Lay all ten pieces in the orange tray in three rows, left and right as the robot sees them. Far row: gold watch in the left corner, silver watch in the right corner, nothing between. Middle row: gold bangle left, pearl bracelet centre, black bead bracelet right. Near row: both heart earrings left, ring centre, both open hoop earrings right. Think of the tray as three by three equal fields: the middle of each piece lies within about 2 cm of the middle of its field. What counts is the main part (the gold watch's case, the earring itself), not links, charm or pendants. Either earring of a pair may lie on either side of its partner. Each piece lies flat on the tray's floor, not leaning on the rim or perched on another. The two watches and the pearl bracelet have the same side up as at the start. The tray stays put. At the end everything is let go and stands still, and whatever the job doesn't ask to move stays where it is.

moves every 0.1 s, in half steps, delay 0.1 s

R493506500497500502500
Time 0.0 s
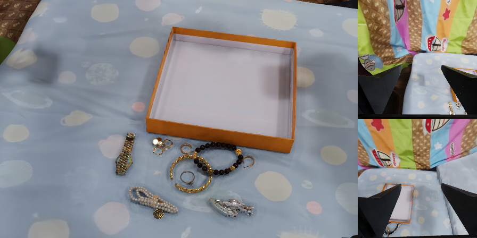C552 R557567369507567574600499491086 L441563377506563578600500492087

R468522498492498510500
R436546493482494517500
R409566484470494524500
R387582469460494526500
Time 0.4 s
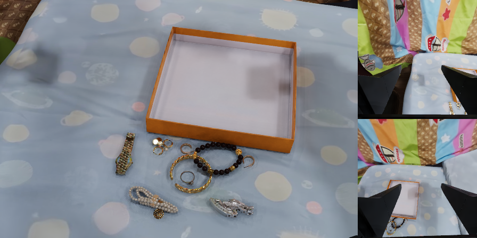C552 R548574368500573568600506494086 L441563377506563578600500492087

R376590450453496523500
R374594430448496519500
R381592412446500511500
R394586398445502502500
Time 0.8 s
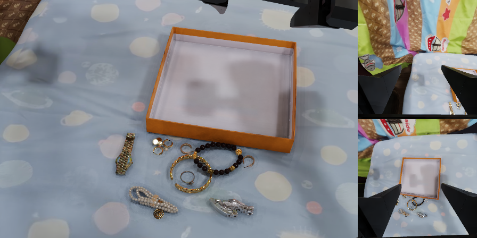C552 R523591356487591540598517492086 L441563377506563578600500492087

R411576387450504494500
R432564387455504487500
R451552397462504483500
R468540414471504482500
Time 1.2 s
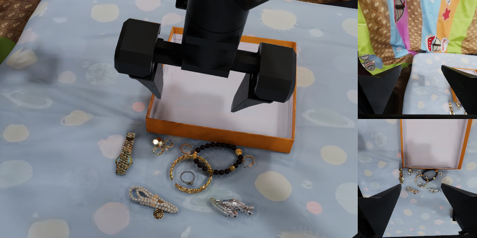C552 R508604336492599512598510486086 L441563377506563578600500492087

R481528435480504486500
R491516461489502490500
R497506483495502496500
hold
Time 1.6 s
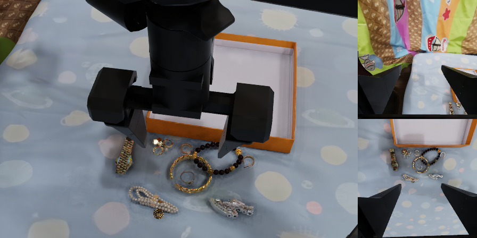C552 R503609322503600497598497482086 L441563377506563578600500492087

hold
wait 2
R510508508500512500500
R532526527500542500500
R560548544500576500500
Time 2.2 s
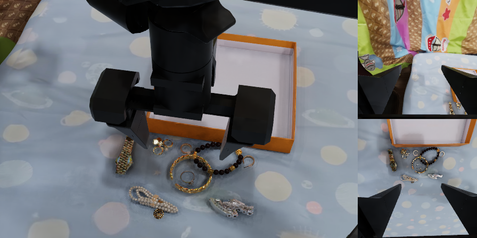C552 R505611323503600497597496476086 L441563377506563578600500492087

R577558548500594500500
R578556538500588500500
R555536523500562500500
R524516509500526500500
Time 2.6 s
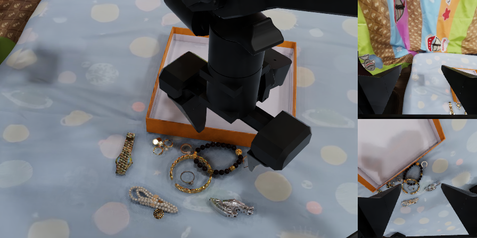C552 R518621331502600496568496427086 L441563377506563578600500492087

R504504502
hold
hold
hold
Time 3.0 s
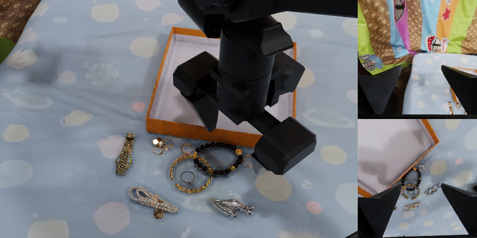C552 R520622331502600496563496422086 L441563377506563578600500492087

R500504500503500501460
R500506500504500502460
R501508502504500502460
R499508503504500502472
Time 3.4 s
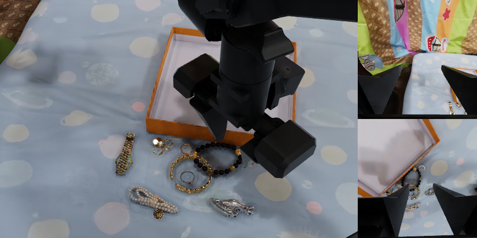C552 R520623331501600497563497422039 L441563377506563578600500492087

R499506503503500501493
R500506500
R500506500
R500508500
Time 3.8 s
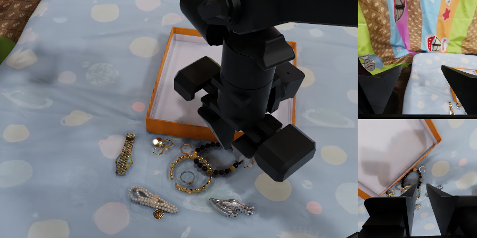C552 R520625331500600498563499422021 L441563377506563578600500492087

R500508500
R498506501
R500508500
R500508500
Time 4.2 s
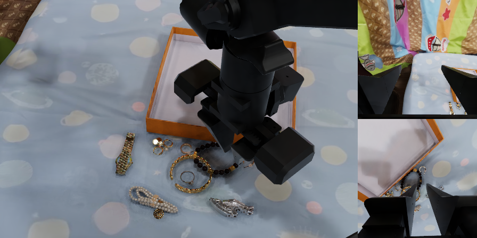C552 R520626331500600499563499422021 L441563377506563578600500492087

R500510500
R498508501
R500506500
R500506500
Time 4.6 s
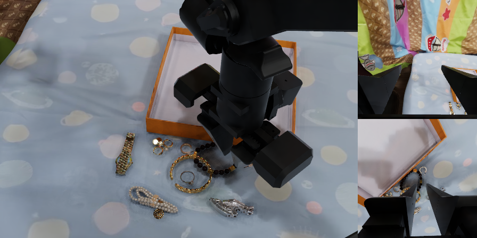C552 R520628331500600499563499422021 L441563377506563578600500492087

R501508502
R501510502
R500510500
R500506500
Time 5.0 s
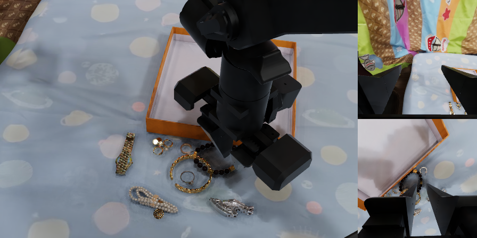C552 R520629331500600499563499422021 L441563377506563578600500492087

R500506500
R498508501
R500510500
R500510500
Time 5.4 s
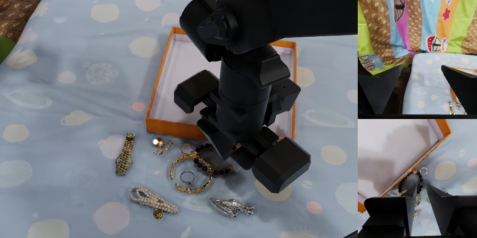C552 R520631331500600499563499422021 L441563377506563578600500492087

R500506500
R500506500
R500508500
R500510500
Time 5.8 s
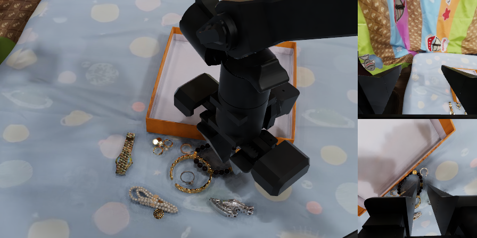C552 R520632331500600499563499422021 L441563377506563578600500492087

R500508500
R500506500
R500504500
R500504500
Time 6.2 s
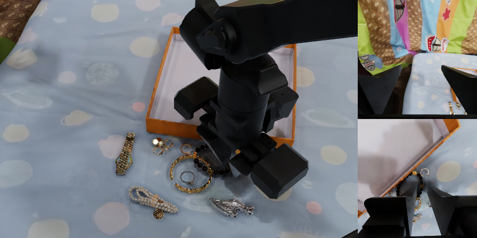C552 R520634331500600499563499422021 L441563377506563578600500492087

R500506500
R500506500
R500506500
R500506500
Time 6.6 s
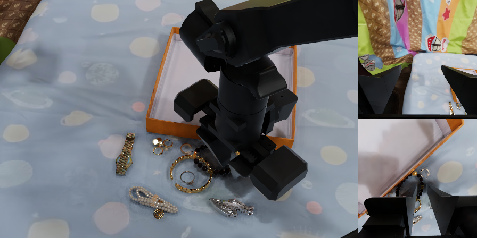C552 R520635331500600499563499422021 L441563377506563578600500492087

R500500500
R500500500
R500498500
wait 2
R500498500
R499496498
R500498500501498502479
R500498500501498502479
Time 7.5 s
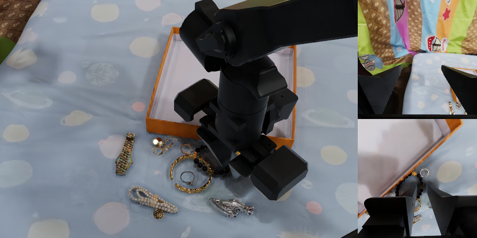C552 R520634331500600498563499423014 L441563377506563578600500492087

R500500500500500500493
hold
hold
hold
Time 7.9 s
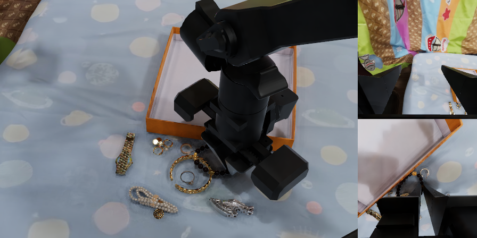C552 R520634331500600499564499423003 L441563377506563578600500492087

R500484500
R502468499
R500436500
R501416497
R500442500
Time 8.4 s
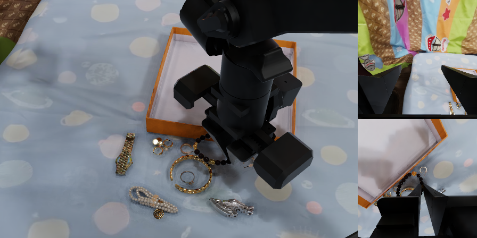C552 R520626331500600499564499423003 L441563377506563578600500492087

R500480500
hold
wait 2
R504498519500508500497
R521494564500524500497
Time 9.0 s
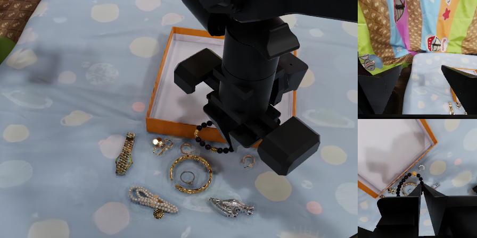C552 R520621332500600499563499423003 L441563377506563578600500492087

R549492612497542499497
R575498637497550499497
R585506626497548499497
R567508583498534501497
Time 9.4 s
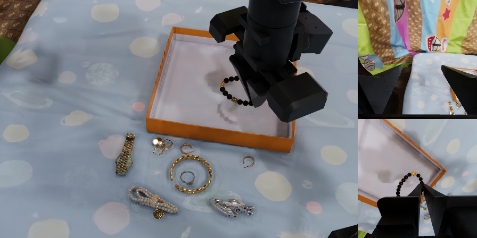C552 R531621353500600497539497408003 L441563377506563578600500492087

R531506533498514501497
R507502505
hold
hold
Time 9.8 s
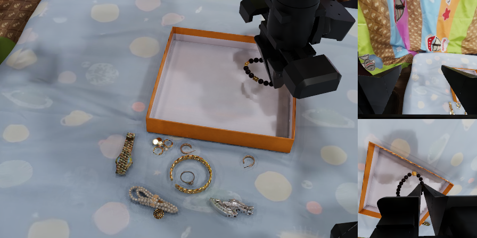C552 R537622360500600496529496404003 L441563377506563578600500492087

hold
R498508501501500502497
R499516498500500504497
R501522497
R503522498
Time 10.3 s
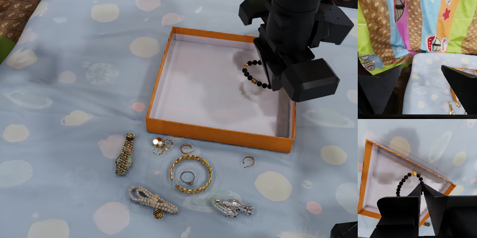C552 R537624360498600496529497404003 L441563377506563578600500492087

R502522499
R502520499
R501520497
R502522499
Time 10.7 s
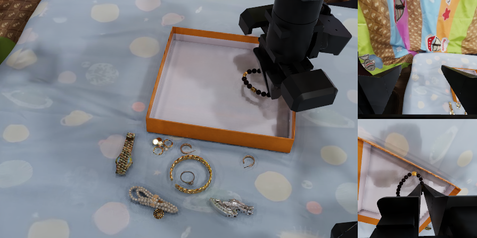C552 R537628360497600496529497404003 L441563377506563578600500492087

R502522499
R502522499
R500514500
R500510500
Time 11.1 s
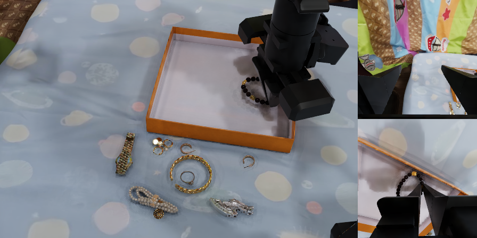C552 R537632359497600496529497404003 L441563377506563578600500492087

R500504500500498500515
R500502500500498500515
R499500498500500500513
hold
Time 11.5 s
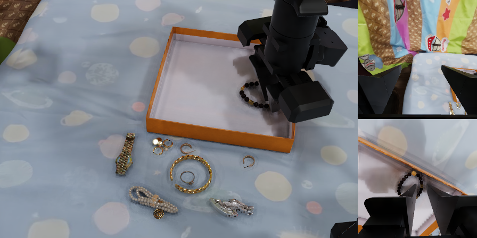C552 R537633360497600496530497405020 L441563377506563578600500492087

hold
hold
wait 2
R502484499
R503468501
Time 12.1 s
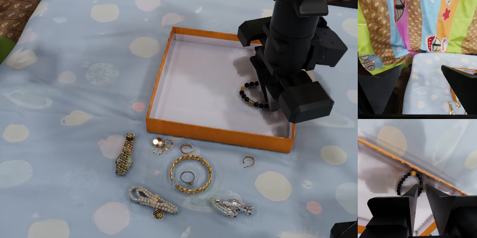C552 R537632359497600497530498405016 L441563377506563578600500492087

R501452502
R501442502
R501462502
R500488500
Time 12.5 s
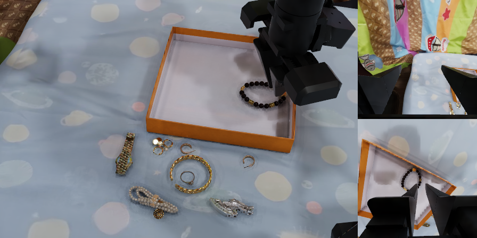C552 R537623360497600496530497405016 L441563377506563578600500492087

hold
hold
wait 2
R489498493500492500500
R462498471500474500500
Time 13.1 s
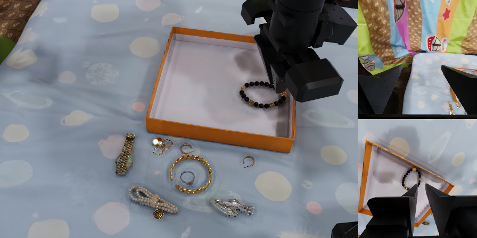C552 R537623359497600497530498405016 L441563377506563578600500492087

R430496444501450497500
R412498417501430497500
R411498399501420497500
R421502393501418497500
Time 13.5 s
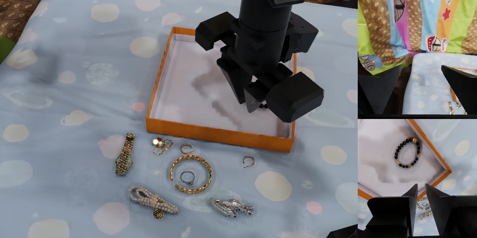C552 R524622347499600496563497422016 L441563377506563578600500492087

R439504396502424499500
R460506417502438499500
R480506447502460499500
R492502479502484499500
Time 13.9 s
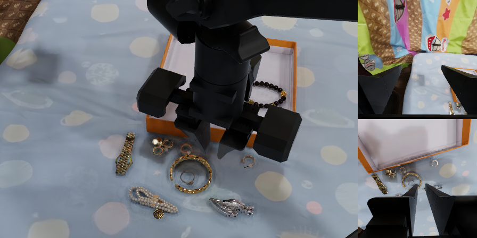C552 R513622329501600497592498460016 L441563377506563578600500492087

R499500494
hold
hold
hold
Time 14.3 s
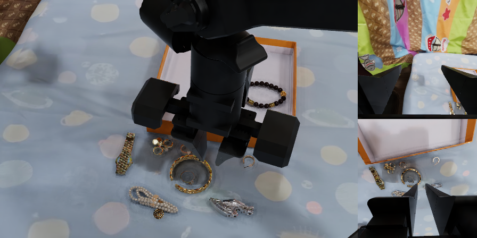C552 R513622327501600497593498464016 L441563377506563578600500492087

R501510502
R503518501502498499500
R500524500
R500522500500496500500
R500522500
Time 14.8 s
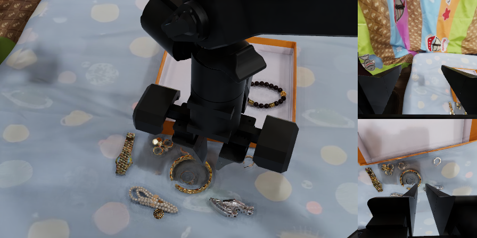C552 R513625327502600498593498464016 L441563377506563578600500492087

R500524500
R500524500500498500500
R500522500
R500522500
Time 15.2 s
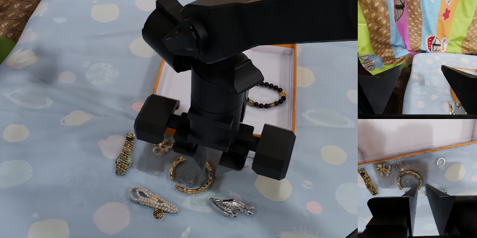C552 R513630328502600498594498466016 L441563377506563578600500492087

R500524500
R500518500
R500512500
R500506500500498500484
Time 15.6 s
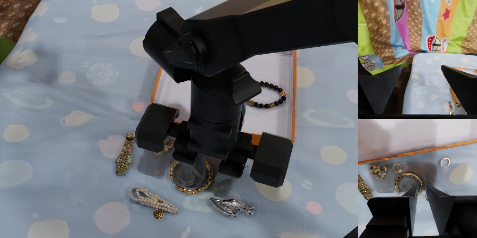C552 R513634328502600498594498466016 L441563377506563578600500492087

R502502499500498500484
R500500500500500500495
hold
hold
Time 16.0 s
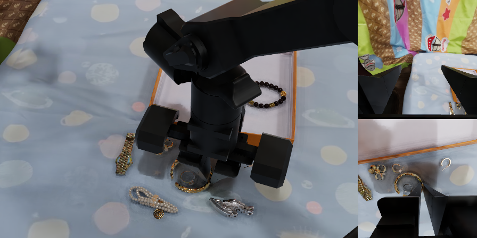C552 R513634328501600499594498467003 L441563377506563578600500492087

hold
R500484500
R502470499
R502442499
R501424497
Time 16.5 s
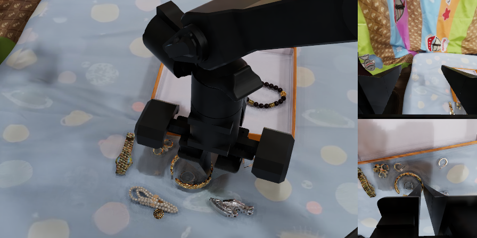C552 R513630328501600499594498467003 L441563377506563578600500492087

R498448501
R500482500
hold
hold
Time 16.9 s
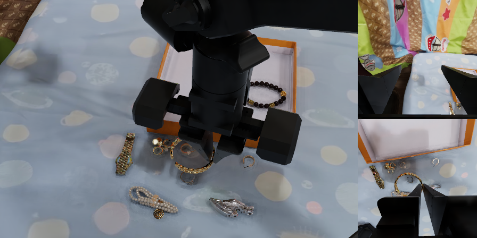C552 R513622328501600499594498467003 L441563377506563578600500492087

hold
R496498509
R490492534
R486486566500498500497
R485484597
R486490615498498501497
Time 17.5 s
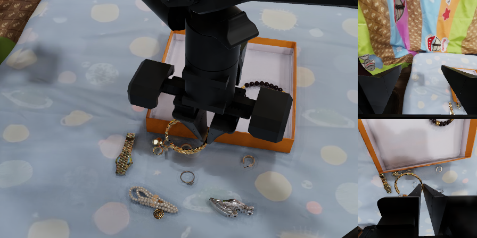C552 R511620337501600498594498467003 L441563377506563578600500492087

R494498624
R502506622498498501497
R510512608
R512514583
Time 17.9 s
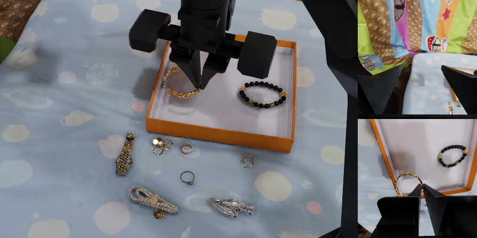C552 R510620358501600497595498467003 L441563377506563578600500492087

R510510550
R503504521
hold
hold
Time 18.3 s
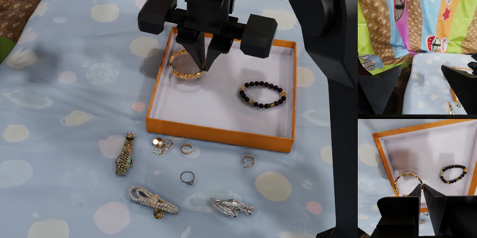C552 R512623370501600497595498468003 L441563377506563578600500492087

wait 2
R499510498498498501497
R497518499496498500497
R496522498
R496520500
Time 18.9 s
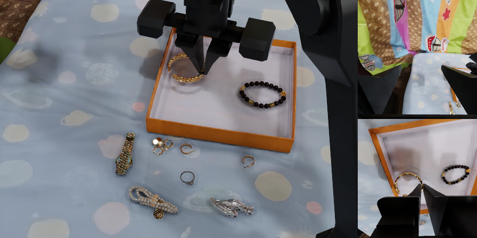C552 R512625369500600495595498469003 L441563377506563578600500492087

R497520499
R497522499
R497522499
R497522499
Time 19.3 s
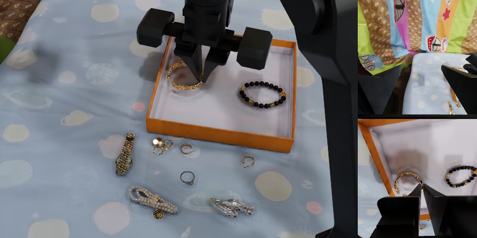C552 R511629369501600495595498469003 L441563377506563578600500492087

R500516500
R500510500
R499502498500500500514
R499502498500500500511
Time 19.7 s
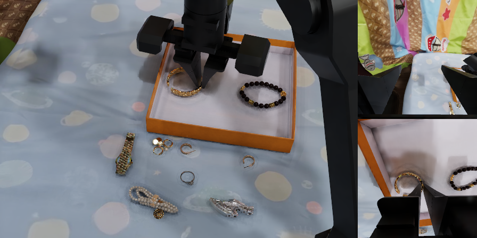C552 R511632369501600495595498469003 L441563377506563578600500492087

R500500500500500500510
hold
hold
hold
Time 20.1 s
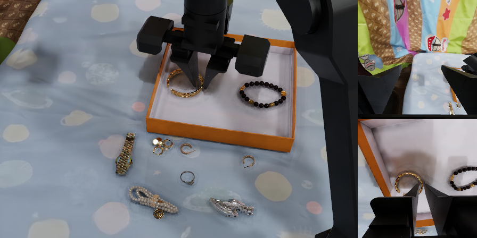C552 R511632369501600495595498469013 L441563377506563578600500492087

hold
R500484500
R500468500
R493450481501500502523
R487444459500500500523
R489464469500500500512
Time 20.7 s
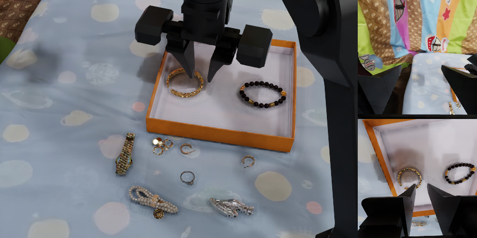C552 R510625367500600495595498469031 L441563377506563578600500492087

R496488489
hold
hold
hold
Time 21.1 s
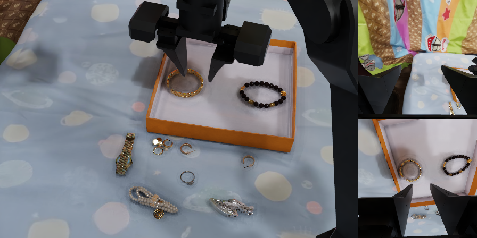C552 R509622364500600495595498468036 L441563377506563578600500492087

hold
R498500497500496500500
R486500485502484499500
R473500470502466499500
R463500452502450499500
R456502437502438499500
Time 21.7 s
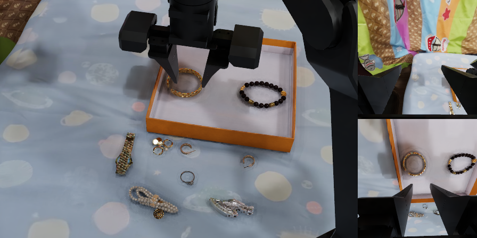C552 R506622360501600495599498484036 L441563377506563578600500492087

R453502428502430499500
R454502421502424499500
R458504416502420499500
R463506413503420501500
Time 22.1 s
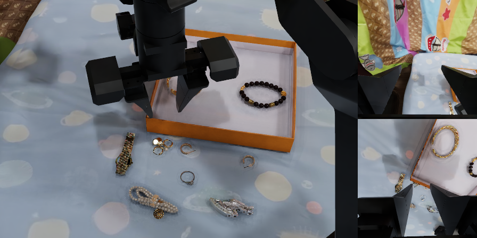C552 R497622346502600496594499533036 L441563377506563578600500492087

R471506415503422501500
R479506420502426499500
R485506430502432499500
R492506442502444499500
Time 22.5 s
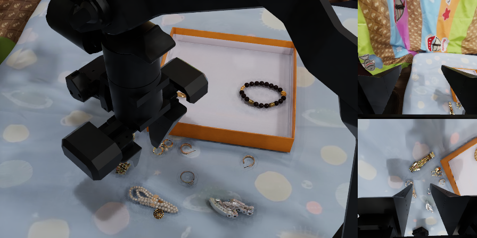C552 R491623329503600498564500577036 L441563377506563578600500492087

R495506456500458500500
R498502473500476500500
R499500491500490500500
hold
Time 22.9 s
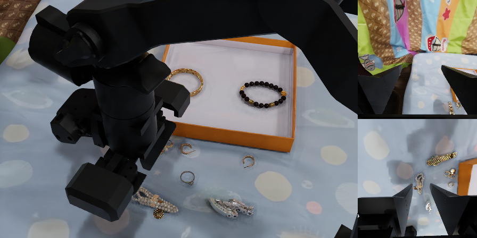C552 R490624322503600499543500590036 L441563377506563578600500492087

hold
hold
hold
R500504500503502501500
R500508500
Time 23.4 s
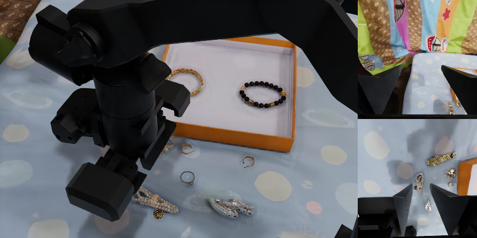C552 R490624322503600499543500590036 L441563377506563578600500492087

R502510499503502501500
R500508500504502502500
R501506502
R500506500501502502500
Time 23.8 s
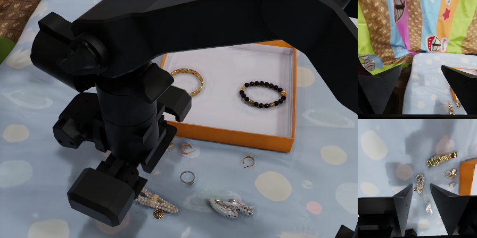C552 R490626322502600501544498590036 L441563377506563578600500492087

R502508499
R502510499500504500500
R501510502
R500508500
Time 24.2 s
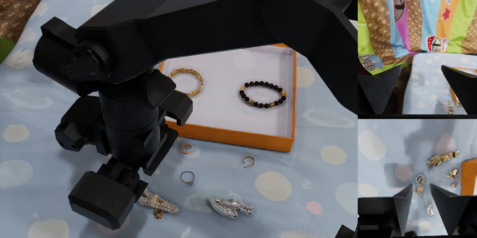C552 R490627322501600501545498589036 L441563377506563578600500492087

R500506500500502500500
R502508499
R502510499500504500500
R503510501
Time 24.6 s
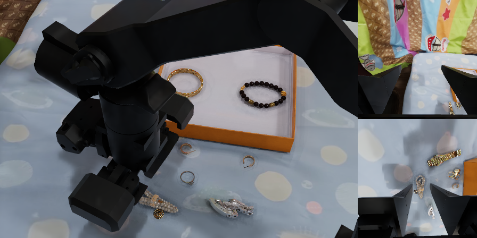C552 R490629322501600501546498589036 L441563377506563578600500492087

R501506502
R502508499499502498500
R500508500
R500510500500502500500
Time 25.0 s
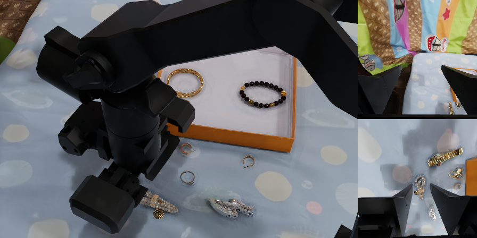C552 R491630322502600501548498588036 L441563377506563578600500492087

R500510500
R502508499500504500500
R500506500
R500508500
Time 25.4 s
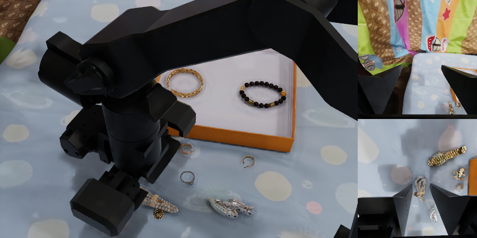C552 R491632322502600501550498587036 L441563377506563578600500492087

R500510500
R500510500
R502508499
R502506499
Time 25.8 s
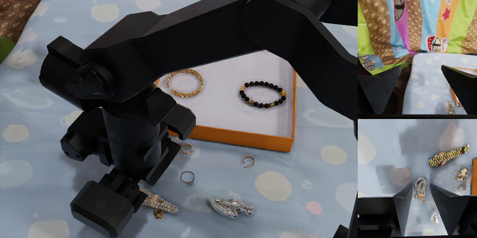C552 R491634322502600501550498587036 L441563377506563578600500492087

R500506500
R500506500
R502506499
R500506500
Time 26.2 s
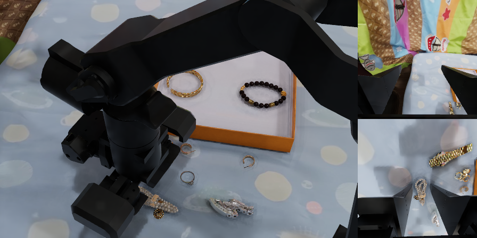C552 R491635322502600501550498587036 L441563377506563578600500492087

R500500500
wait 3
R502498499
R502496499
R502498499500500500473
R502498499500500500473
R502498499500500500487
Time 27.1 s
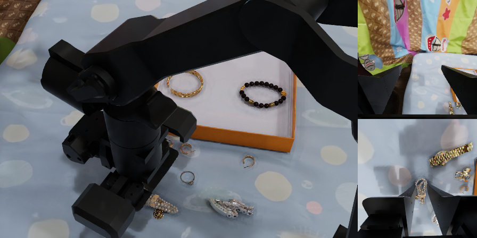C552 R491635322502600501550498587021 L441563377506563578600500492087

R500498500500500500493
R500500500500500500493
R500500500500500500493
R500484500
R502468499
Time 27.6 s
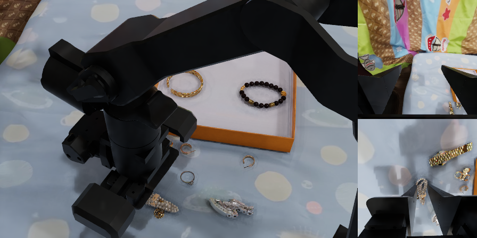C552 R491634322502600501550498587018 L441563377506563578600500492087

R500448500
R501440497
R510440517
R522448538
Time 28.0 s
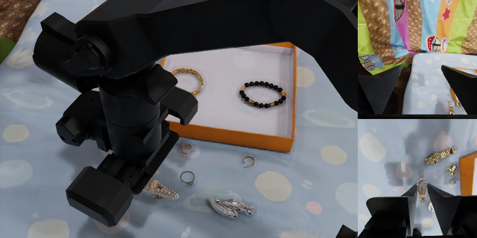C552 R491624322502600501550498586018 L441563377506563578600500492087

R517472529
R505490509
hold
hold
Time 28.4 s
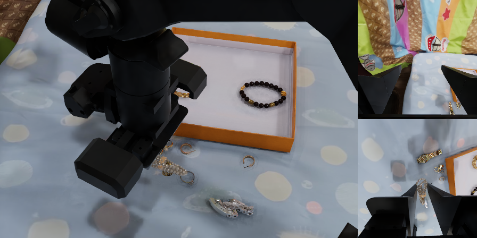C552 R494619326502600501550498587018 L441563377506563578600500492087

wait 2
R501500513500506500490
R508498546500522500490
R520494590498544501490
R537496627498562501490
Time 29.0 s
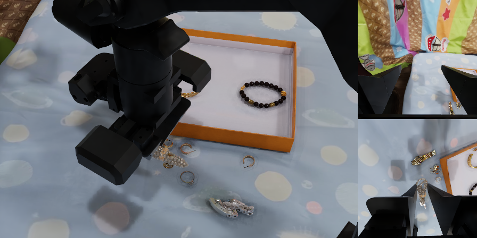C552 R495619332502600501558498581018 L441563377506563578600500492087

R559500644497572502490
R579506646497574502490
R589510629496568500490
R582510600498556501490
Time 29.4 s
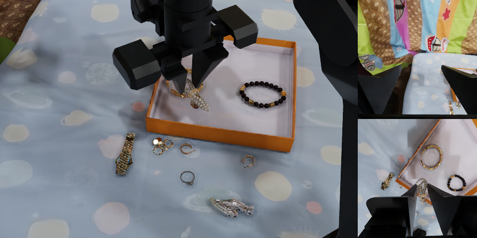C552 R508620359501600498590500544018 L441563377506563578600500492087

R556508560498534501490
R522504526500514500490
R503500505
hold
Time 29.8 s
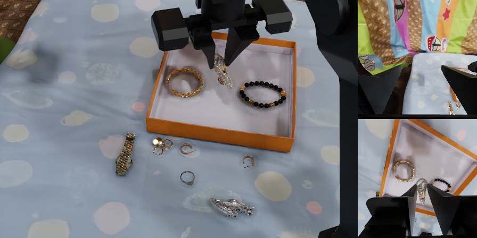C552 R517621369501600497597500524018 L441563377506563578600500492087

hold
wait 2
R501510502
R500518500499500498490
R500522500
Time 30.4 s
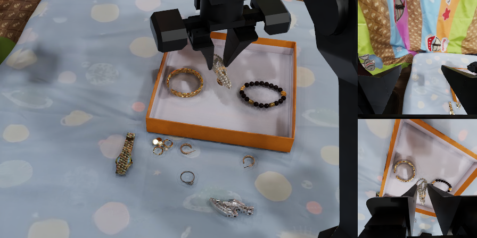C552 R517622369501600497597500524018 L441563377506563578600500492087

R500522500
R501522502
R501520502
R500522500
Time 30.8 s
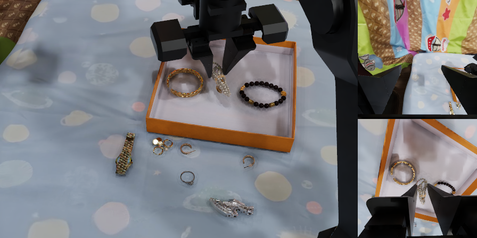C552 R517626370501600496597500524018 L441563377506563578600500492087

R500520500
R505518504
R508514507
R510512508
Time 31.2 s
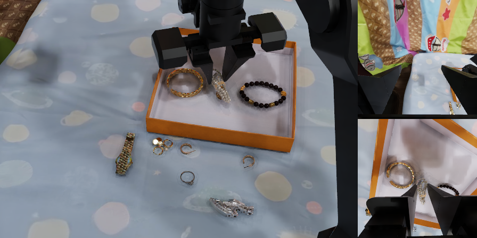C552 R518630370501600496597500524018 L441563377506563578600500492087

R510510508
R508510507
R506510506
R503506505
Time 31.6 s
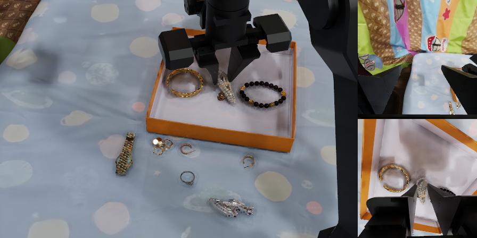C552 R520632371502600496597499524018 L441563377506563578600500492087

R502506503
R498504501500500500514
R498502501500500500514
R500502500498500501512
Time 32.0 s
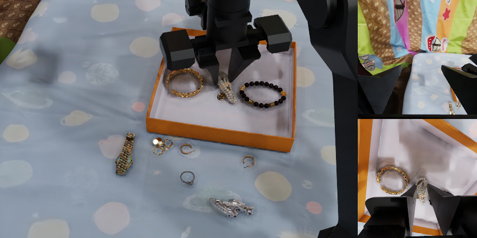C552 R520633372502600496597499524026 L441563377506563578600500492087

hold
hold
hold
hold
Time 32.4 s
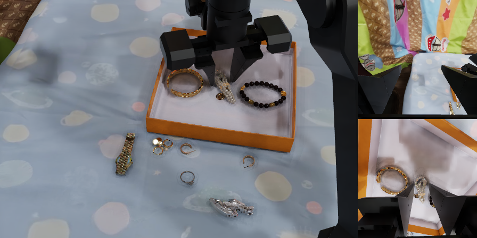C552 R520633372501600496597500524031 L441563377506563578600500492087

hold
R499484498
R499468498
R500450479502500499505
R500442456500500500505
R501462467
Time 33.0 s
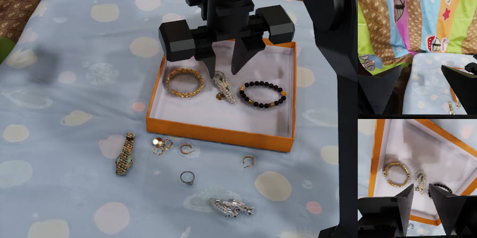C552 R520626370501600496597500524034 L441563377506563578600500492087

R500488488
hold
hold
hold
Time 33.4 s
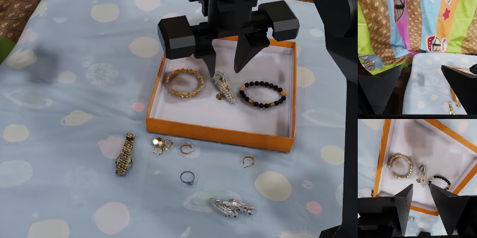C552 R520622367501600496597500524035 L441563377506563578600500492087

R499500494500496500500
R492496475502486499500
R484494449502470499500
R479492424500454500500
R479494405500444500500
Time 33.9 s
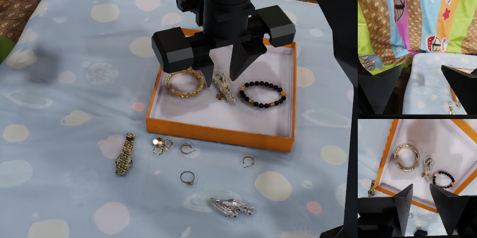C552 R517621360502600497593500537035 L441563377506563578600500492087

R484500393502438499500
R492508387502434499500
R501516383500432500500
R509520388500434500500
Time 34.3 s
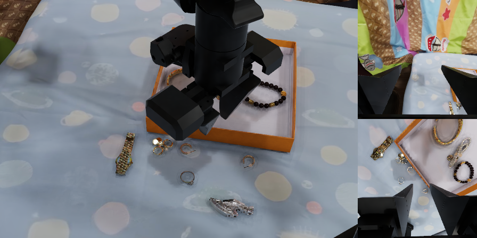C552 R515621339502600498568500573035 L441563377506563578600500492087

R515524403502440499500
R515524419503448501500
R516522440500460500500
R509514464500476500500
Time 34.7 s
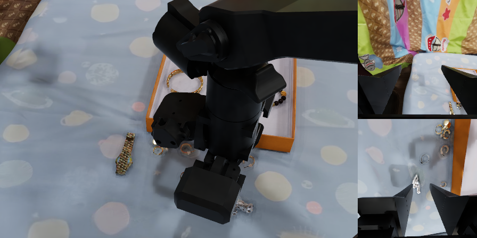C552 R517626321502600499535500594035 L441563377506563578600500492087

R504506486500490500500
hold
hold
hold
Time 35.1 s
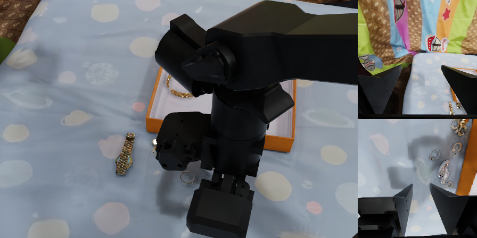C552 R518627318502600499528500596035 L441563377506563578600500492087

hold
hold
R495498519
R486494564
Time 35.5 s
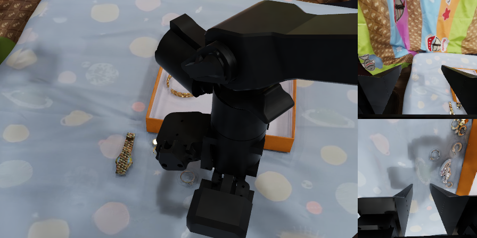C552 R518627318502600499528500596035 L441563377506563578600500492087

R483496602
R489500592
R494502545
R497502511
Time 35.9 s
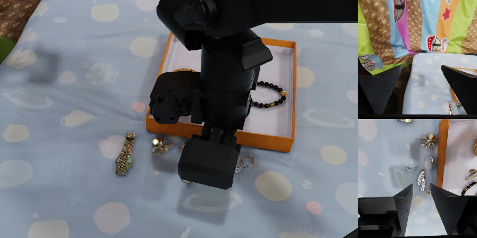C552 R516627334502600499527500596035 L441563377506563578600500492087

hold
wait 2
R500508500502502499500
R500516500506504499500
R499522498
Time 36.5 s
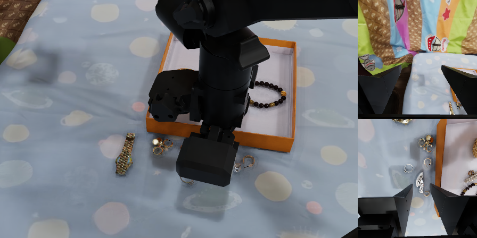C552 R515628334502600500528500596035 L441563377506563578600500492087

R500522500
R500520500
R500522500
R500516500
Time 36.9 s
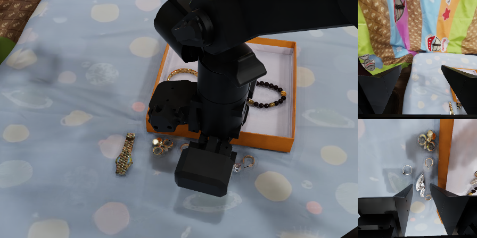C552 R515632334502600501529498596035 L441563377506563578600500492087

R500510500
R499504498500502500474
R500502500500502500474
R502502499499500498486
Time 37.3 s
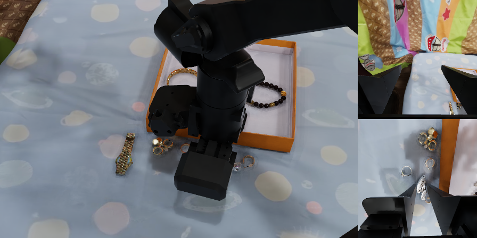C552 R515633334502600501529498596020 L441563377506563578600500492087

R502502499499500498493
R499502498500500500493
R500500500500500500493
R502486499
R502468499
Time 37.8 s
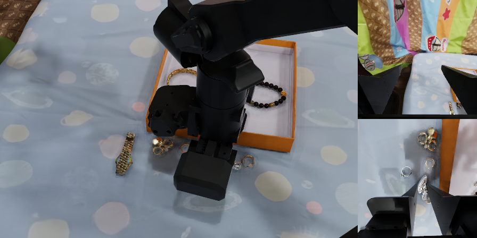C552 R515633334502600501529498596017 L441563377506563578600500492087

R499440498
R499422498
R500446500
R500480500
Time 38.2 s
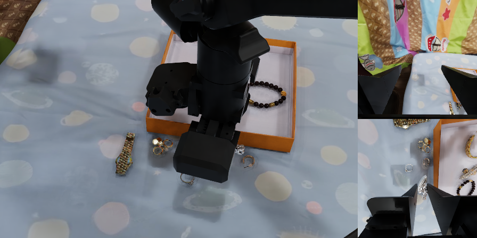C552 R515622334503600501529498596017 L441563377506563578600500492087

hold
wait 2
R500498507500504500490
R500494528498514501490
R504488554498528501490
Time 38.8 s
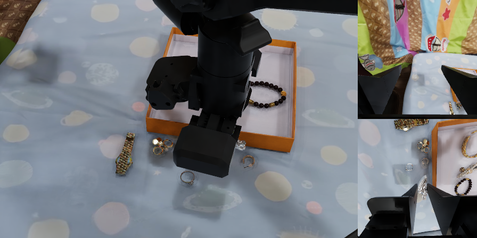C552 R515621335503600501531498595017 L441563377506563578600500492087

R510484580499542503490
R521484599499550503490
R532488611498556501490
R544494615498560501490
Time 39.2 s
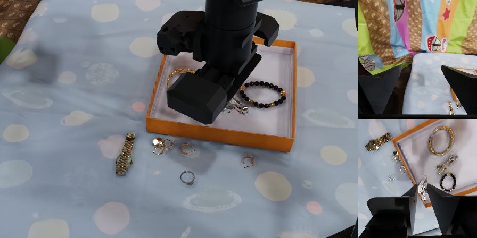C552 R519619352502600499558499582017 L441563377506563578600500492087

R556500616499562503490
R564506606498560504490
R568510592498556504490
R565512576498546501490
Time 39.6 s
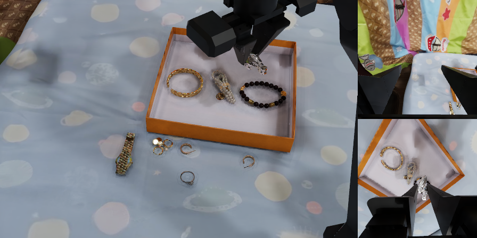C552 R530620373501600497586500551017 L441563377506563578600500492087

R553512555498536501490
R531508533500522500490
R513504514500508500490
hold
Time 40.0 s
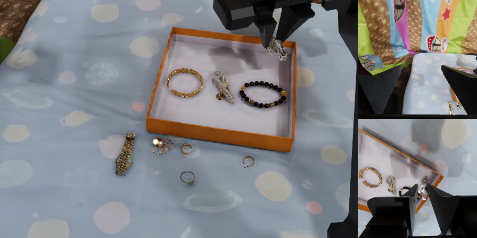C552 R539622382500600496595501531017 L441563377506563578600500492087

hold
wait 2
R501510502
R501520502497500499490
R500526500
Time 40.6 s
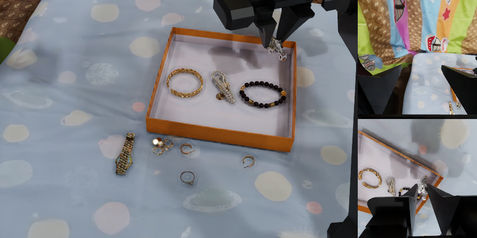C552 R539623383500600496595501531017 L441563377506563578600500492087

R501526502
R500526500
R500526500
R500524500
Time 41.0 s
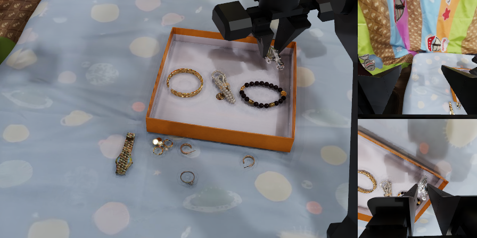C552 R539628383500600495595501531017 L441563377506563578600500492087

R500524500
R500516500
R500508500
R500506500
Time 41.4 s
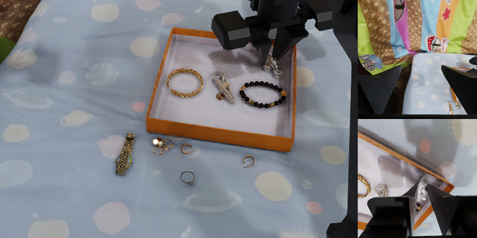C552 R539632383500600495595501531017 L441563377506563578600500492087

R500504500500500500514
R501502497500500500514
R501500497500500500512
hold
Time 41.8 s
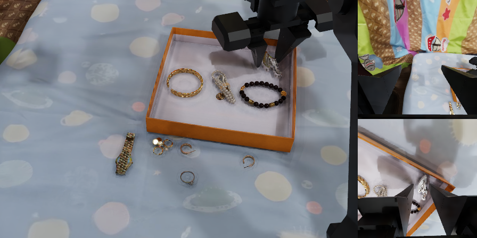C552 R540633383501600495595501531031 L441563377506563578600500492087

hold
hold
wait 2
R500484500
R500468500
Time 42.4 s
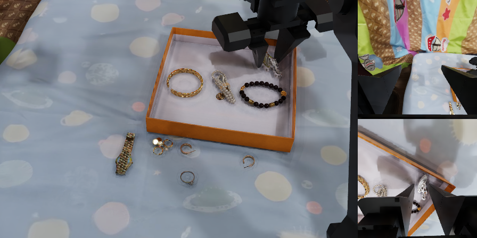C552 R540632383501600495595501531029 L441563377506563578600500492087

R499452503
R499446503
R499466503
R500488500
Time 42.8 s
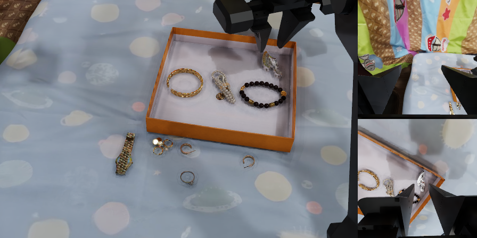C552 R539624383501600495595501531029 L441563377506563578600500492087

hold
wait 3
R495500499
R480500493500502500500
R460500487500506500500
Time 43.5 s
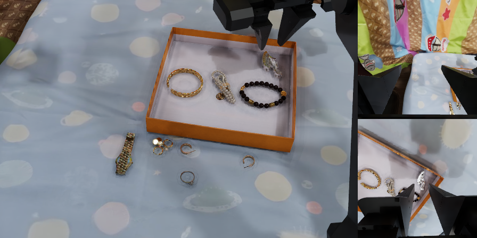C552 R539623383501600495595501531029 L441563377506563578600500492087

R440498480500510500500
R426498472500514500500
R414498460500516500500
R406498451500518500500
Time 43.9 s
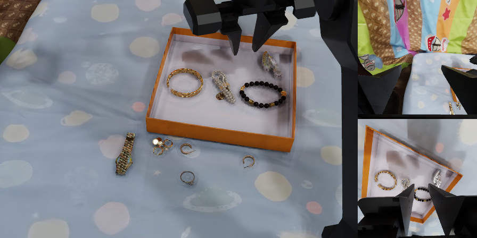C552 R526623378501600495597500524029 L441563377506563577600500492087

R403498441502520499500
R402498432502522499500
R405500426500522500500
R411500420500522500500
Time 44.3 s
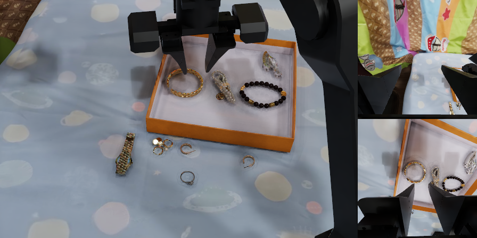C552 R507622366502600496599498510029 L441563377506563577600500492087

R419500417500522500500
R428502417501520502500
R439502420501518502500
R451502424500518500500
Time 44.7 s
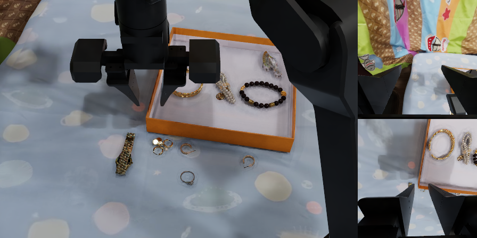C552 R491622350502600497600498496029 L441563377506563577600500492087

R461502433500516500500
R471502443500514500500
R479502459503510501500
R488502475
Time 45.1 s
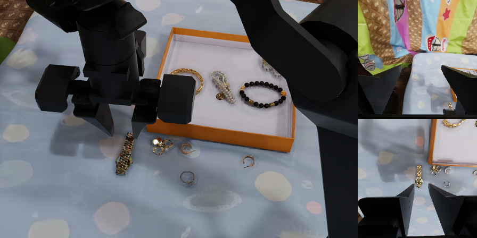C552 R484622337502600498599497486029 L441563377506563577600500492087

R495502491
hold
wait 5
R500502500500502500509
R500506500501500502509
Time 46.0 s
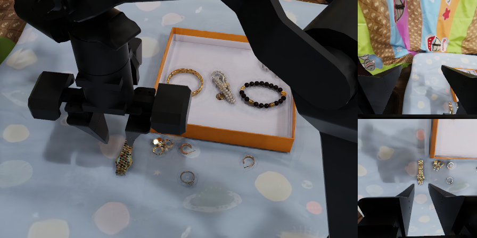C552 R483623335502600499599498485031 L441563377506563577600500492087

R502510499501500502505
R502512499
R500506500
R500506500
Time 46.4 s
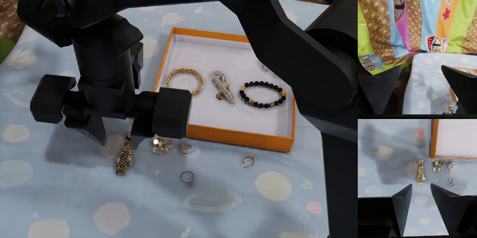C552 R483624335502600500599498484039 L441563377506563577600500492087

R500508500
R502510499
R502510499500498500500
R503508501
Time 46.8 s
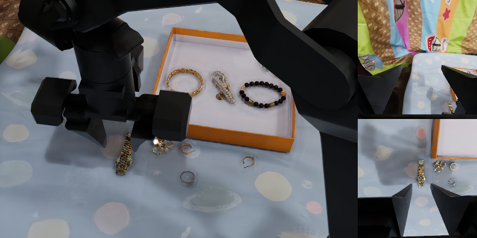C552 R483626335501600500599499484039 L441563377506563577600500492087

R501506502
R502508499
R502510499
R500510500
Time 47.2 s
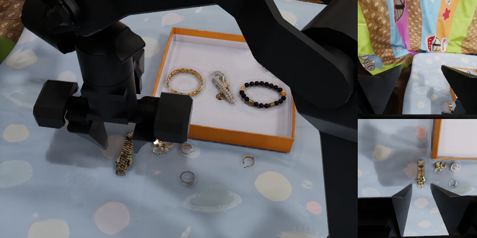C552 R483627335501600500599499485039 L441563377506563577600500492087

R500508500
R500508500
R502508499
R502510499
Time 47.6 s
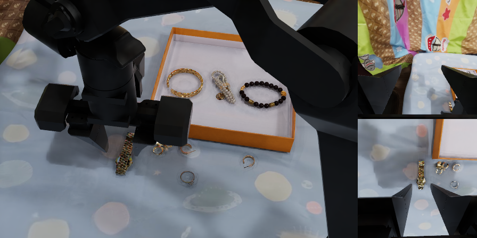C552 R483628335501600500599499485039 L441563377506563577600500492087

R502510499
R499506498
R501508497
R500510500
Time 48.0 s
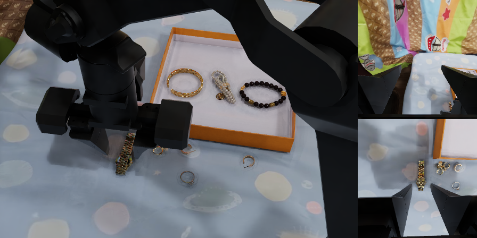C552 R483630335501600500599499485039 L441563377506563577600500492087

R500510500
R500510500500498500500
R502508499
R502506499
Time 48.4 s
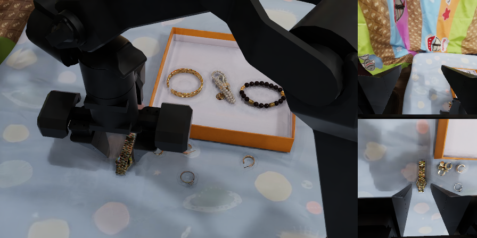C552 R483632335501600500599499485039 L441563377506563577600500492087

R502508499
R502510499
R500510500
R500506500
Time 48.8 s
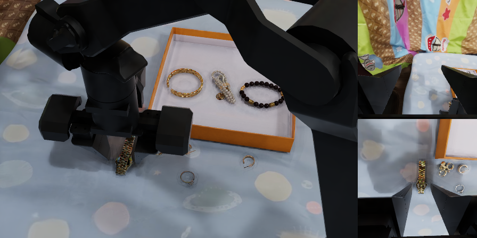C552 R483633335501600500599499486039 L441563377506563577600500492087

R502506499
R502506499
R500506500
R500506500
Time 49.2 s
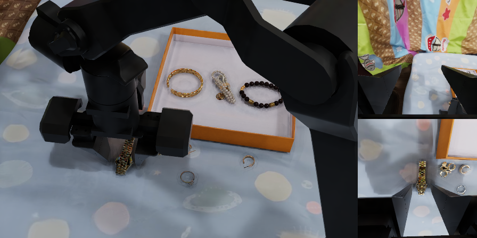C552 R483634335501600500599499486039 L441563377506563577600500492087

R500506500
R502506499
R500500500
R500500500
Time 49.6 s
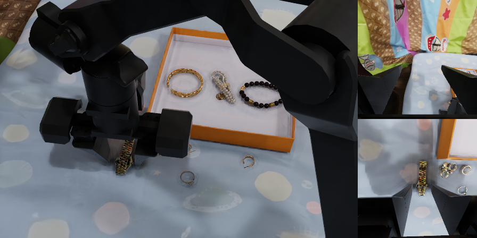C552 R483635335501600500599499486038 L441563377506563577600500492087

hold
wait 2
R501500497
R504498495
R504500495500500500475
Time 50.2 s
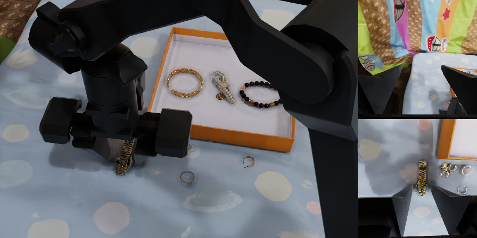C552 R483635335501600500599499486038 L441563377506563577600500492087

R503500498500500500475
R502500499500500500488
R500500500500500500494
R501500497500500500494
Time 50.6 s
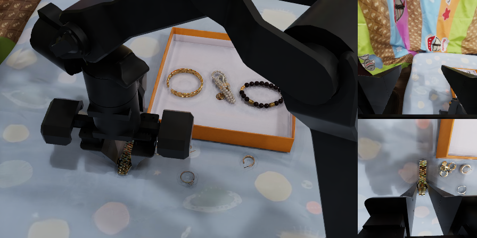C552 R483635335501600500599499486020 L441563377506563577600500492087

R500498500501500502494
R502484499
R502468499
R499448498
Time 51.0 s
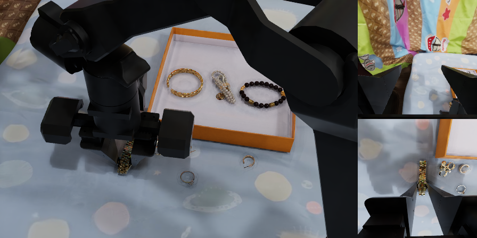C552 R484633335501600500599499486020 L441563377506563577600500492087

R499438498
R509424520
R520414539
R515444530
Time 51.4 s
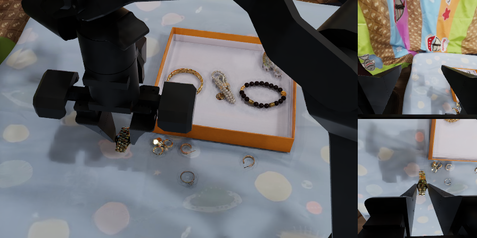C552 R485620337501600500599499486020 L441563377506563577600500492087

R503482510
hold
hold
hold
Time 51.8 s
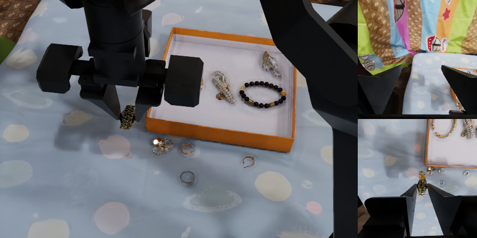C552 R486615339501600500599499487020 L441563377506563577600500492087

hold
R502498508500506500490
R505496532500522500490
R512492565498544501504
R522490594499564503500
R538492612499578503500
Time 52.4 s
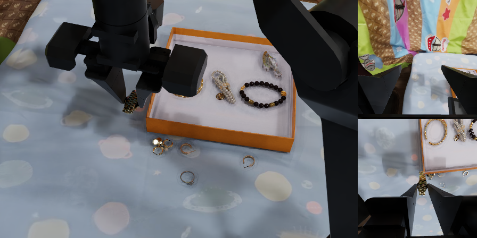C552 R487614348501600500594499466019 L441563377506563577600500492087

R551494623500586504500
R566498626499590505500
R579502619499590505500
R582504605500582504500
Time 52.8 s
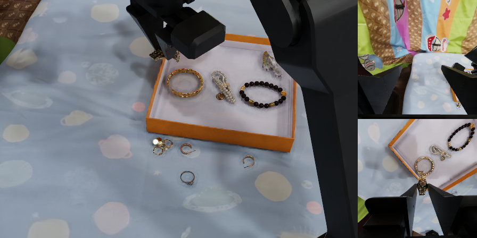C552 R499614372499600500559501419020 L441563377506563577600500492087

R578506586499570503500
R565504564499554503500
R542504536499534503500
R516502512501514502500
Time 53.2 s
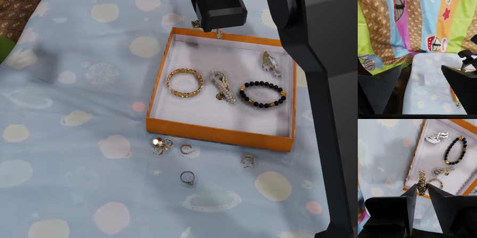C552 R513616387498600500517501401020 L441563377506563577600500492087

hold
hold
hold
hold
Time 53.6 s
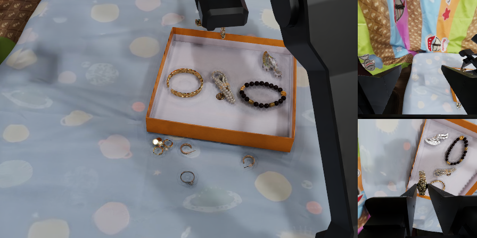C552 R514616388498600501514501401020 L441563377506563577600500492087

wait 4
R500510500497500502500
R498520501496500505500
R497526499495500503500
R499526498495498499500
R499526498496498498500
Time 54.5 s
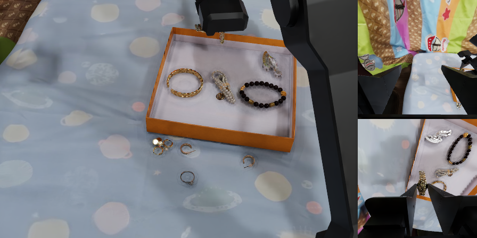C552 R514620388496600498513499401020 L441563377506563577600500492087

R497524499496500498500
R499526498
R500526500
R490524499
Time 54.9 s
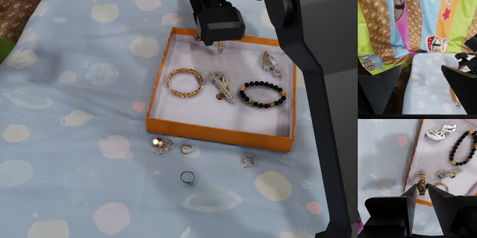C552 R513624388497600496514496401020 L441563377506563577600500492087

R483520498
R485514497
R485516497
R483518498
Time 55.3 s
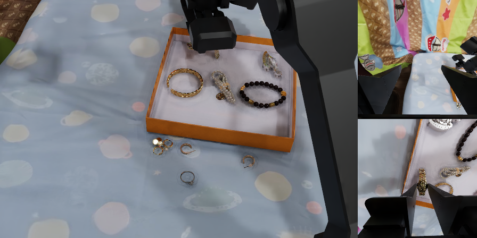C552 R510628387497600496514497401020 L441563377506563577600500492087

R486516496
R486516496
R487520498
R490516499
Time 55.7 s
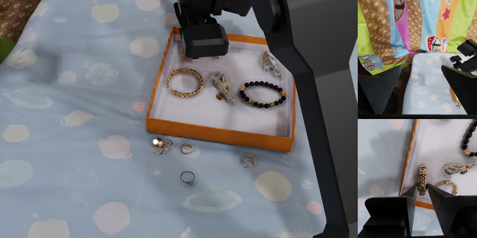C552 R508631387497600496514497401020 L441563377506563577600500492087

R492510498
R497504499500500500516
R500502500500498500516
R500502500500500500510
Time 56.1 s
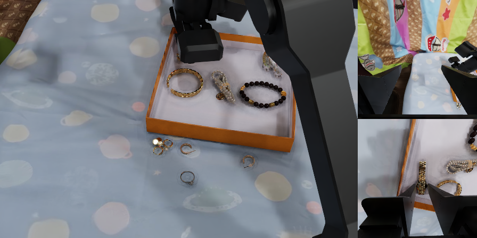C552 R506633387497600496514497401031 L441563377506563577600500492087

hold
hold
hold
hold
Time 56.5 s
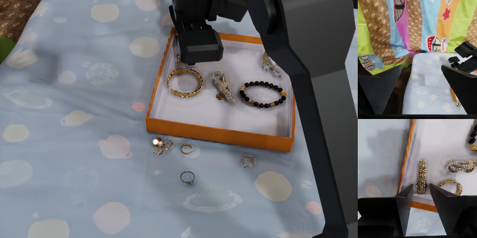C552 R506633387497600496514497401033 L441563377506563577600500492087

hold
R502484499
R502468499
R500448479
R501438458
R500460468
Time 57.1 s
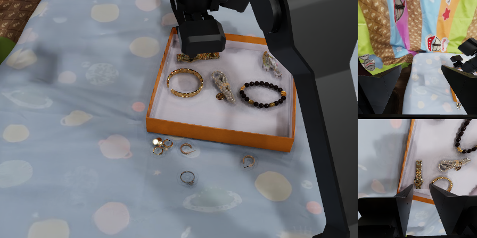C552 R507626384497600496514497401033 L441563377506563577600500492087

R500486488
hold
hold
hold
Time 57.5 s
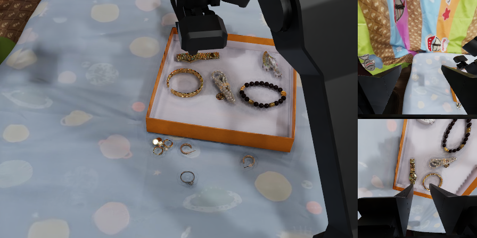C552 R507622381497600496514497401033 L441563377506563577600500492087

hold
R498500497500496500500
R493498483500486500500
R485496467502472499500
R481492451502460499500
R479494436502450499500
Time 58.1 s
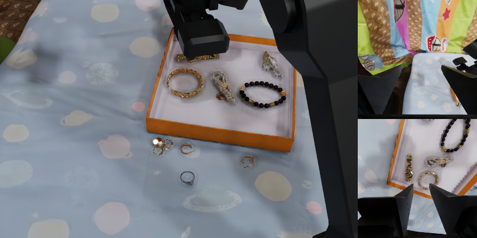C552 R505622377498600496527497404033 L441563377506563577600500492087

R480496422502442499500
R483500411502434496500
R488502405502430496500
R494506402503430498500
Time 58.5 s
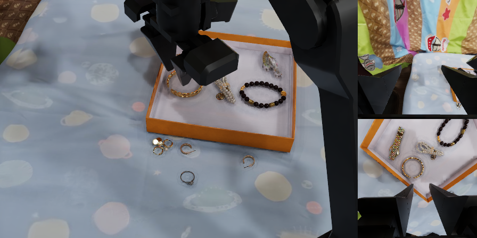C552 R501621361500600496563497423033 L441563377506563577600500492087

R500510401502430499500
R509516404502432499500
R513518411502436499500
R515520422502444499500
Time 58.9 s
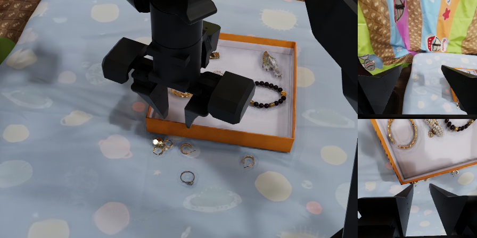C552 R502622343501600497590498456033 L441563377506563577600500492087

R514518436502454499500
R512514453502466499500
R510508473502480499500
R503502489502492499500
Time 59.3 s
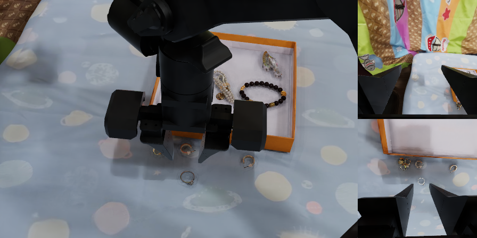C552 R505626330502600498599498489033 L441563377506563577600500492087

hold
hold
hold
hold
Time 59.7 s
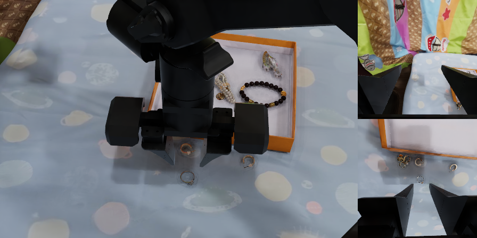C552 R505626329502600498600498492033 L441563377506563577600500492087

R501504502
R501506502
R500508500
R500508500500498500500
R500510500
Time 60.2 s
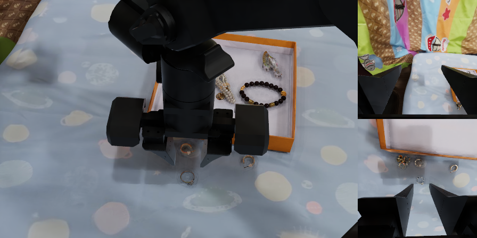C552 R505627329502600499600498491033 L441563377506563577600500492087

R500510500
R500510500500498500500
R500508500
R500510500500496500500
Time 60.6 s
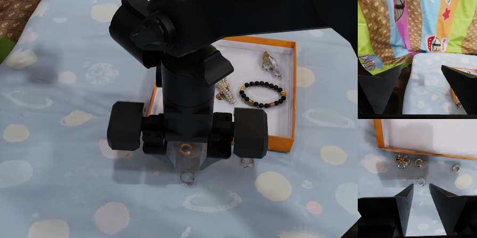C552 R505628329502600499600498492033 L441563377506563577600500492087

R502510499
R502510499
R499508498
R500508500500498500500
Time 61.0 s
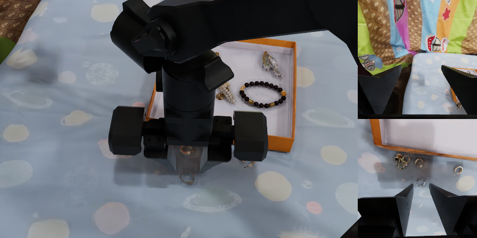C552 R506630329502600499600498494033 L441563377506563577600500492087

R500510500
R500510500
R500508500500498500500
R500510500
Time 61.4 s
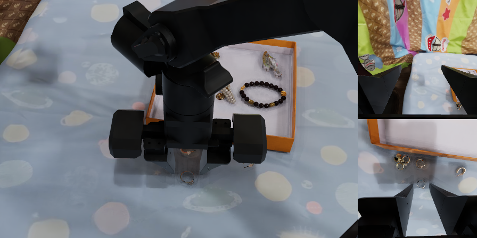C552 R505632329501600499600499495033 L441563377506563577600500492087

R500510500
R500510500
R500508500
R500508500
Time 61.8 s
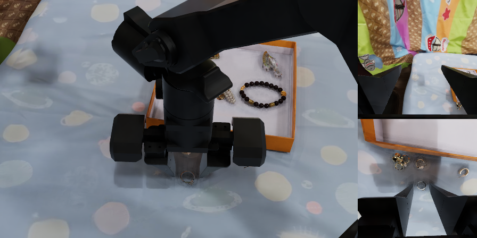C552 R505634329501600499600499495033 L441563377506563577600500492087

R500506500
R502506499
R502506499
R500506500
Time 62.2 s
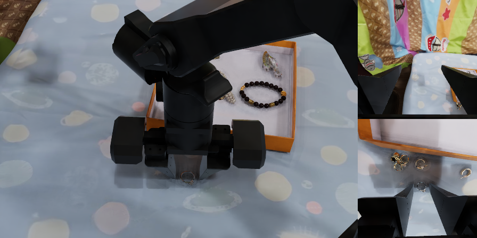C552 R506635329501600499600499495033 L441563377506563577600500492087

R500500500
R500500500
R498498501
R500498500
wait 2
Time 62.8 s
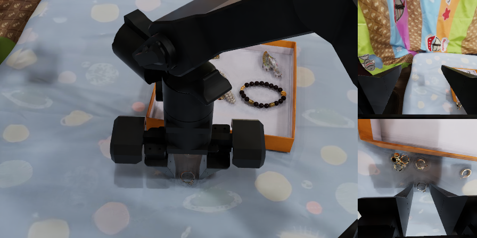C552 R505635329502600499600498495033 L441563377506563577600500492087

hold
R500500500500500500477
R500500500500500500477
R500500500500500500489
R500500500500500500495
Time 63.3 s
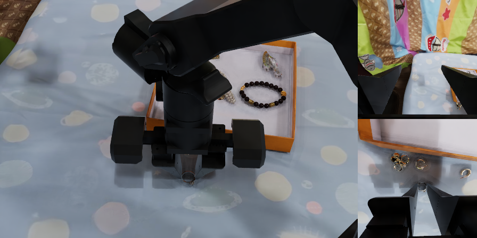C552 R506635329502600499600498495016 L441563377506563577600500492087

R500500500500500500495
R500500500500500500495
R501484497500500500505
R501468495
R512440516
R521424536
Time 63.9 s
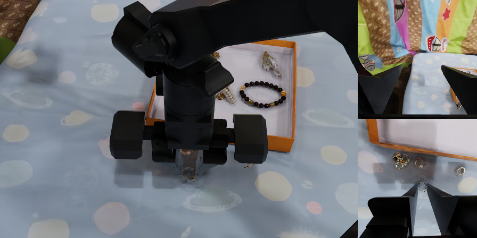C552 R506630329502600499600498495016 L441563377506563577600500492087

R517448529
R507484508
hold
hold
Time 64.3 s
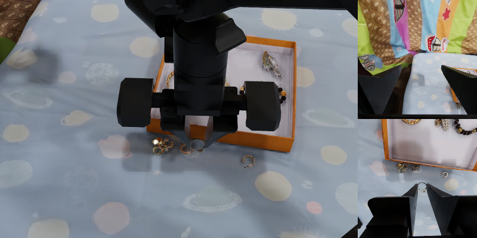C552 R508622334501600499600499496016 L441563377506563577600500492087

hold
R507500524500504500500
R531498577498514501500
R555498618497524502500
R556500599497520502500
R529502546498510501500
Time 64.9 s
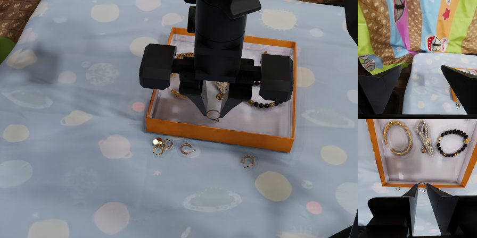C552 R516622349501600498599499485016 L441563377506563577600500492087

R505500509
hold
hold
hold
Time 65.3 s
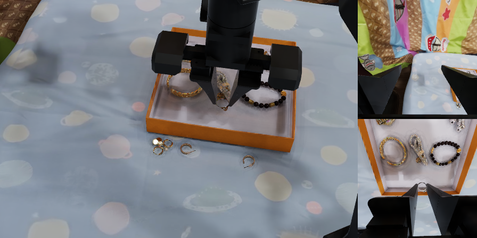C552 R518622352500600497598499482016 L441563377506563577600500492087

hold
R500510500
R501520502497500499500
R501526502
R500524500
R500524500
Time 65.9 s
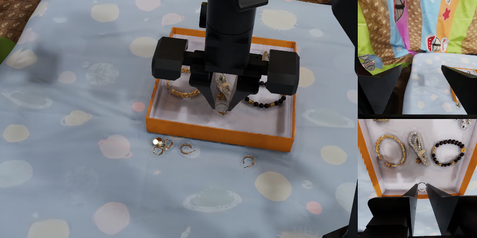C552 R518626352501600496598499482016 L441563377506563577600500492087

R500524500
R502524499
R500524500
R502518499
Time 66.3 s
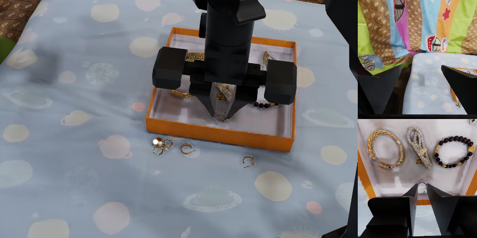C552 R518630352501600496598499482016 L441563377506563577600500492087

R502512499
R500504500500500500514
R500500500500500500511
R500500500500500500506
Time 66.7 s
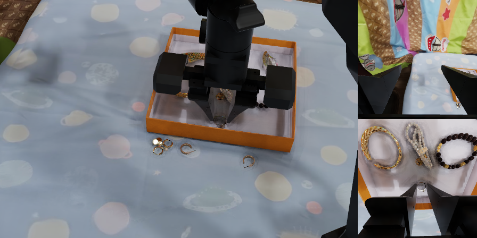C552 R518632352501600496598499482025 L441563377506563577600500492087

hold
hold
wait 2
R500484500
R500468500
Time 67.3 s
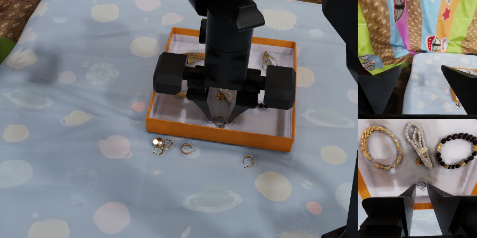C552 R518632352501600496598499482024 L441563377506563577600500492087

R510452482
R522442462
R518464471
R507488489
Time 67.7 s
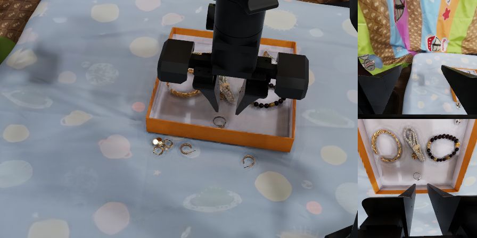C552 R520622348500600496598499482024 L441563377506563577600500492087

hold
hold
hold
R510500485
R529502451502498499500
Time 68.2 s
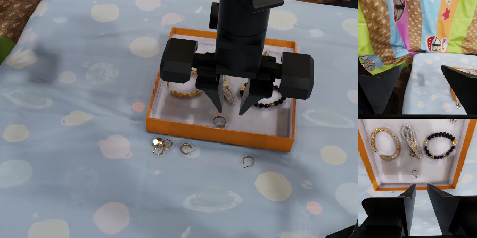C552 R521622347500600496598499482024 L441563377506563577600500492087

R543506424503496498500
R538508434
R517504469
R503500494
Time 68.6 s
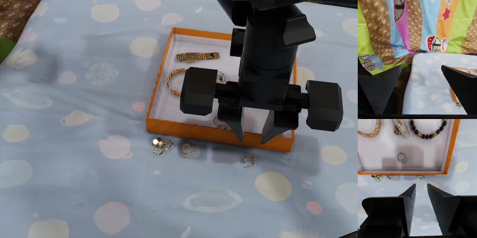C552 R527622335501600497599499484024 L441563377506563577600500492087

hold
hold
hold
R501504502
R500508500500498500500
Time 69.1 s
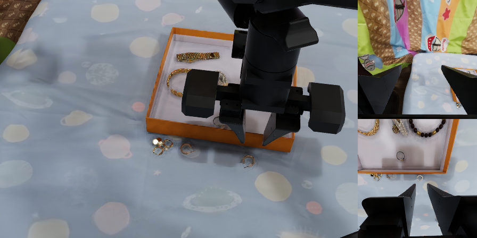C552 R527622335501600497599499484024 L441563377506563577600500492087

R500508500
R502510499500498500500
R500510500
R500510500500496500500
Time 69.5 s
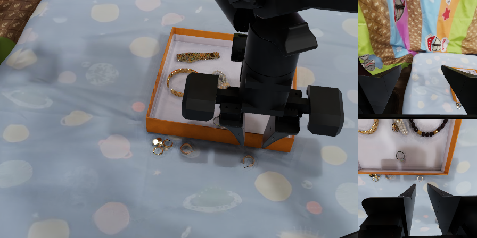C552 R527624335501600498599499485024 L441563377506563577600500492087

R500510500
R500510500500496500500
R500510500
R499510498
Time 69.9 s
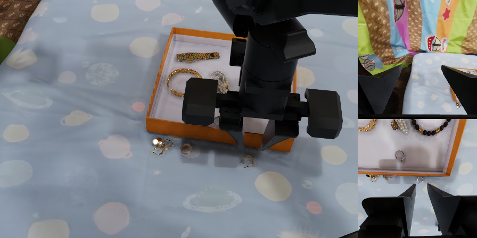C552 R527626335500600498599499487024 L441563377506563577600500492087

R500510500500498500500
R500510500
R500510500500496500500
R500510500
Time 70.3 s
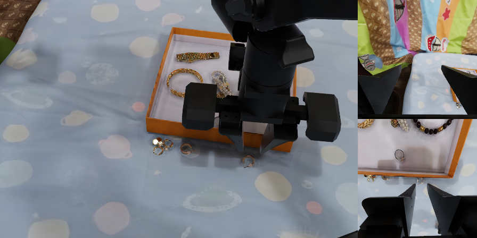C552 R527628335500600498599499489024 L441563377506563577600500492087

R500508500
R500508500499498498500
R500510500
R500510500500496500500
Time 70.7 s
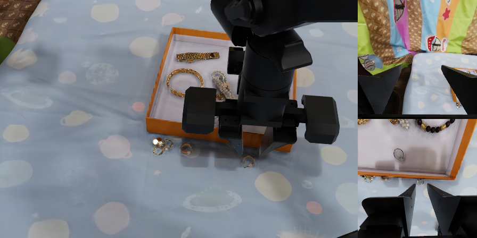C552 R527629335501600498600499491024 L441563377506563577600500492087

R500510500
R500508500
R500510500500498500500
R500510500
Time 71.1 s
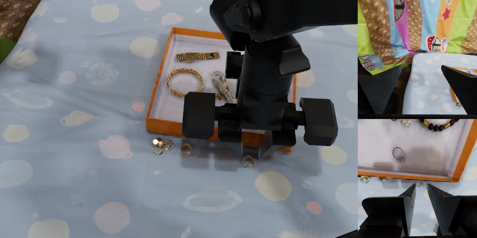C552 R527631335501600498600499493024 L441563377506563577600500492087

R500510500500498500500
R500510500
R500510500
R500508500
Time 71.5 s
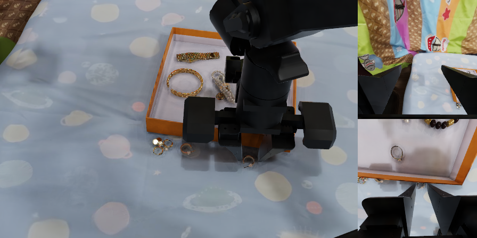C552 R527633335501600498600499494024 L441563377506563577600500492087

R500510500
R500510500
R500508500
R500500500
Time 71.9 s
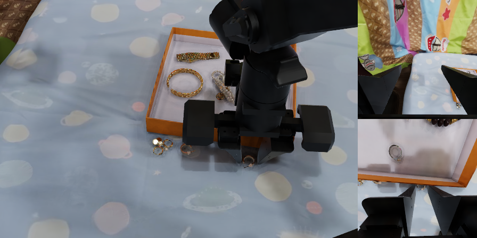C552 R527634335501600499600499494024 L441563377506563577600500492087

R500500500
R500500500
R499498498
R499496498
hold
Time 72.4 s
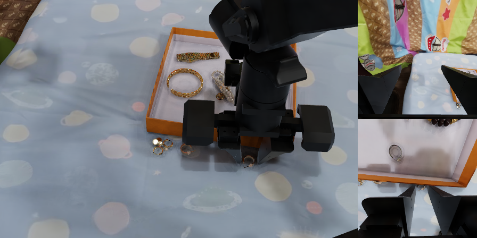C552 R527634335501600498600499494024 L441563377506563577600500492087

hold
hold
hold
R501500502500500500485
R501500502500500500485
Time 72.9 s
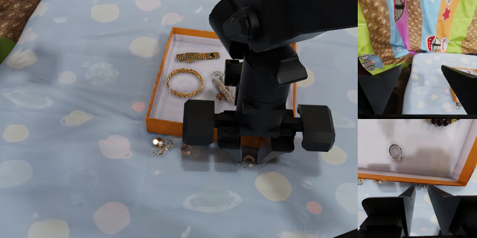C552 R527634335501600498600499494020 L441563377506563577600500492087

R500500500500500500493
hold
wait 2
R502484499500500500505
R502468499
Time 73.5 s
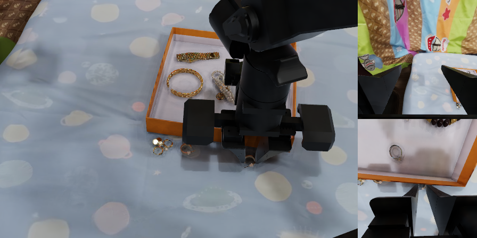C552 R527634335501600499600499494013 L441563377506563577600500492087

R502442499
R502426499
R500450500
R501484497
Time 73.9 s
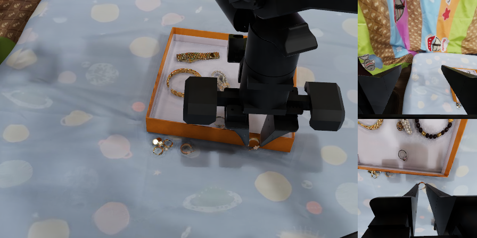C552 R527623335501600498600499494013 L441563377506563577600500492087

hold
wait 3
R506500526498512501500
R525500578497536502500
R536504593497544502500
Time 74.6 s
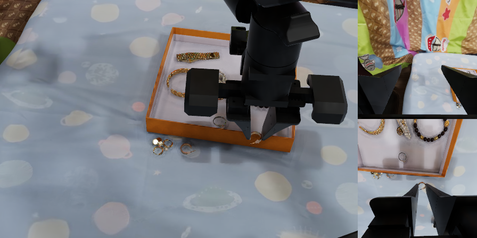C552 R529622339501600497599499488013 L441563377506563577600500492087

R521504552498526501500
R504504511500506500500
hold
hold
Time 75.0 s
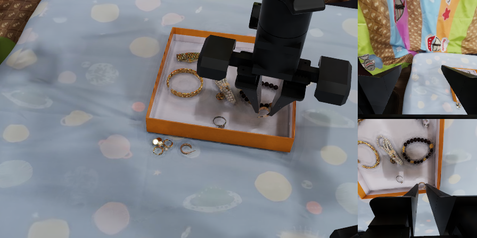C552 R532622348500600496596499472013 L441563377506563577600500492087

hold
hold
R501508502
R503518501497500499500
R503522501
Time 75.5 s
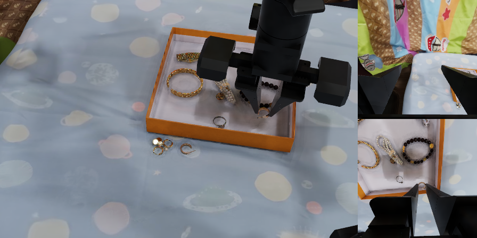C552 R532623348500600496596499472013 L441563377506563577600500492087

R501522502
R501524502
R501524502
R500524500
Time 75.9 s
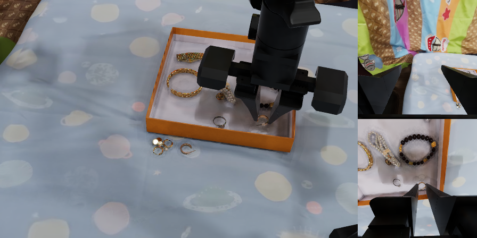C552 R532628348500600496596499472013 L441563377506563577600500492087

R501522502
R500516500
R500508500
R501504502500500500514
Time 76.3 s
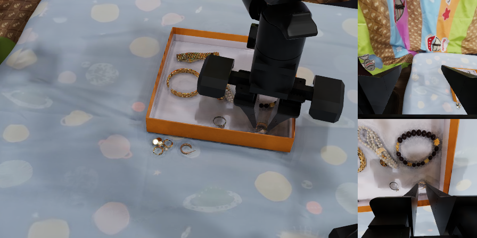C552 R533631348500600496596499472013 L441563377506563577600500492087

R500502500500500500511
R500500500500500500506
hold
hold
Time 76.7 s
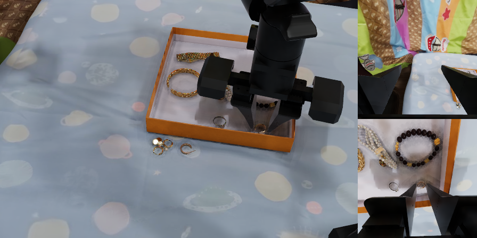C552 R533632348500600495596499472021 L441563377506563577600500492087

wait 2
R500484500
R500468500
R501450502
R501442502
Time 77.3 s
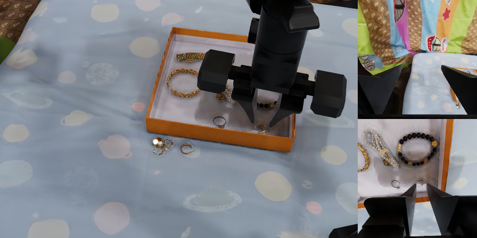C552 R533628348500600495596499472021 L441563377506563577600500492086

R500462500
R500486500
hold
hold
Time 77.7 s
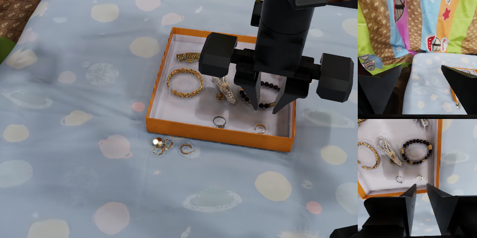C552 R533622348500600495596499472021 L441563377506563577600500492086

R488500500502500499500
R456500496507498496500
R417502486510496494500
R394502474515496494500
R392502466517498497500
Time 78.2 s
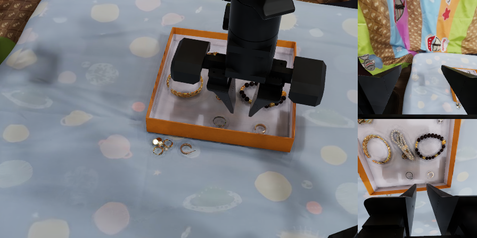C552 R522622346503600501597497475021 L441563377506563577600500492086

R407500464516498500500
R440500473510500501500
R476500486
R496500498
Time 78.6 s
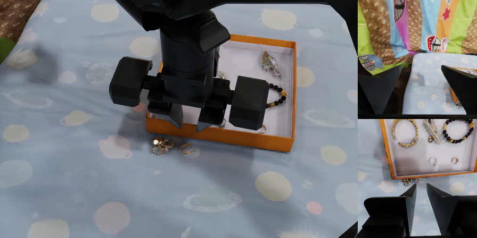C552 R506622341504599510597498475021 L441563377506563577600500492086

hold
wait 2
R500502500500500500508
R500508500499502498508
R499510498
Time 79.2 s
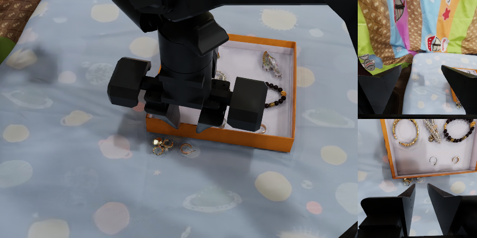C552 R506623341504599510597498475027 L441563377506563577600500492086

R501508497
R502508499500502500500
R502510499
R500510500500504500500
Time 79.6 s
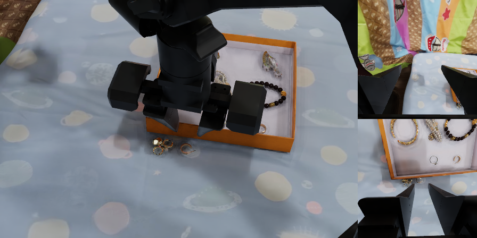C552 R506624340505599510597498474029 L441563377506563577600500492086

R500510500
R500508500
R502510499500502500500
R500510500500504500500
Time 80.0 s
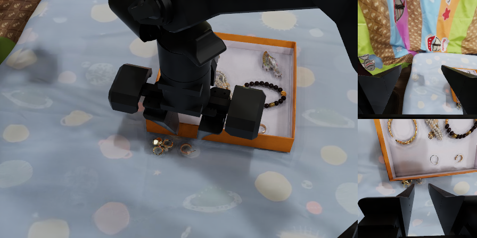C552 R506626341505599510596498472029 L441563377506563577600500492086

R500510500
R500508500
R500510500500504500500
R500510500
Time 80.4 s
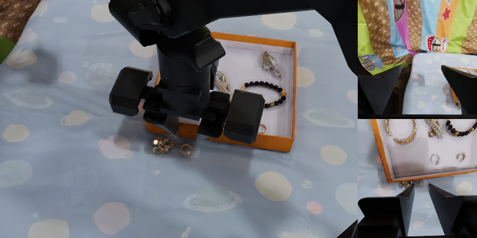C552 R506627341505599510596498471029 L441563377506563577600500492086

R502510499
R502508499500502500500
R500510500
R500510500500504500500
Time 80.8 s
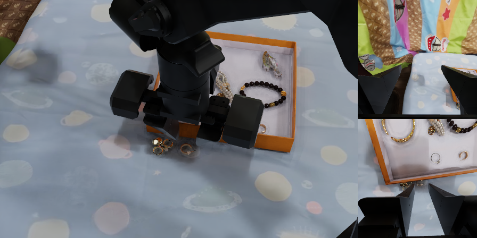C552 R506629340505599510595498469029 L441563377506563577600500492086

R500510500
R500510500
R501510497497502499500
R500508500
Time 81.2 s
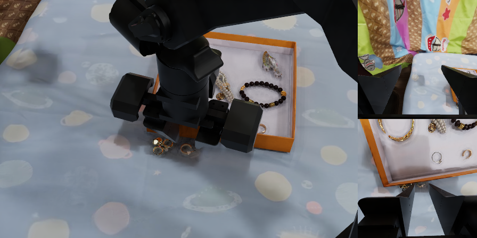C552 R506631341505599510594498467029 L441563377506563577600500492086

R500508500
R500508500
R500510500
R500510500
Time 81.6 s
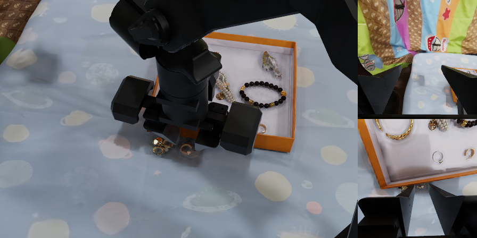C552 R506633341506599509594498467029 L441563377506563577600500492086

R500510500
R501508497
R501506497
R500506500
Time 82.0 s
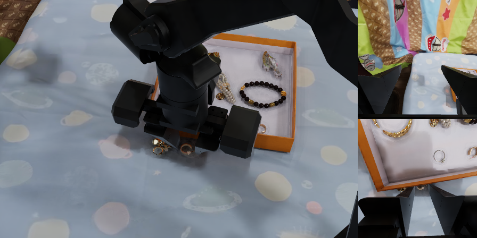C552 R506634340506599509594497467029 L441563377506563577600500492086

R500506500
R500506500
R500500500
R500500500
R500500500
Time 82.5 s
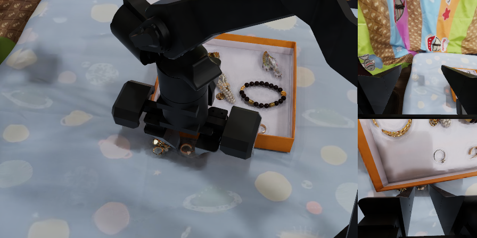C552 R506634340506599509594497467029 L441563377506563577600500492086

R502498499
hold
R500500500500500500480
R500500500501500502480
R500500500500500500491
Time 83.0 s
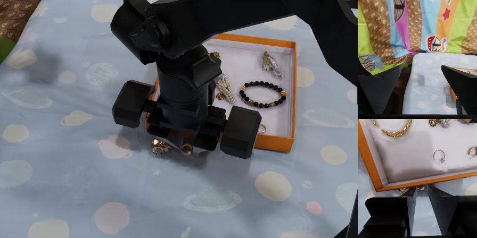C552 R506634340506599509594498467018 L441563377506563577600500492086

R499500498500500500493
R498500501500500500493
R500502500500500500493
R501484497
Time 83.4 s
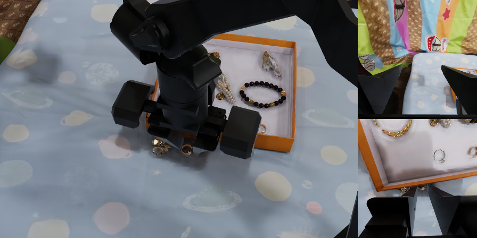C552 R506634340506599509594498467017 L441563377506563577600500492086

R501468495
R501442497
R501426497
R498448501
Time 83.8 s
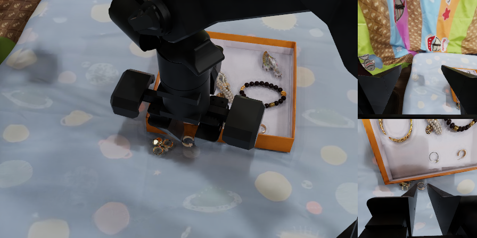C552 R506626340506599509594498467017 L441563377506563577600500492086

R500482500
hold
hold
R507500505501508502490
R525500515498530504490
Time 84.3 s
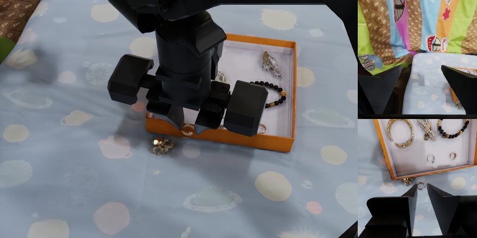C552 R506622340506599509594498466017 L441563377506563577600500492086

R549502525494556506490
R569500534493578508490
R583502535492592510490
R590502531492598510490
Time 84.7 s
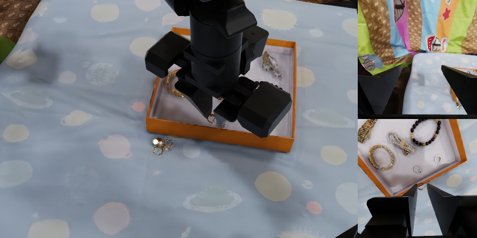C552 R516622345505600504572499431017 L441563377506563577600500492086

R591500525492596510490
R582500517492588510490
R564500511495570507490
R538500506498542504490
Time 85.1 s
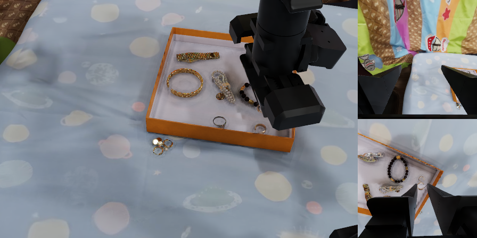C552 R533622349500600497516497401017 L441563377506563577600500492086

R515498503498516501490
hold
hold
hold
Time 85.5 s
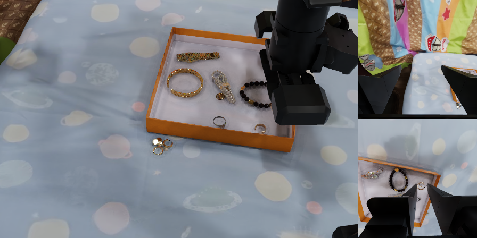C552 R536622350499600496503496400017 L441563377506563577600500492086

hold
R500510500
R498518501499500503490
R499524498
R499524498
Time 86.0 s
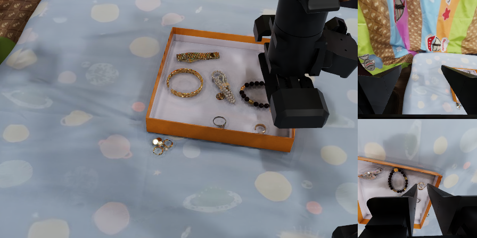C552 R536624350498600496503496400017 L441563377506563577600500492086

R502526499
R502526499
R499524498
R499524498
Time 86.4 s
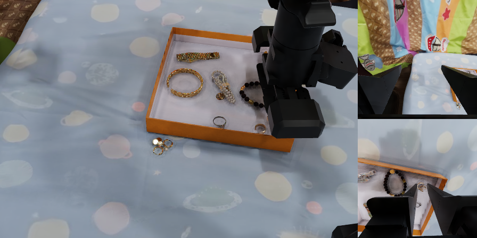C552 R536629350497600496503496400017 L441563377506563577600500492086

R501518497
R502510499
R502504499500500500514
R502502499500500500512
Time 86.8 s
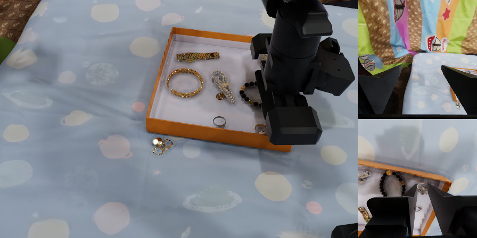C552 R536632350497600496504496400018 L441563377506563577600500492086

R501502497500500500510
hold
hold
hold
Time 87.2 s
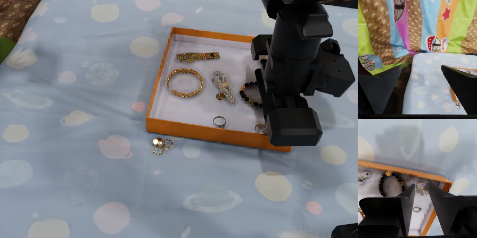C552 R536632349497600496503496400027 L441563377506563577600500492086

hold
R500484500
R500468500
R479450496
R459442489
R468462493
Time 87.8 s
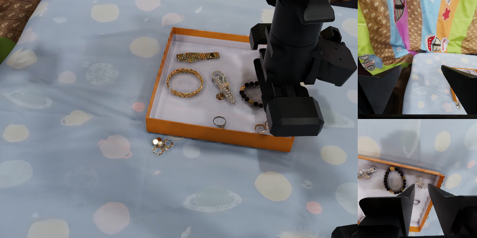C552 R533625349497600496504496400027 L441563377506563577600500492086

R492488498
hold
hold
hold
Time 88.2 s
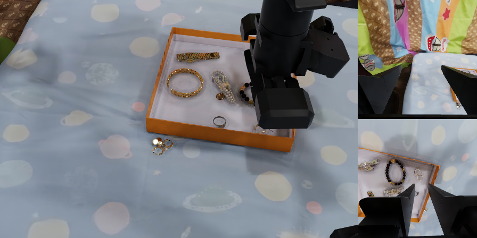C552 R531622348497600496504496400027 L441563377506563577600500492086

hold
R489500502500492500500
R462500499500468500500
R426498497502440499500
R398498488503418498500
R380498477503404498500
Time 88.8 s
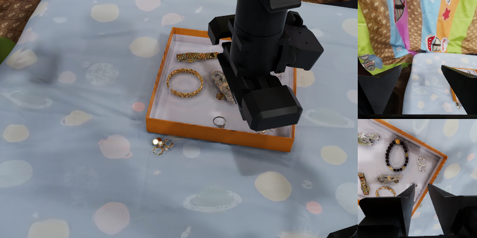C552 R521622348498600496531497405027 L441563377506563577600500492086

R379500467503400498500
R389500461503408498500
R412500461503426498500
R444500472502454499500
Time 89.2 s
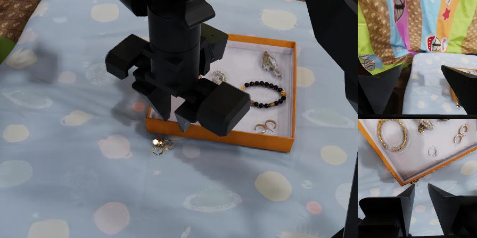C552 R499622341501600498583498444027 L441563377506563577600500492086

R480500489500482500500
R495500499
hold
hold
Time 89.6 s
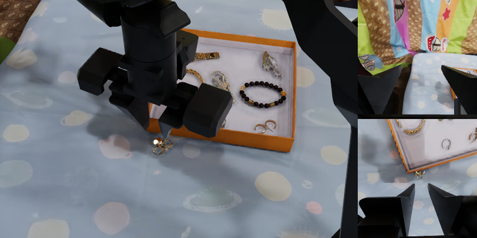C552 R495622339501600498590498456027 L441563377506563577600500492086

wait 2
R500508500
R499518503503498501500
R500524500
R500524500
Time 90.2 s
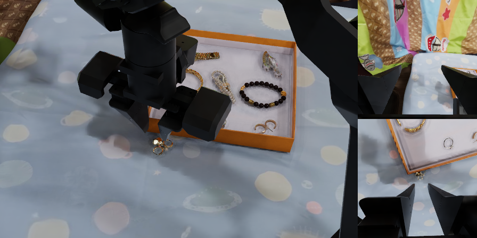C552 R494625339501600499590499456027 L441563377506563577600500492086

R502524499500496500500
R502524499
R500522500
R500522500500498500500
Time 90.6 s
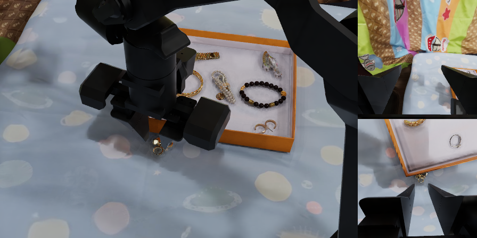C552 R494629339501600499591499458027 L441563377506563577600500492086

R500524500
R500524500
R502518499
R500508500
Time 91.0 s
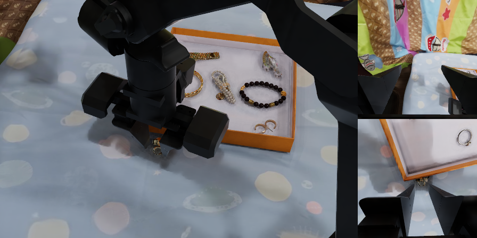C552 R494633339501600499591499458027 L441563377506563577600500492086

R502506499
hold
R499502498499500498480
R499500498499500498480
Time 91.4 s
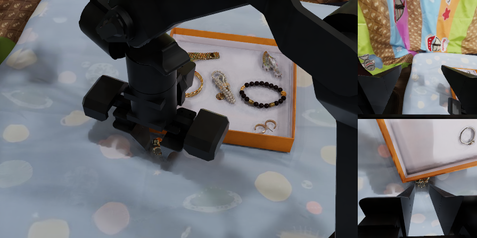C552 R494634339501600499591499458022 L441563377506563577600500492086

R500500500500500500492
hold
hold
hold
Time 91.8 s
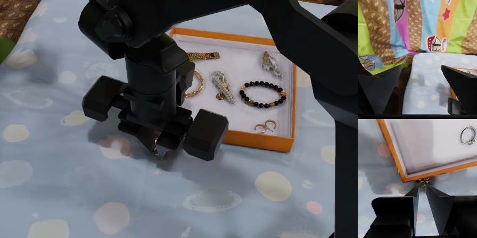C552 R494635339501600499591499459011 L441563377506563577600500492086

R500498493
R501498486
R501500481
R501500481
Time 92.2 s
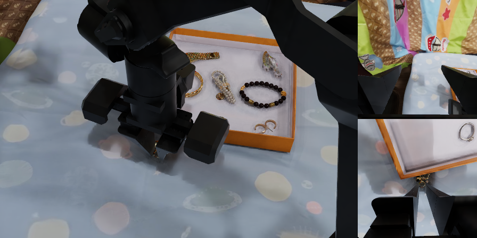C552 R495634337501600499591499459011 L441563377506563577600500492086

R501496481
R501492481
R501480490
R501466497
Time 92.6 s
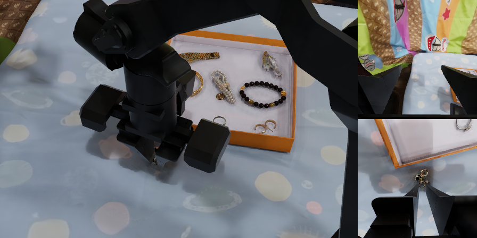C552 R494633334501600499591499459011 L441563377506563577600500492086

R498448501
R500438500
R502444499
R502452499
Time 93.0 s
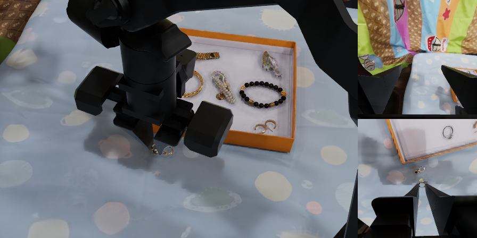C552 R494624333501600499591499459011 L441563377506563577600500492086

R500474500
R499490503
hold
hold
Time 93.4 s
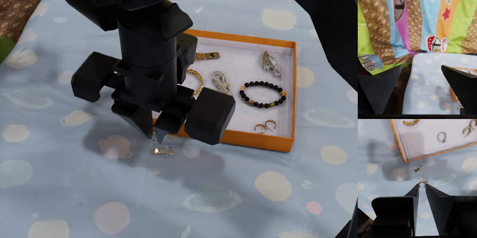C552 R495618333501600499591499459011 L441563377506563577600500492086

R502498515500508500500
R510496557498528501500
R527494605498552501500
R544496627496564500500
R553498618496560500500
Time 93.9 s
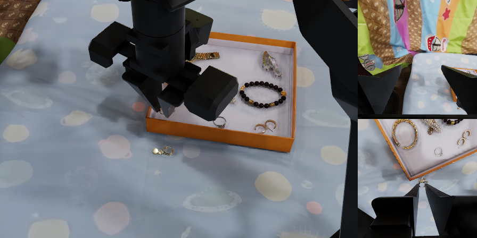C552 R498618347501600498579498438011 L441563377506563577600500492086

R542502580498542501500
R519502533500518500500
R501500506
hold
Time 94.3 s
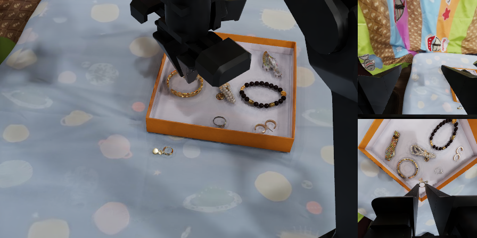C552 R505618360500600497561497421011 L441563377506563577600500492086

hold
hold
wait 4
R500510500
R499520498498500501500
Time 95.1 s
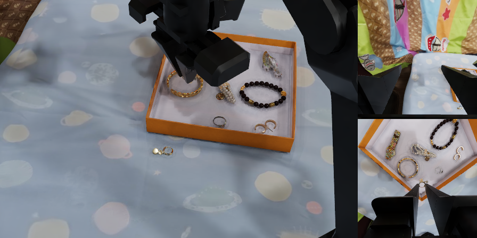C552 R504618360500600497561497421011 L441563377506563577600500492086

R499528498
R499526498
R501526497
R499526498
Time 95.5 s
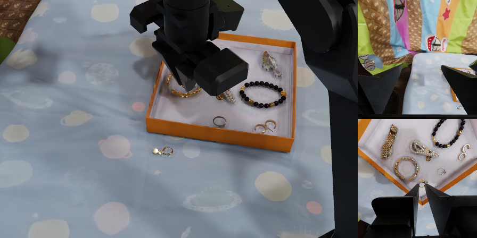C552 R504623360500600496561497421011 L441563377506563577600500492086

R501526497
R501528497
R498522492
R495516487
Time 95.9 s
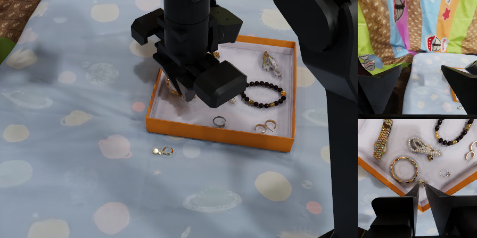C552 R504628359500600496561497421011 L441563377506563577600500492086

R494512485
R494512485
R495512487
R496510489
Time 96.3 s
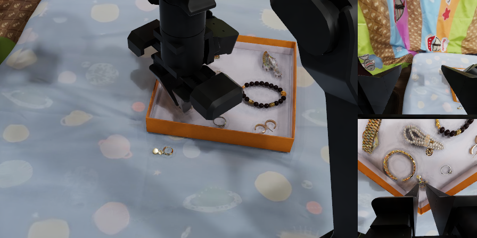C552 R503631357500600496562496421011 L441563377506563577600500492086

R498508492
R500508496
R499504498500498500511
R500500500500498500511
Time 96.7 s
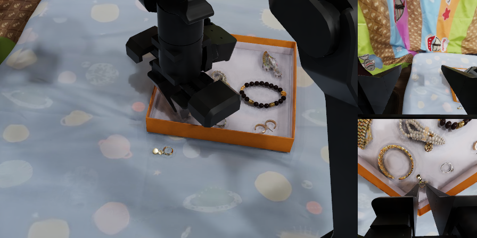C552 R503632355500600496562497421012 L441563377506563577600500492086

R500500500500500500507
hold
hold
hold
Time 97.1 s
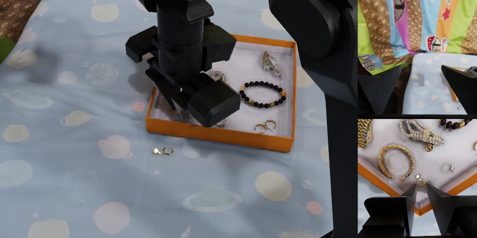C552 R502632355500600496562497421021 L441563377506563577600500492086

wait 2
R502484499
R502468499
R501450502
R500442500
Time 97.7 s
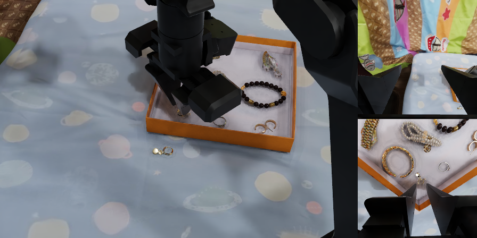C552 R503628355500600496562497421021 L441563377506563577600500492086

R499462503
R500488500
hold
hold
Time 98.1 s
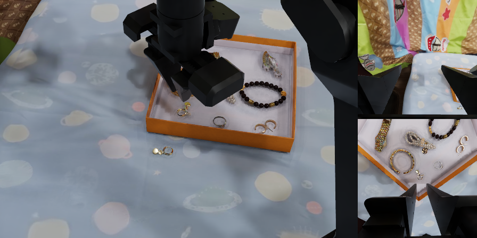C552 R503622355500600496562497421021 L441563377506563577600500492086

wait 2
R493500481506486494500
R481500439519460482500
R475502410532440472500
R485502423528450477500
R496500465515476489500
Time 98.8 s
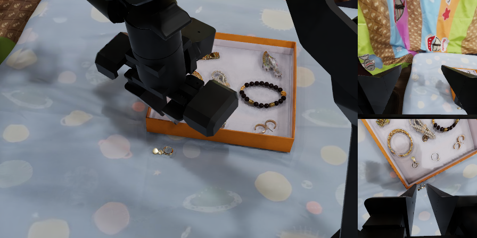C552 R499622343511599511581497442021 L441563377506563577600500492086

R501498495
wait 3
R499502498
R499506498501500502505
R499510498
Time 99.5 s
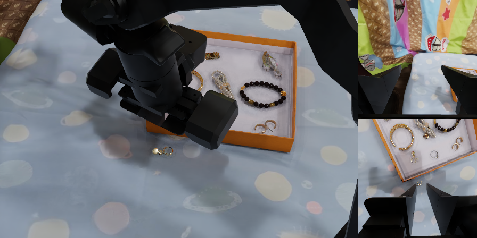C552 R499623341513598516585497447021 L441563377506563577600500492086

R499510498
R499508498
R498510501
R500510500
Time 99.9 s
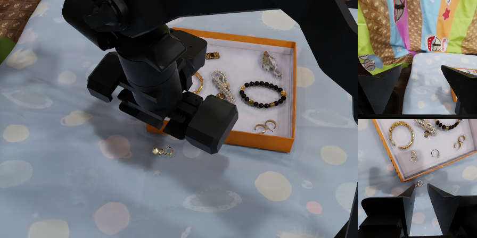C552 R499624341512598516585498447025 L441563377506563577600500492086

R500510500
R500508500
R500508500
R500508500
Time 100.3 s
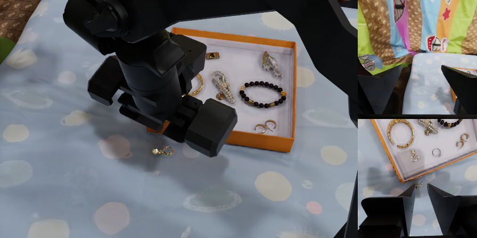C552 R499626341512598516585498447025 L441563377506563577600500492086

R500510500
R500510500
R500508500
R500508500
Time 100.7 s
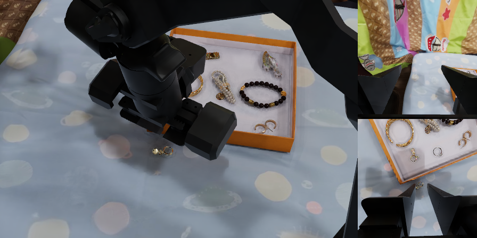C552 R499627341512598516585498447025 L441563377506563577600500492086

R500510500
R500510500
R502510499
R500508500
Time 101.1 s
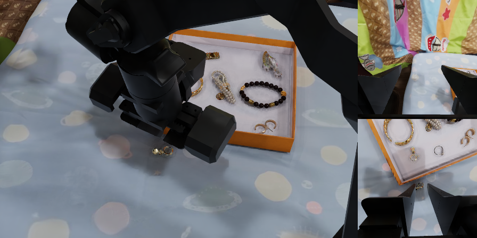C552 R499629341512598516585498447025 L441563377506563577600500492086

R500508500
R500510500
R500510500
R500510500
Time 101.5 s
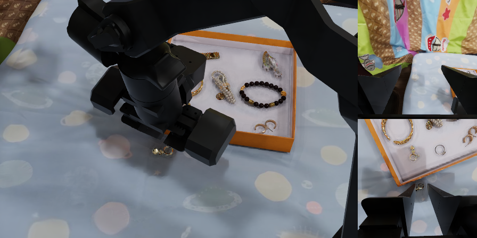C552 R499631341512598516585498447025 L441563377506563577600500492086

R499508498
R499508498
R500510500
R500510500
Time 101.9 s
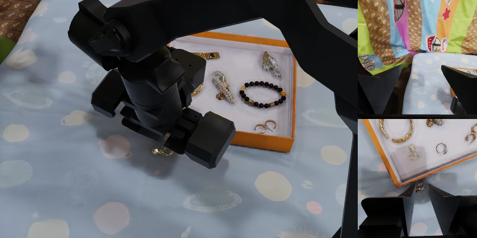C552 R499632341512598516585498447025 L441563377506563577600500492086

R500510500
R500508500
R499506498
R499504498
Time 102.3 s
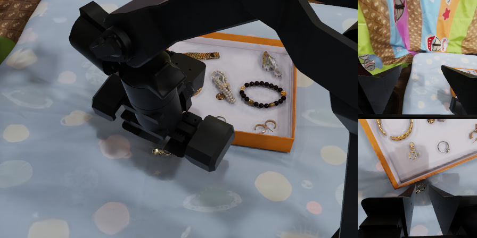C552 R499634341512598516585498447025 L441563377506563577600500492086

R500506500
R502508499
R500506500
R500500500
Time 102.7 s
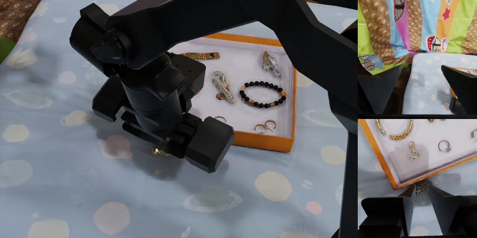C552 R499634341512598517585498447025 L441563377506563577600500492086

R500500500
R500500500
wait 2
R501500497
R502498496503502501500
R502500496501502502483
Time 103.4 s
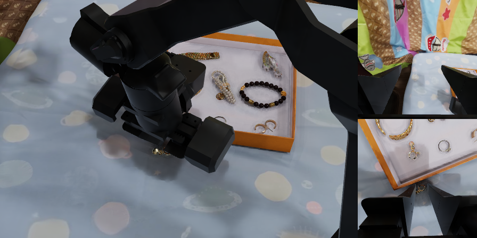C552 R499634341512598516585498447025 L441563377506563577600500492086

R500500500500500500483
R500500500500500500494
hold
hold
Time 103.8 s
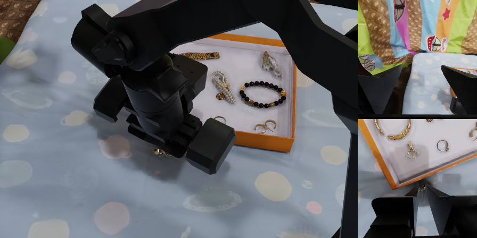C552 R499634341512598517584499446011 L441563377506563577600500492086

hold
R500484500
R500466500
R500448500
R501440497
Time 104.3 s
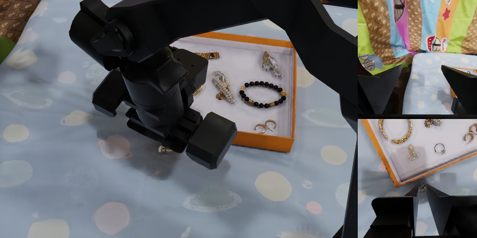C552 R500630341512598517584499446011 L441563377506563577600500492086

R499438498
R499444498
R500468500
R500490500
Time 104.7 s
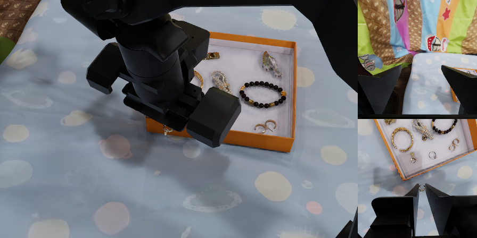C552 R499619340512598517584499446011 L441563377506563577600500492086

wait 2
R499500503500502500500
R498500508499512503500
R496500514497526506500
R494498522494540510500
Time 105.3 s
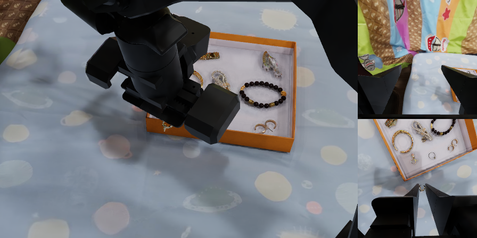C552 R499618341512598516581500442011 L441563377506563577600500492086

R494496529494548513500
R493496536494556513500
R494498538494562513500
R497500539492566514500
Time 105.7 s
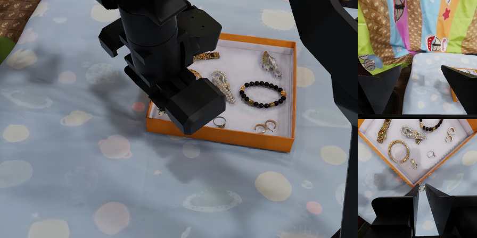C552 R498618347509599509556503417011 L441563377506563577600500492086

R498500540491566512500
R499500542491564512500
R502500538492560510500
R501502534492554510500
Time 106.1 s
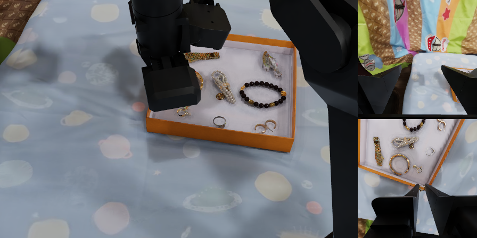C552 R497618355504600501514501401011 L441563377506563577600500492086

R503502529492546507500
R501502522496534505500
R501500513498520504500
R500500504498508501500
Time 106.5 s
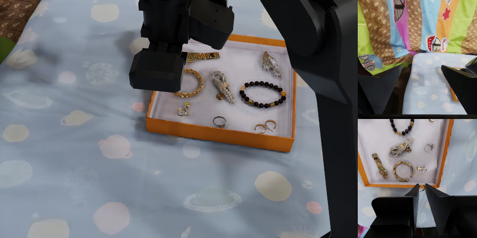C552 R498619361500600497485497401011 L441563377506563577600500492086

hold
hold
hold
hold
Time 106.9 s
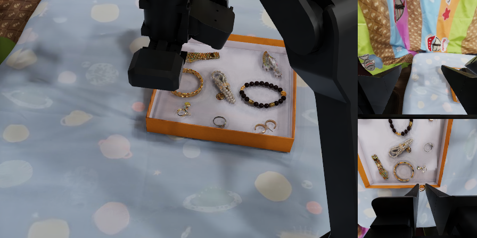C552 R498619361499600496483496402011 L441563377506563577600500492086

hold
R500510500
R498520501499500503500
R499524498
R499524498
R499524498
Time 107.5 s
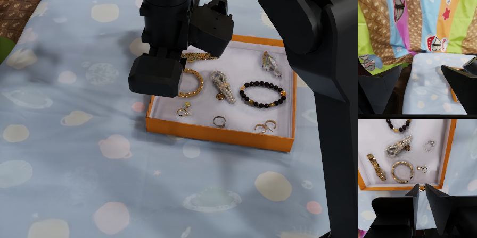C552 R497622361498600496483496402011 L441563377506563577600500492086

R499526498
R501526497
R501524497
R500520493
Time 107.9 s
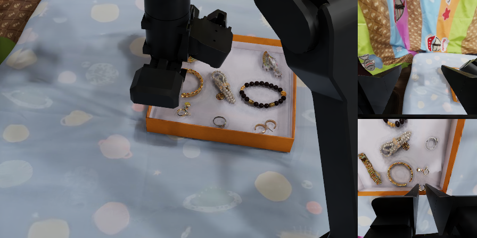C552 R497627360498600496483496402011 L441563377506563577600500492086

R502516487
R503512485
R504512484
R503512485
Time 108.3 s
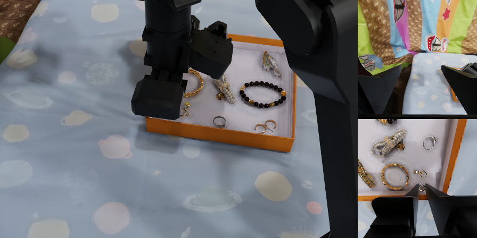C552 R498630358498600496483496402011 L441563377506563577600500492086

R502510487
R502506492
R502506496
R501504497503500501511
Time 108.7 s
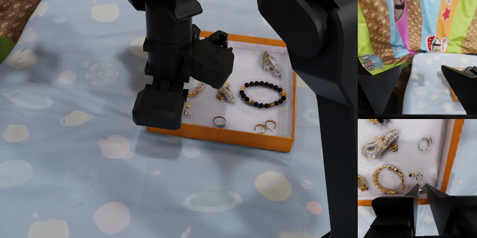C552 R498632356498600496483496402011 L441563377506563577600500492086

R500502500503500501511
R500500500500500500507
hold
hold
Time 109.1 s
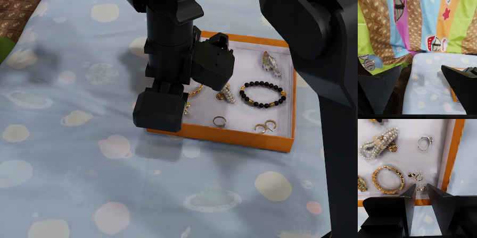C552 R498632356498600497483497402022 L441563377506563577600500492086

hold
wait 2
R500484500
R500468500
R500450500
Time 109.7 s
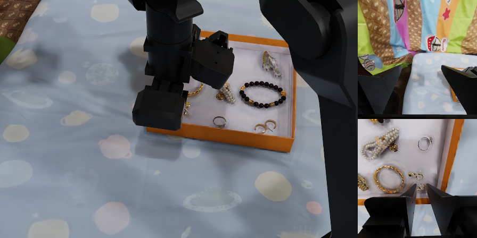C552 R498631356498600497483496402021 L441563377506563577600500492086

R502442499
R501462502
R501486502
hold
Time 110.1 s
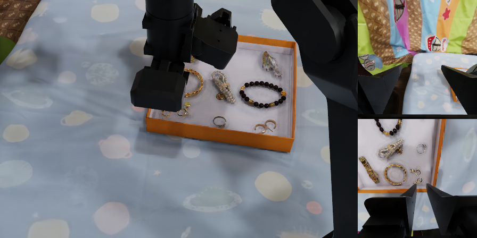C552 R498622356498600497483496402021 L441563377506563577600500492086

hold
hold
R509474523500500500540
R519450544500500500540
R529436562500500500540
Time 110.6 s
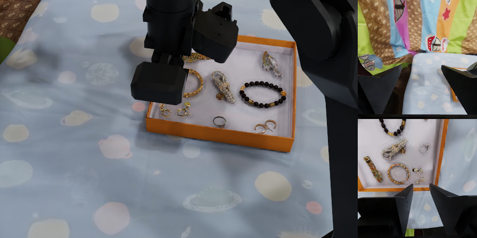C552 R499619359498600497482496402045 L441563377506563577600500492086

R529438566500500500530
R524454553500500500517
R518468538
R507486517
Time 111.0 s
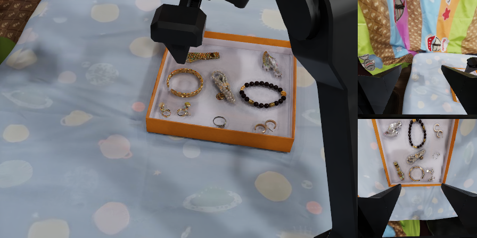C552 R505609370498600497482496402086 L441563377506563577600500492086

R503494505
hold
hold
hold
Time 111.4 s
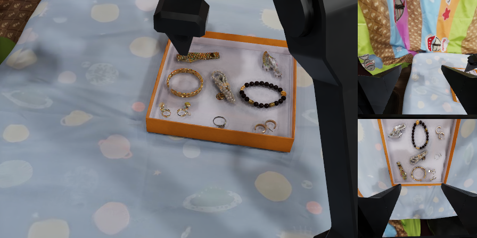C552 R505607372498600496482496402086 L441563377506563577600500492086

hold
hold
hold
hold
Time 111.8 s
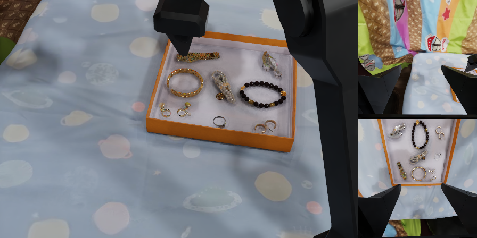C552 R505607372498600496482496402086 L441563377506563577600500492086

hold
hold
hold
hold
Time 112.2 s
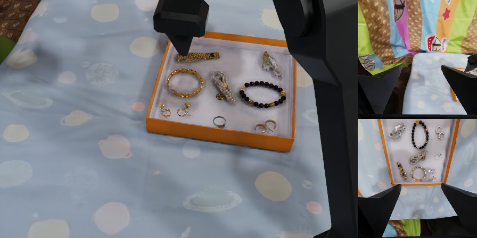C552 R505607372498600496482496402086 L441563377506563577600500492086

hold
hold
hold
hold
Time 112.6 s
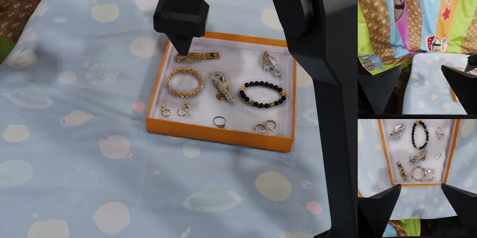C552 R505607372498600496482496402086 L441563377506563577600500492086

done
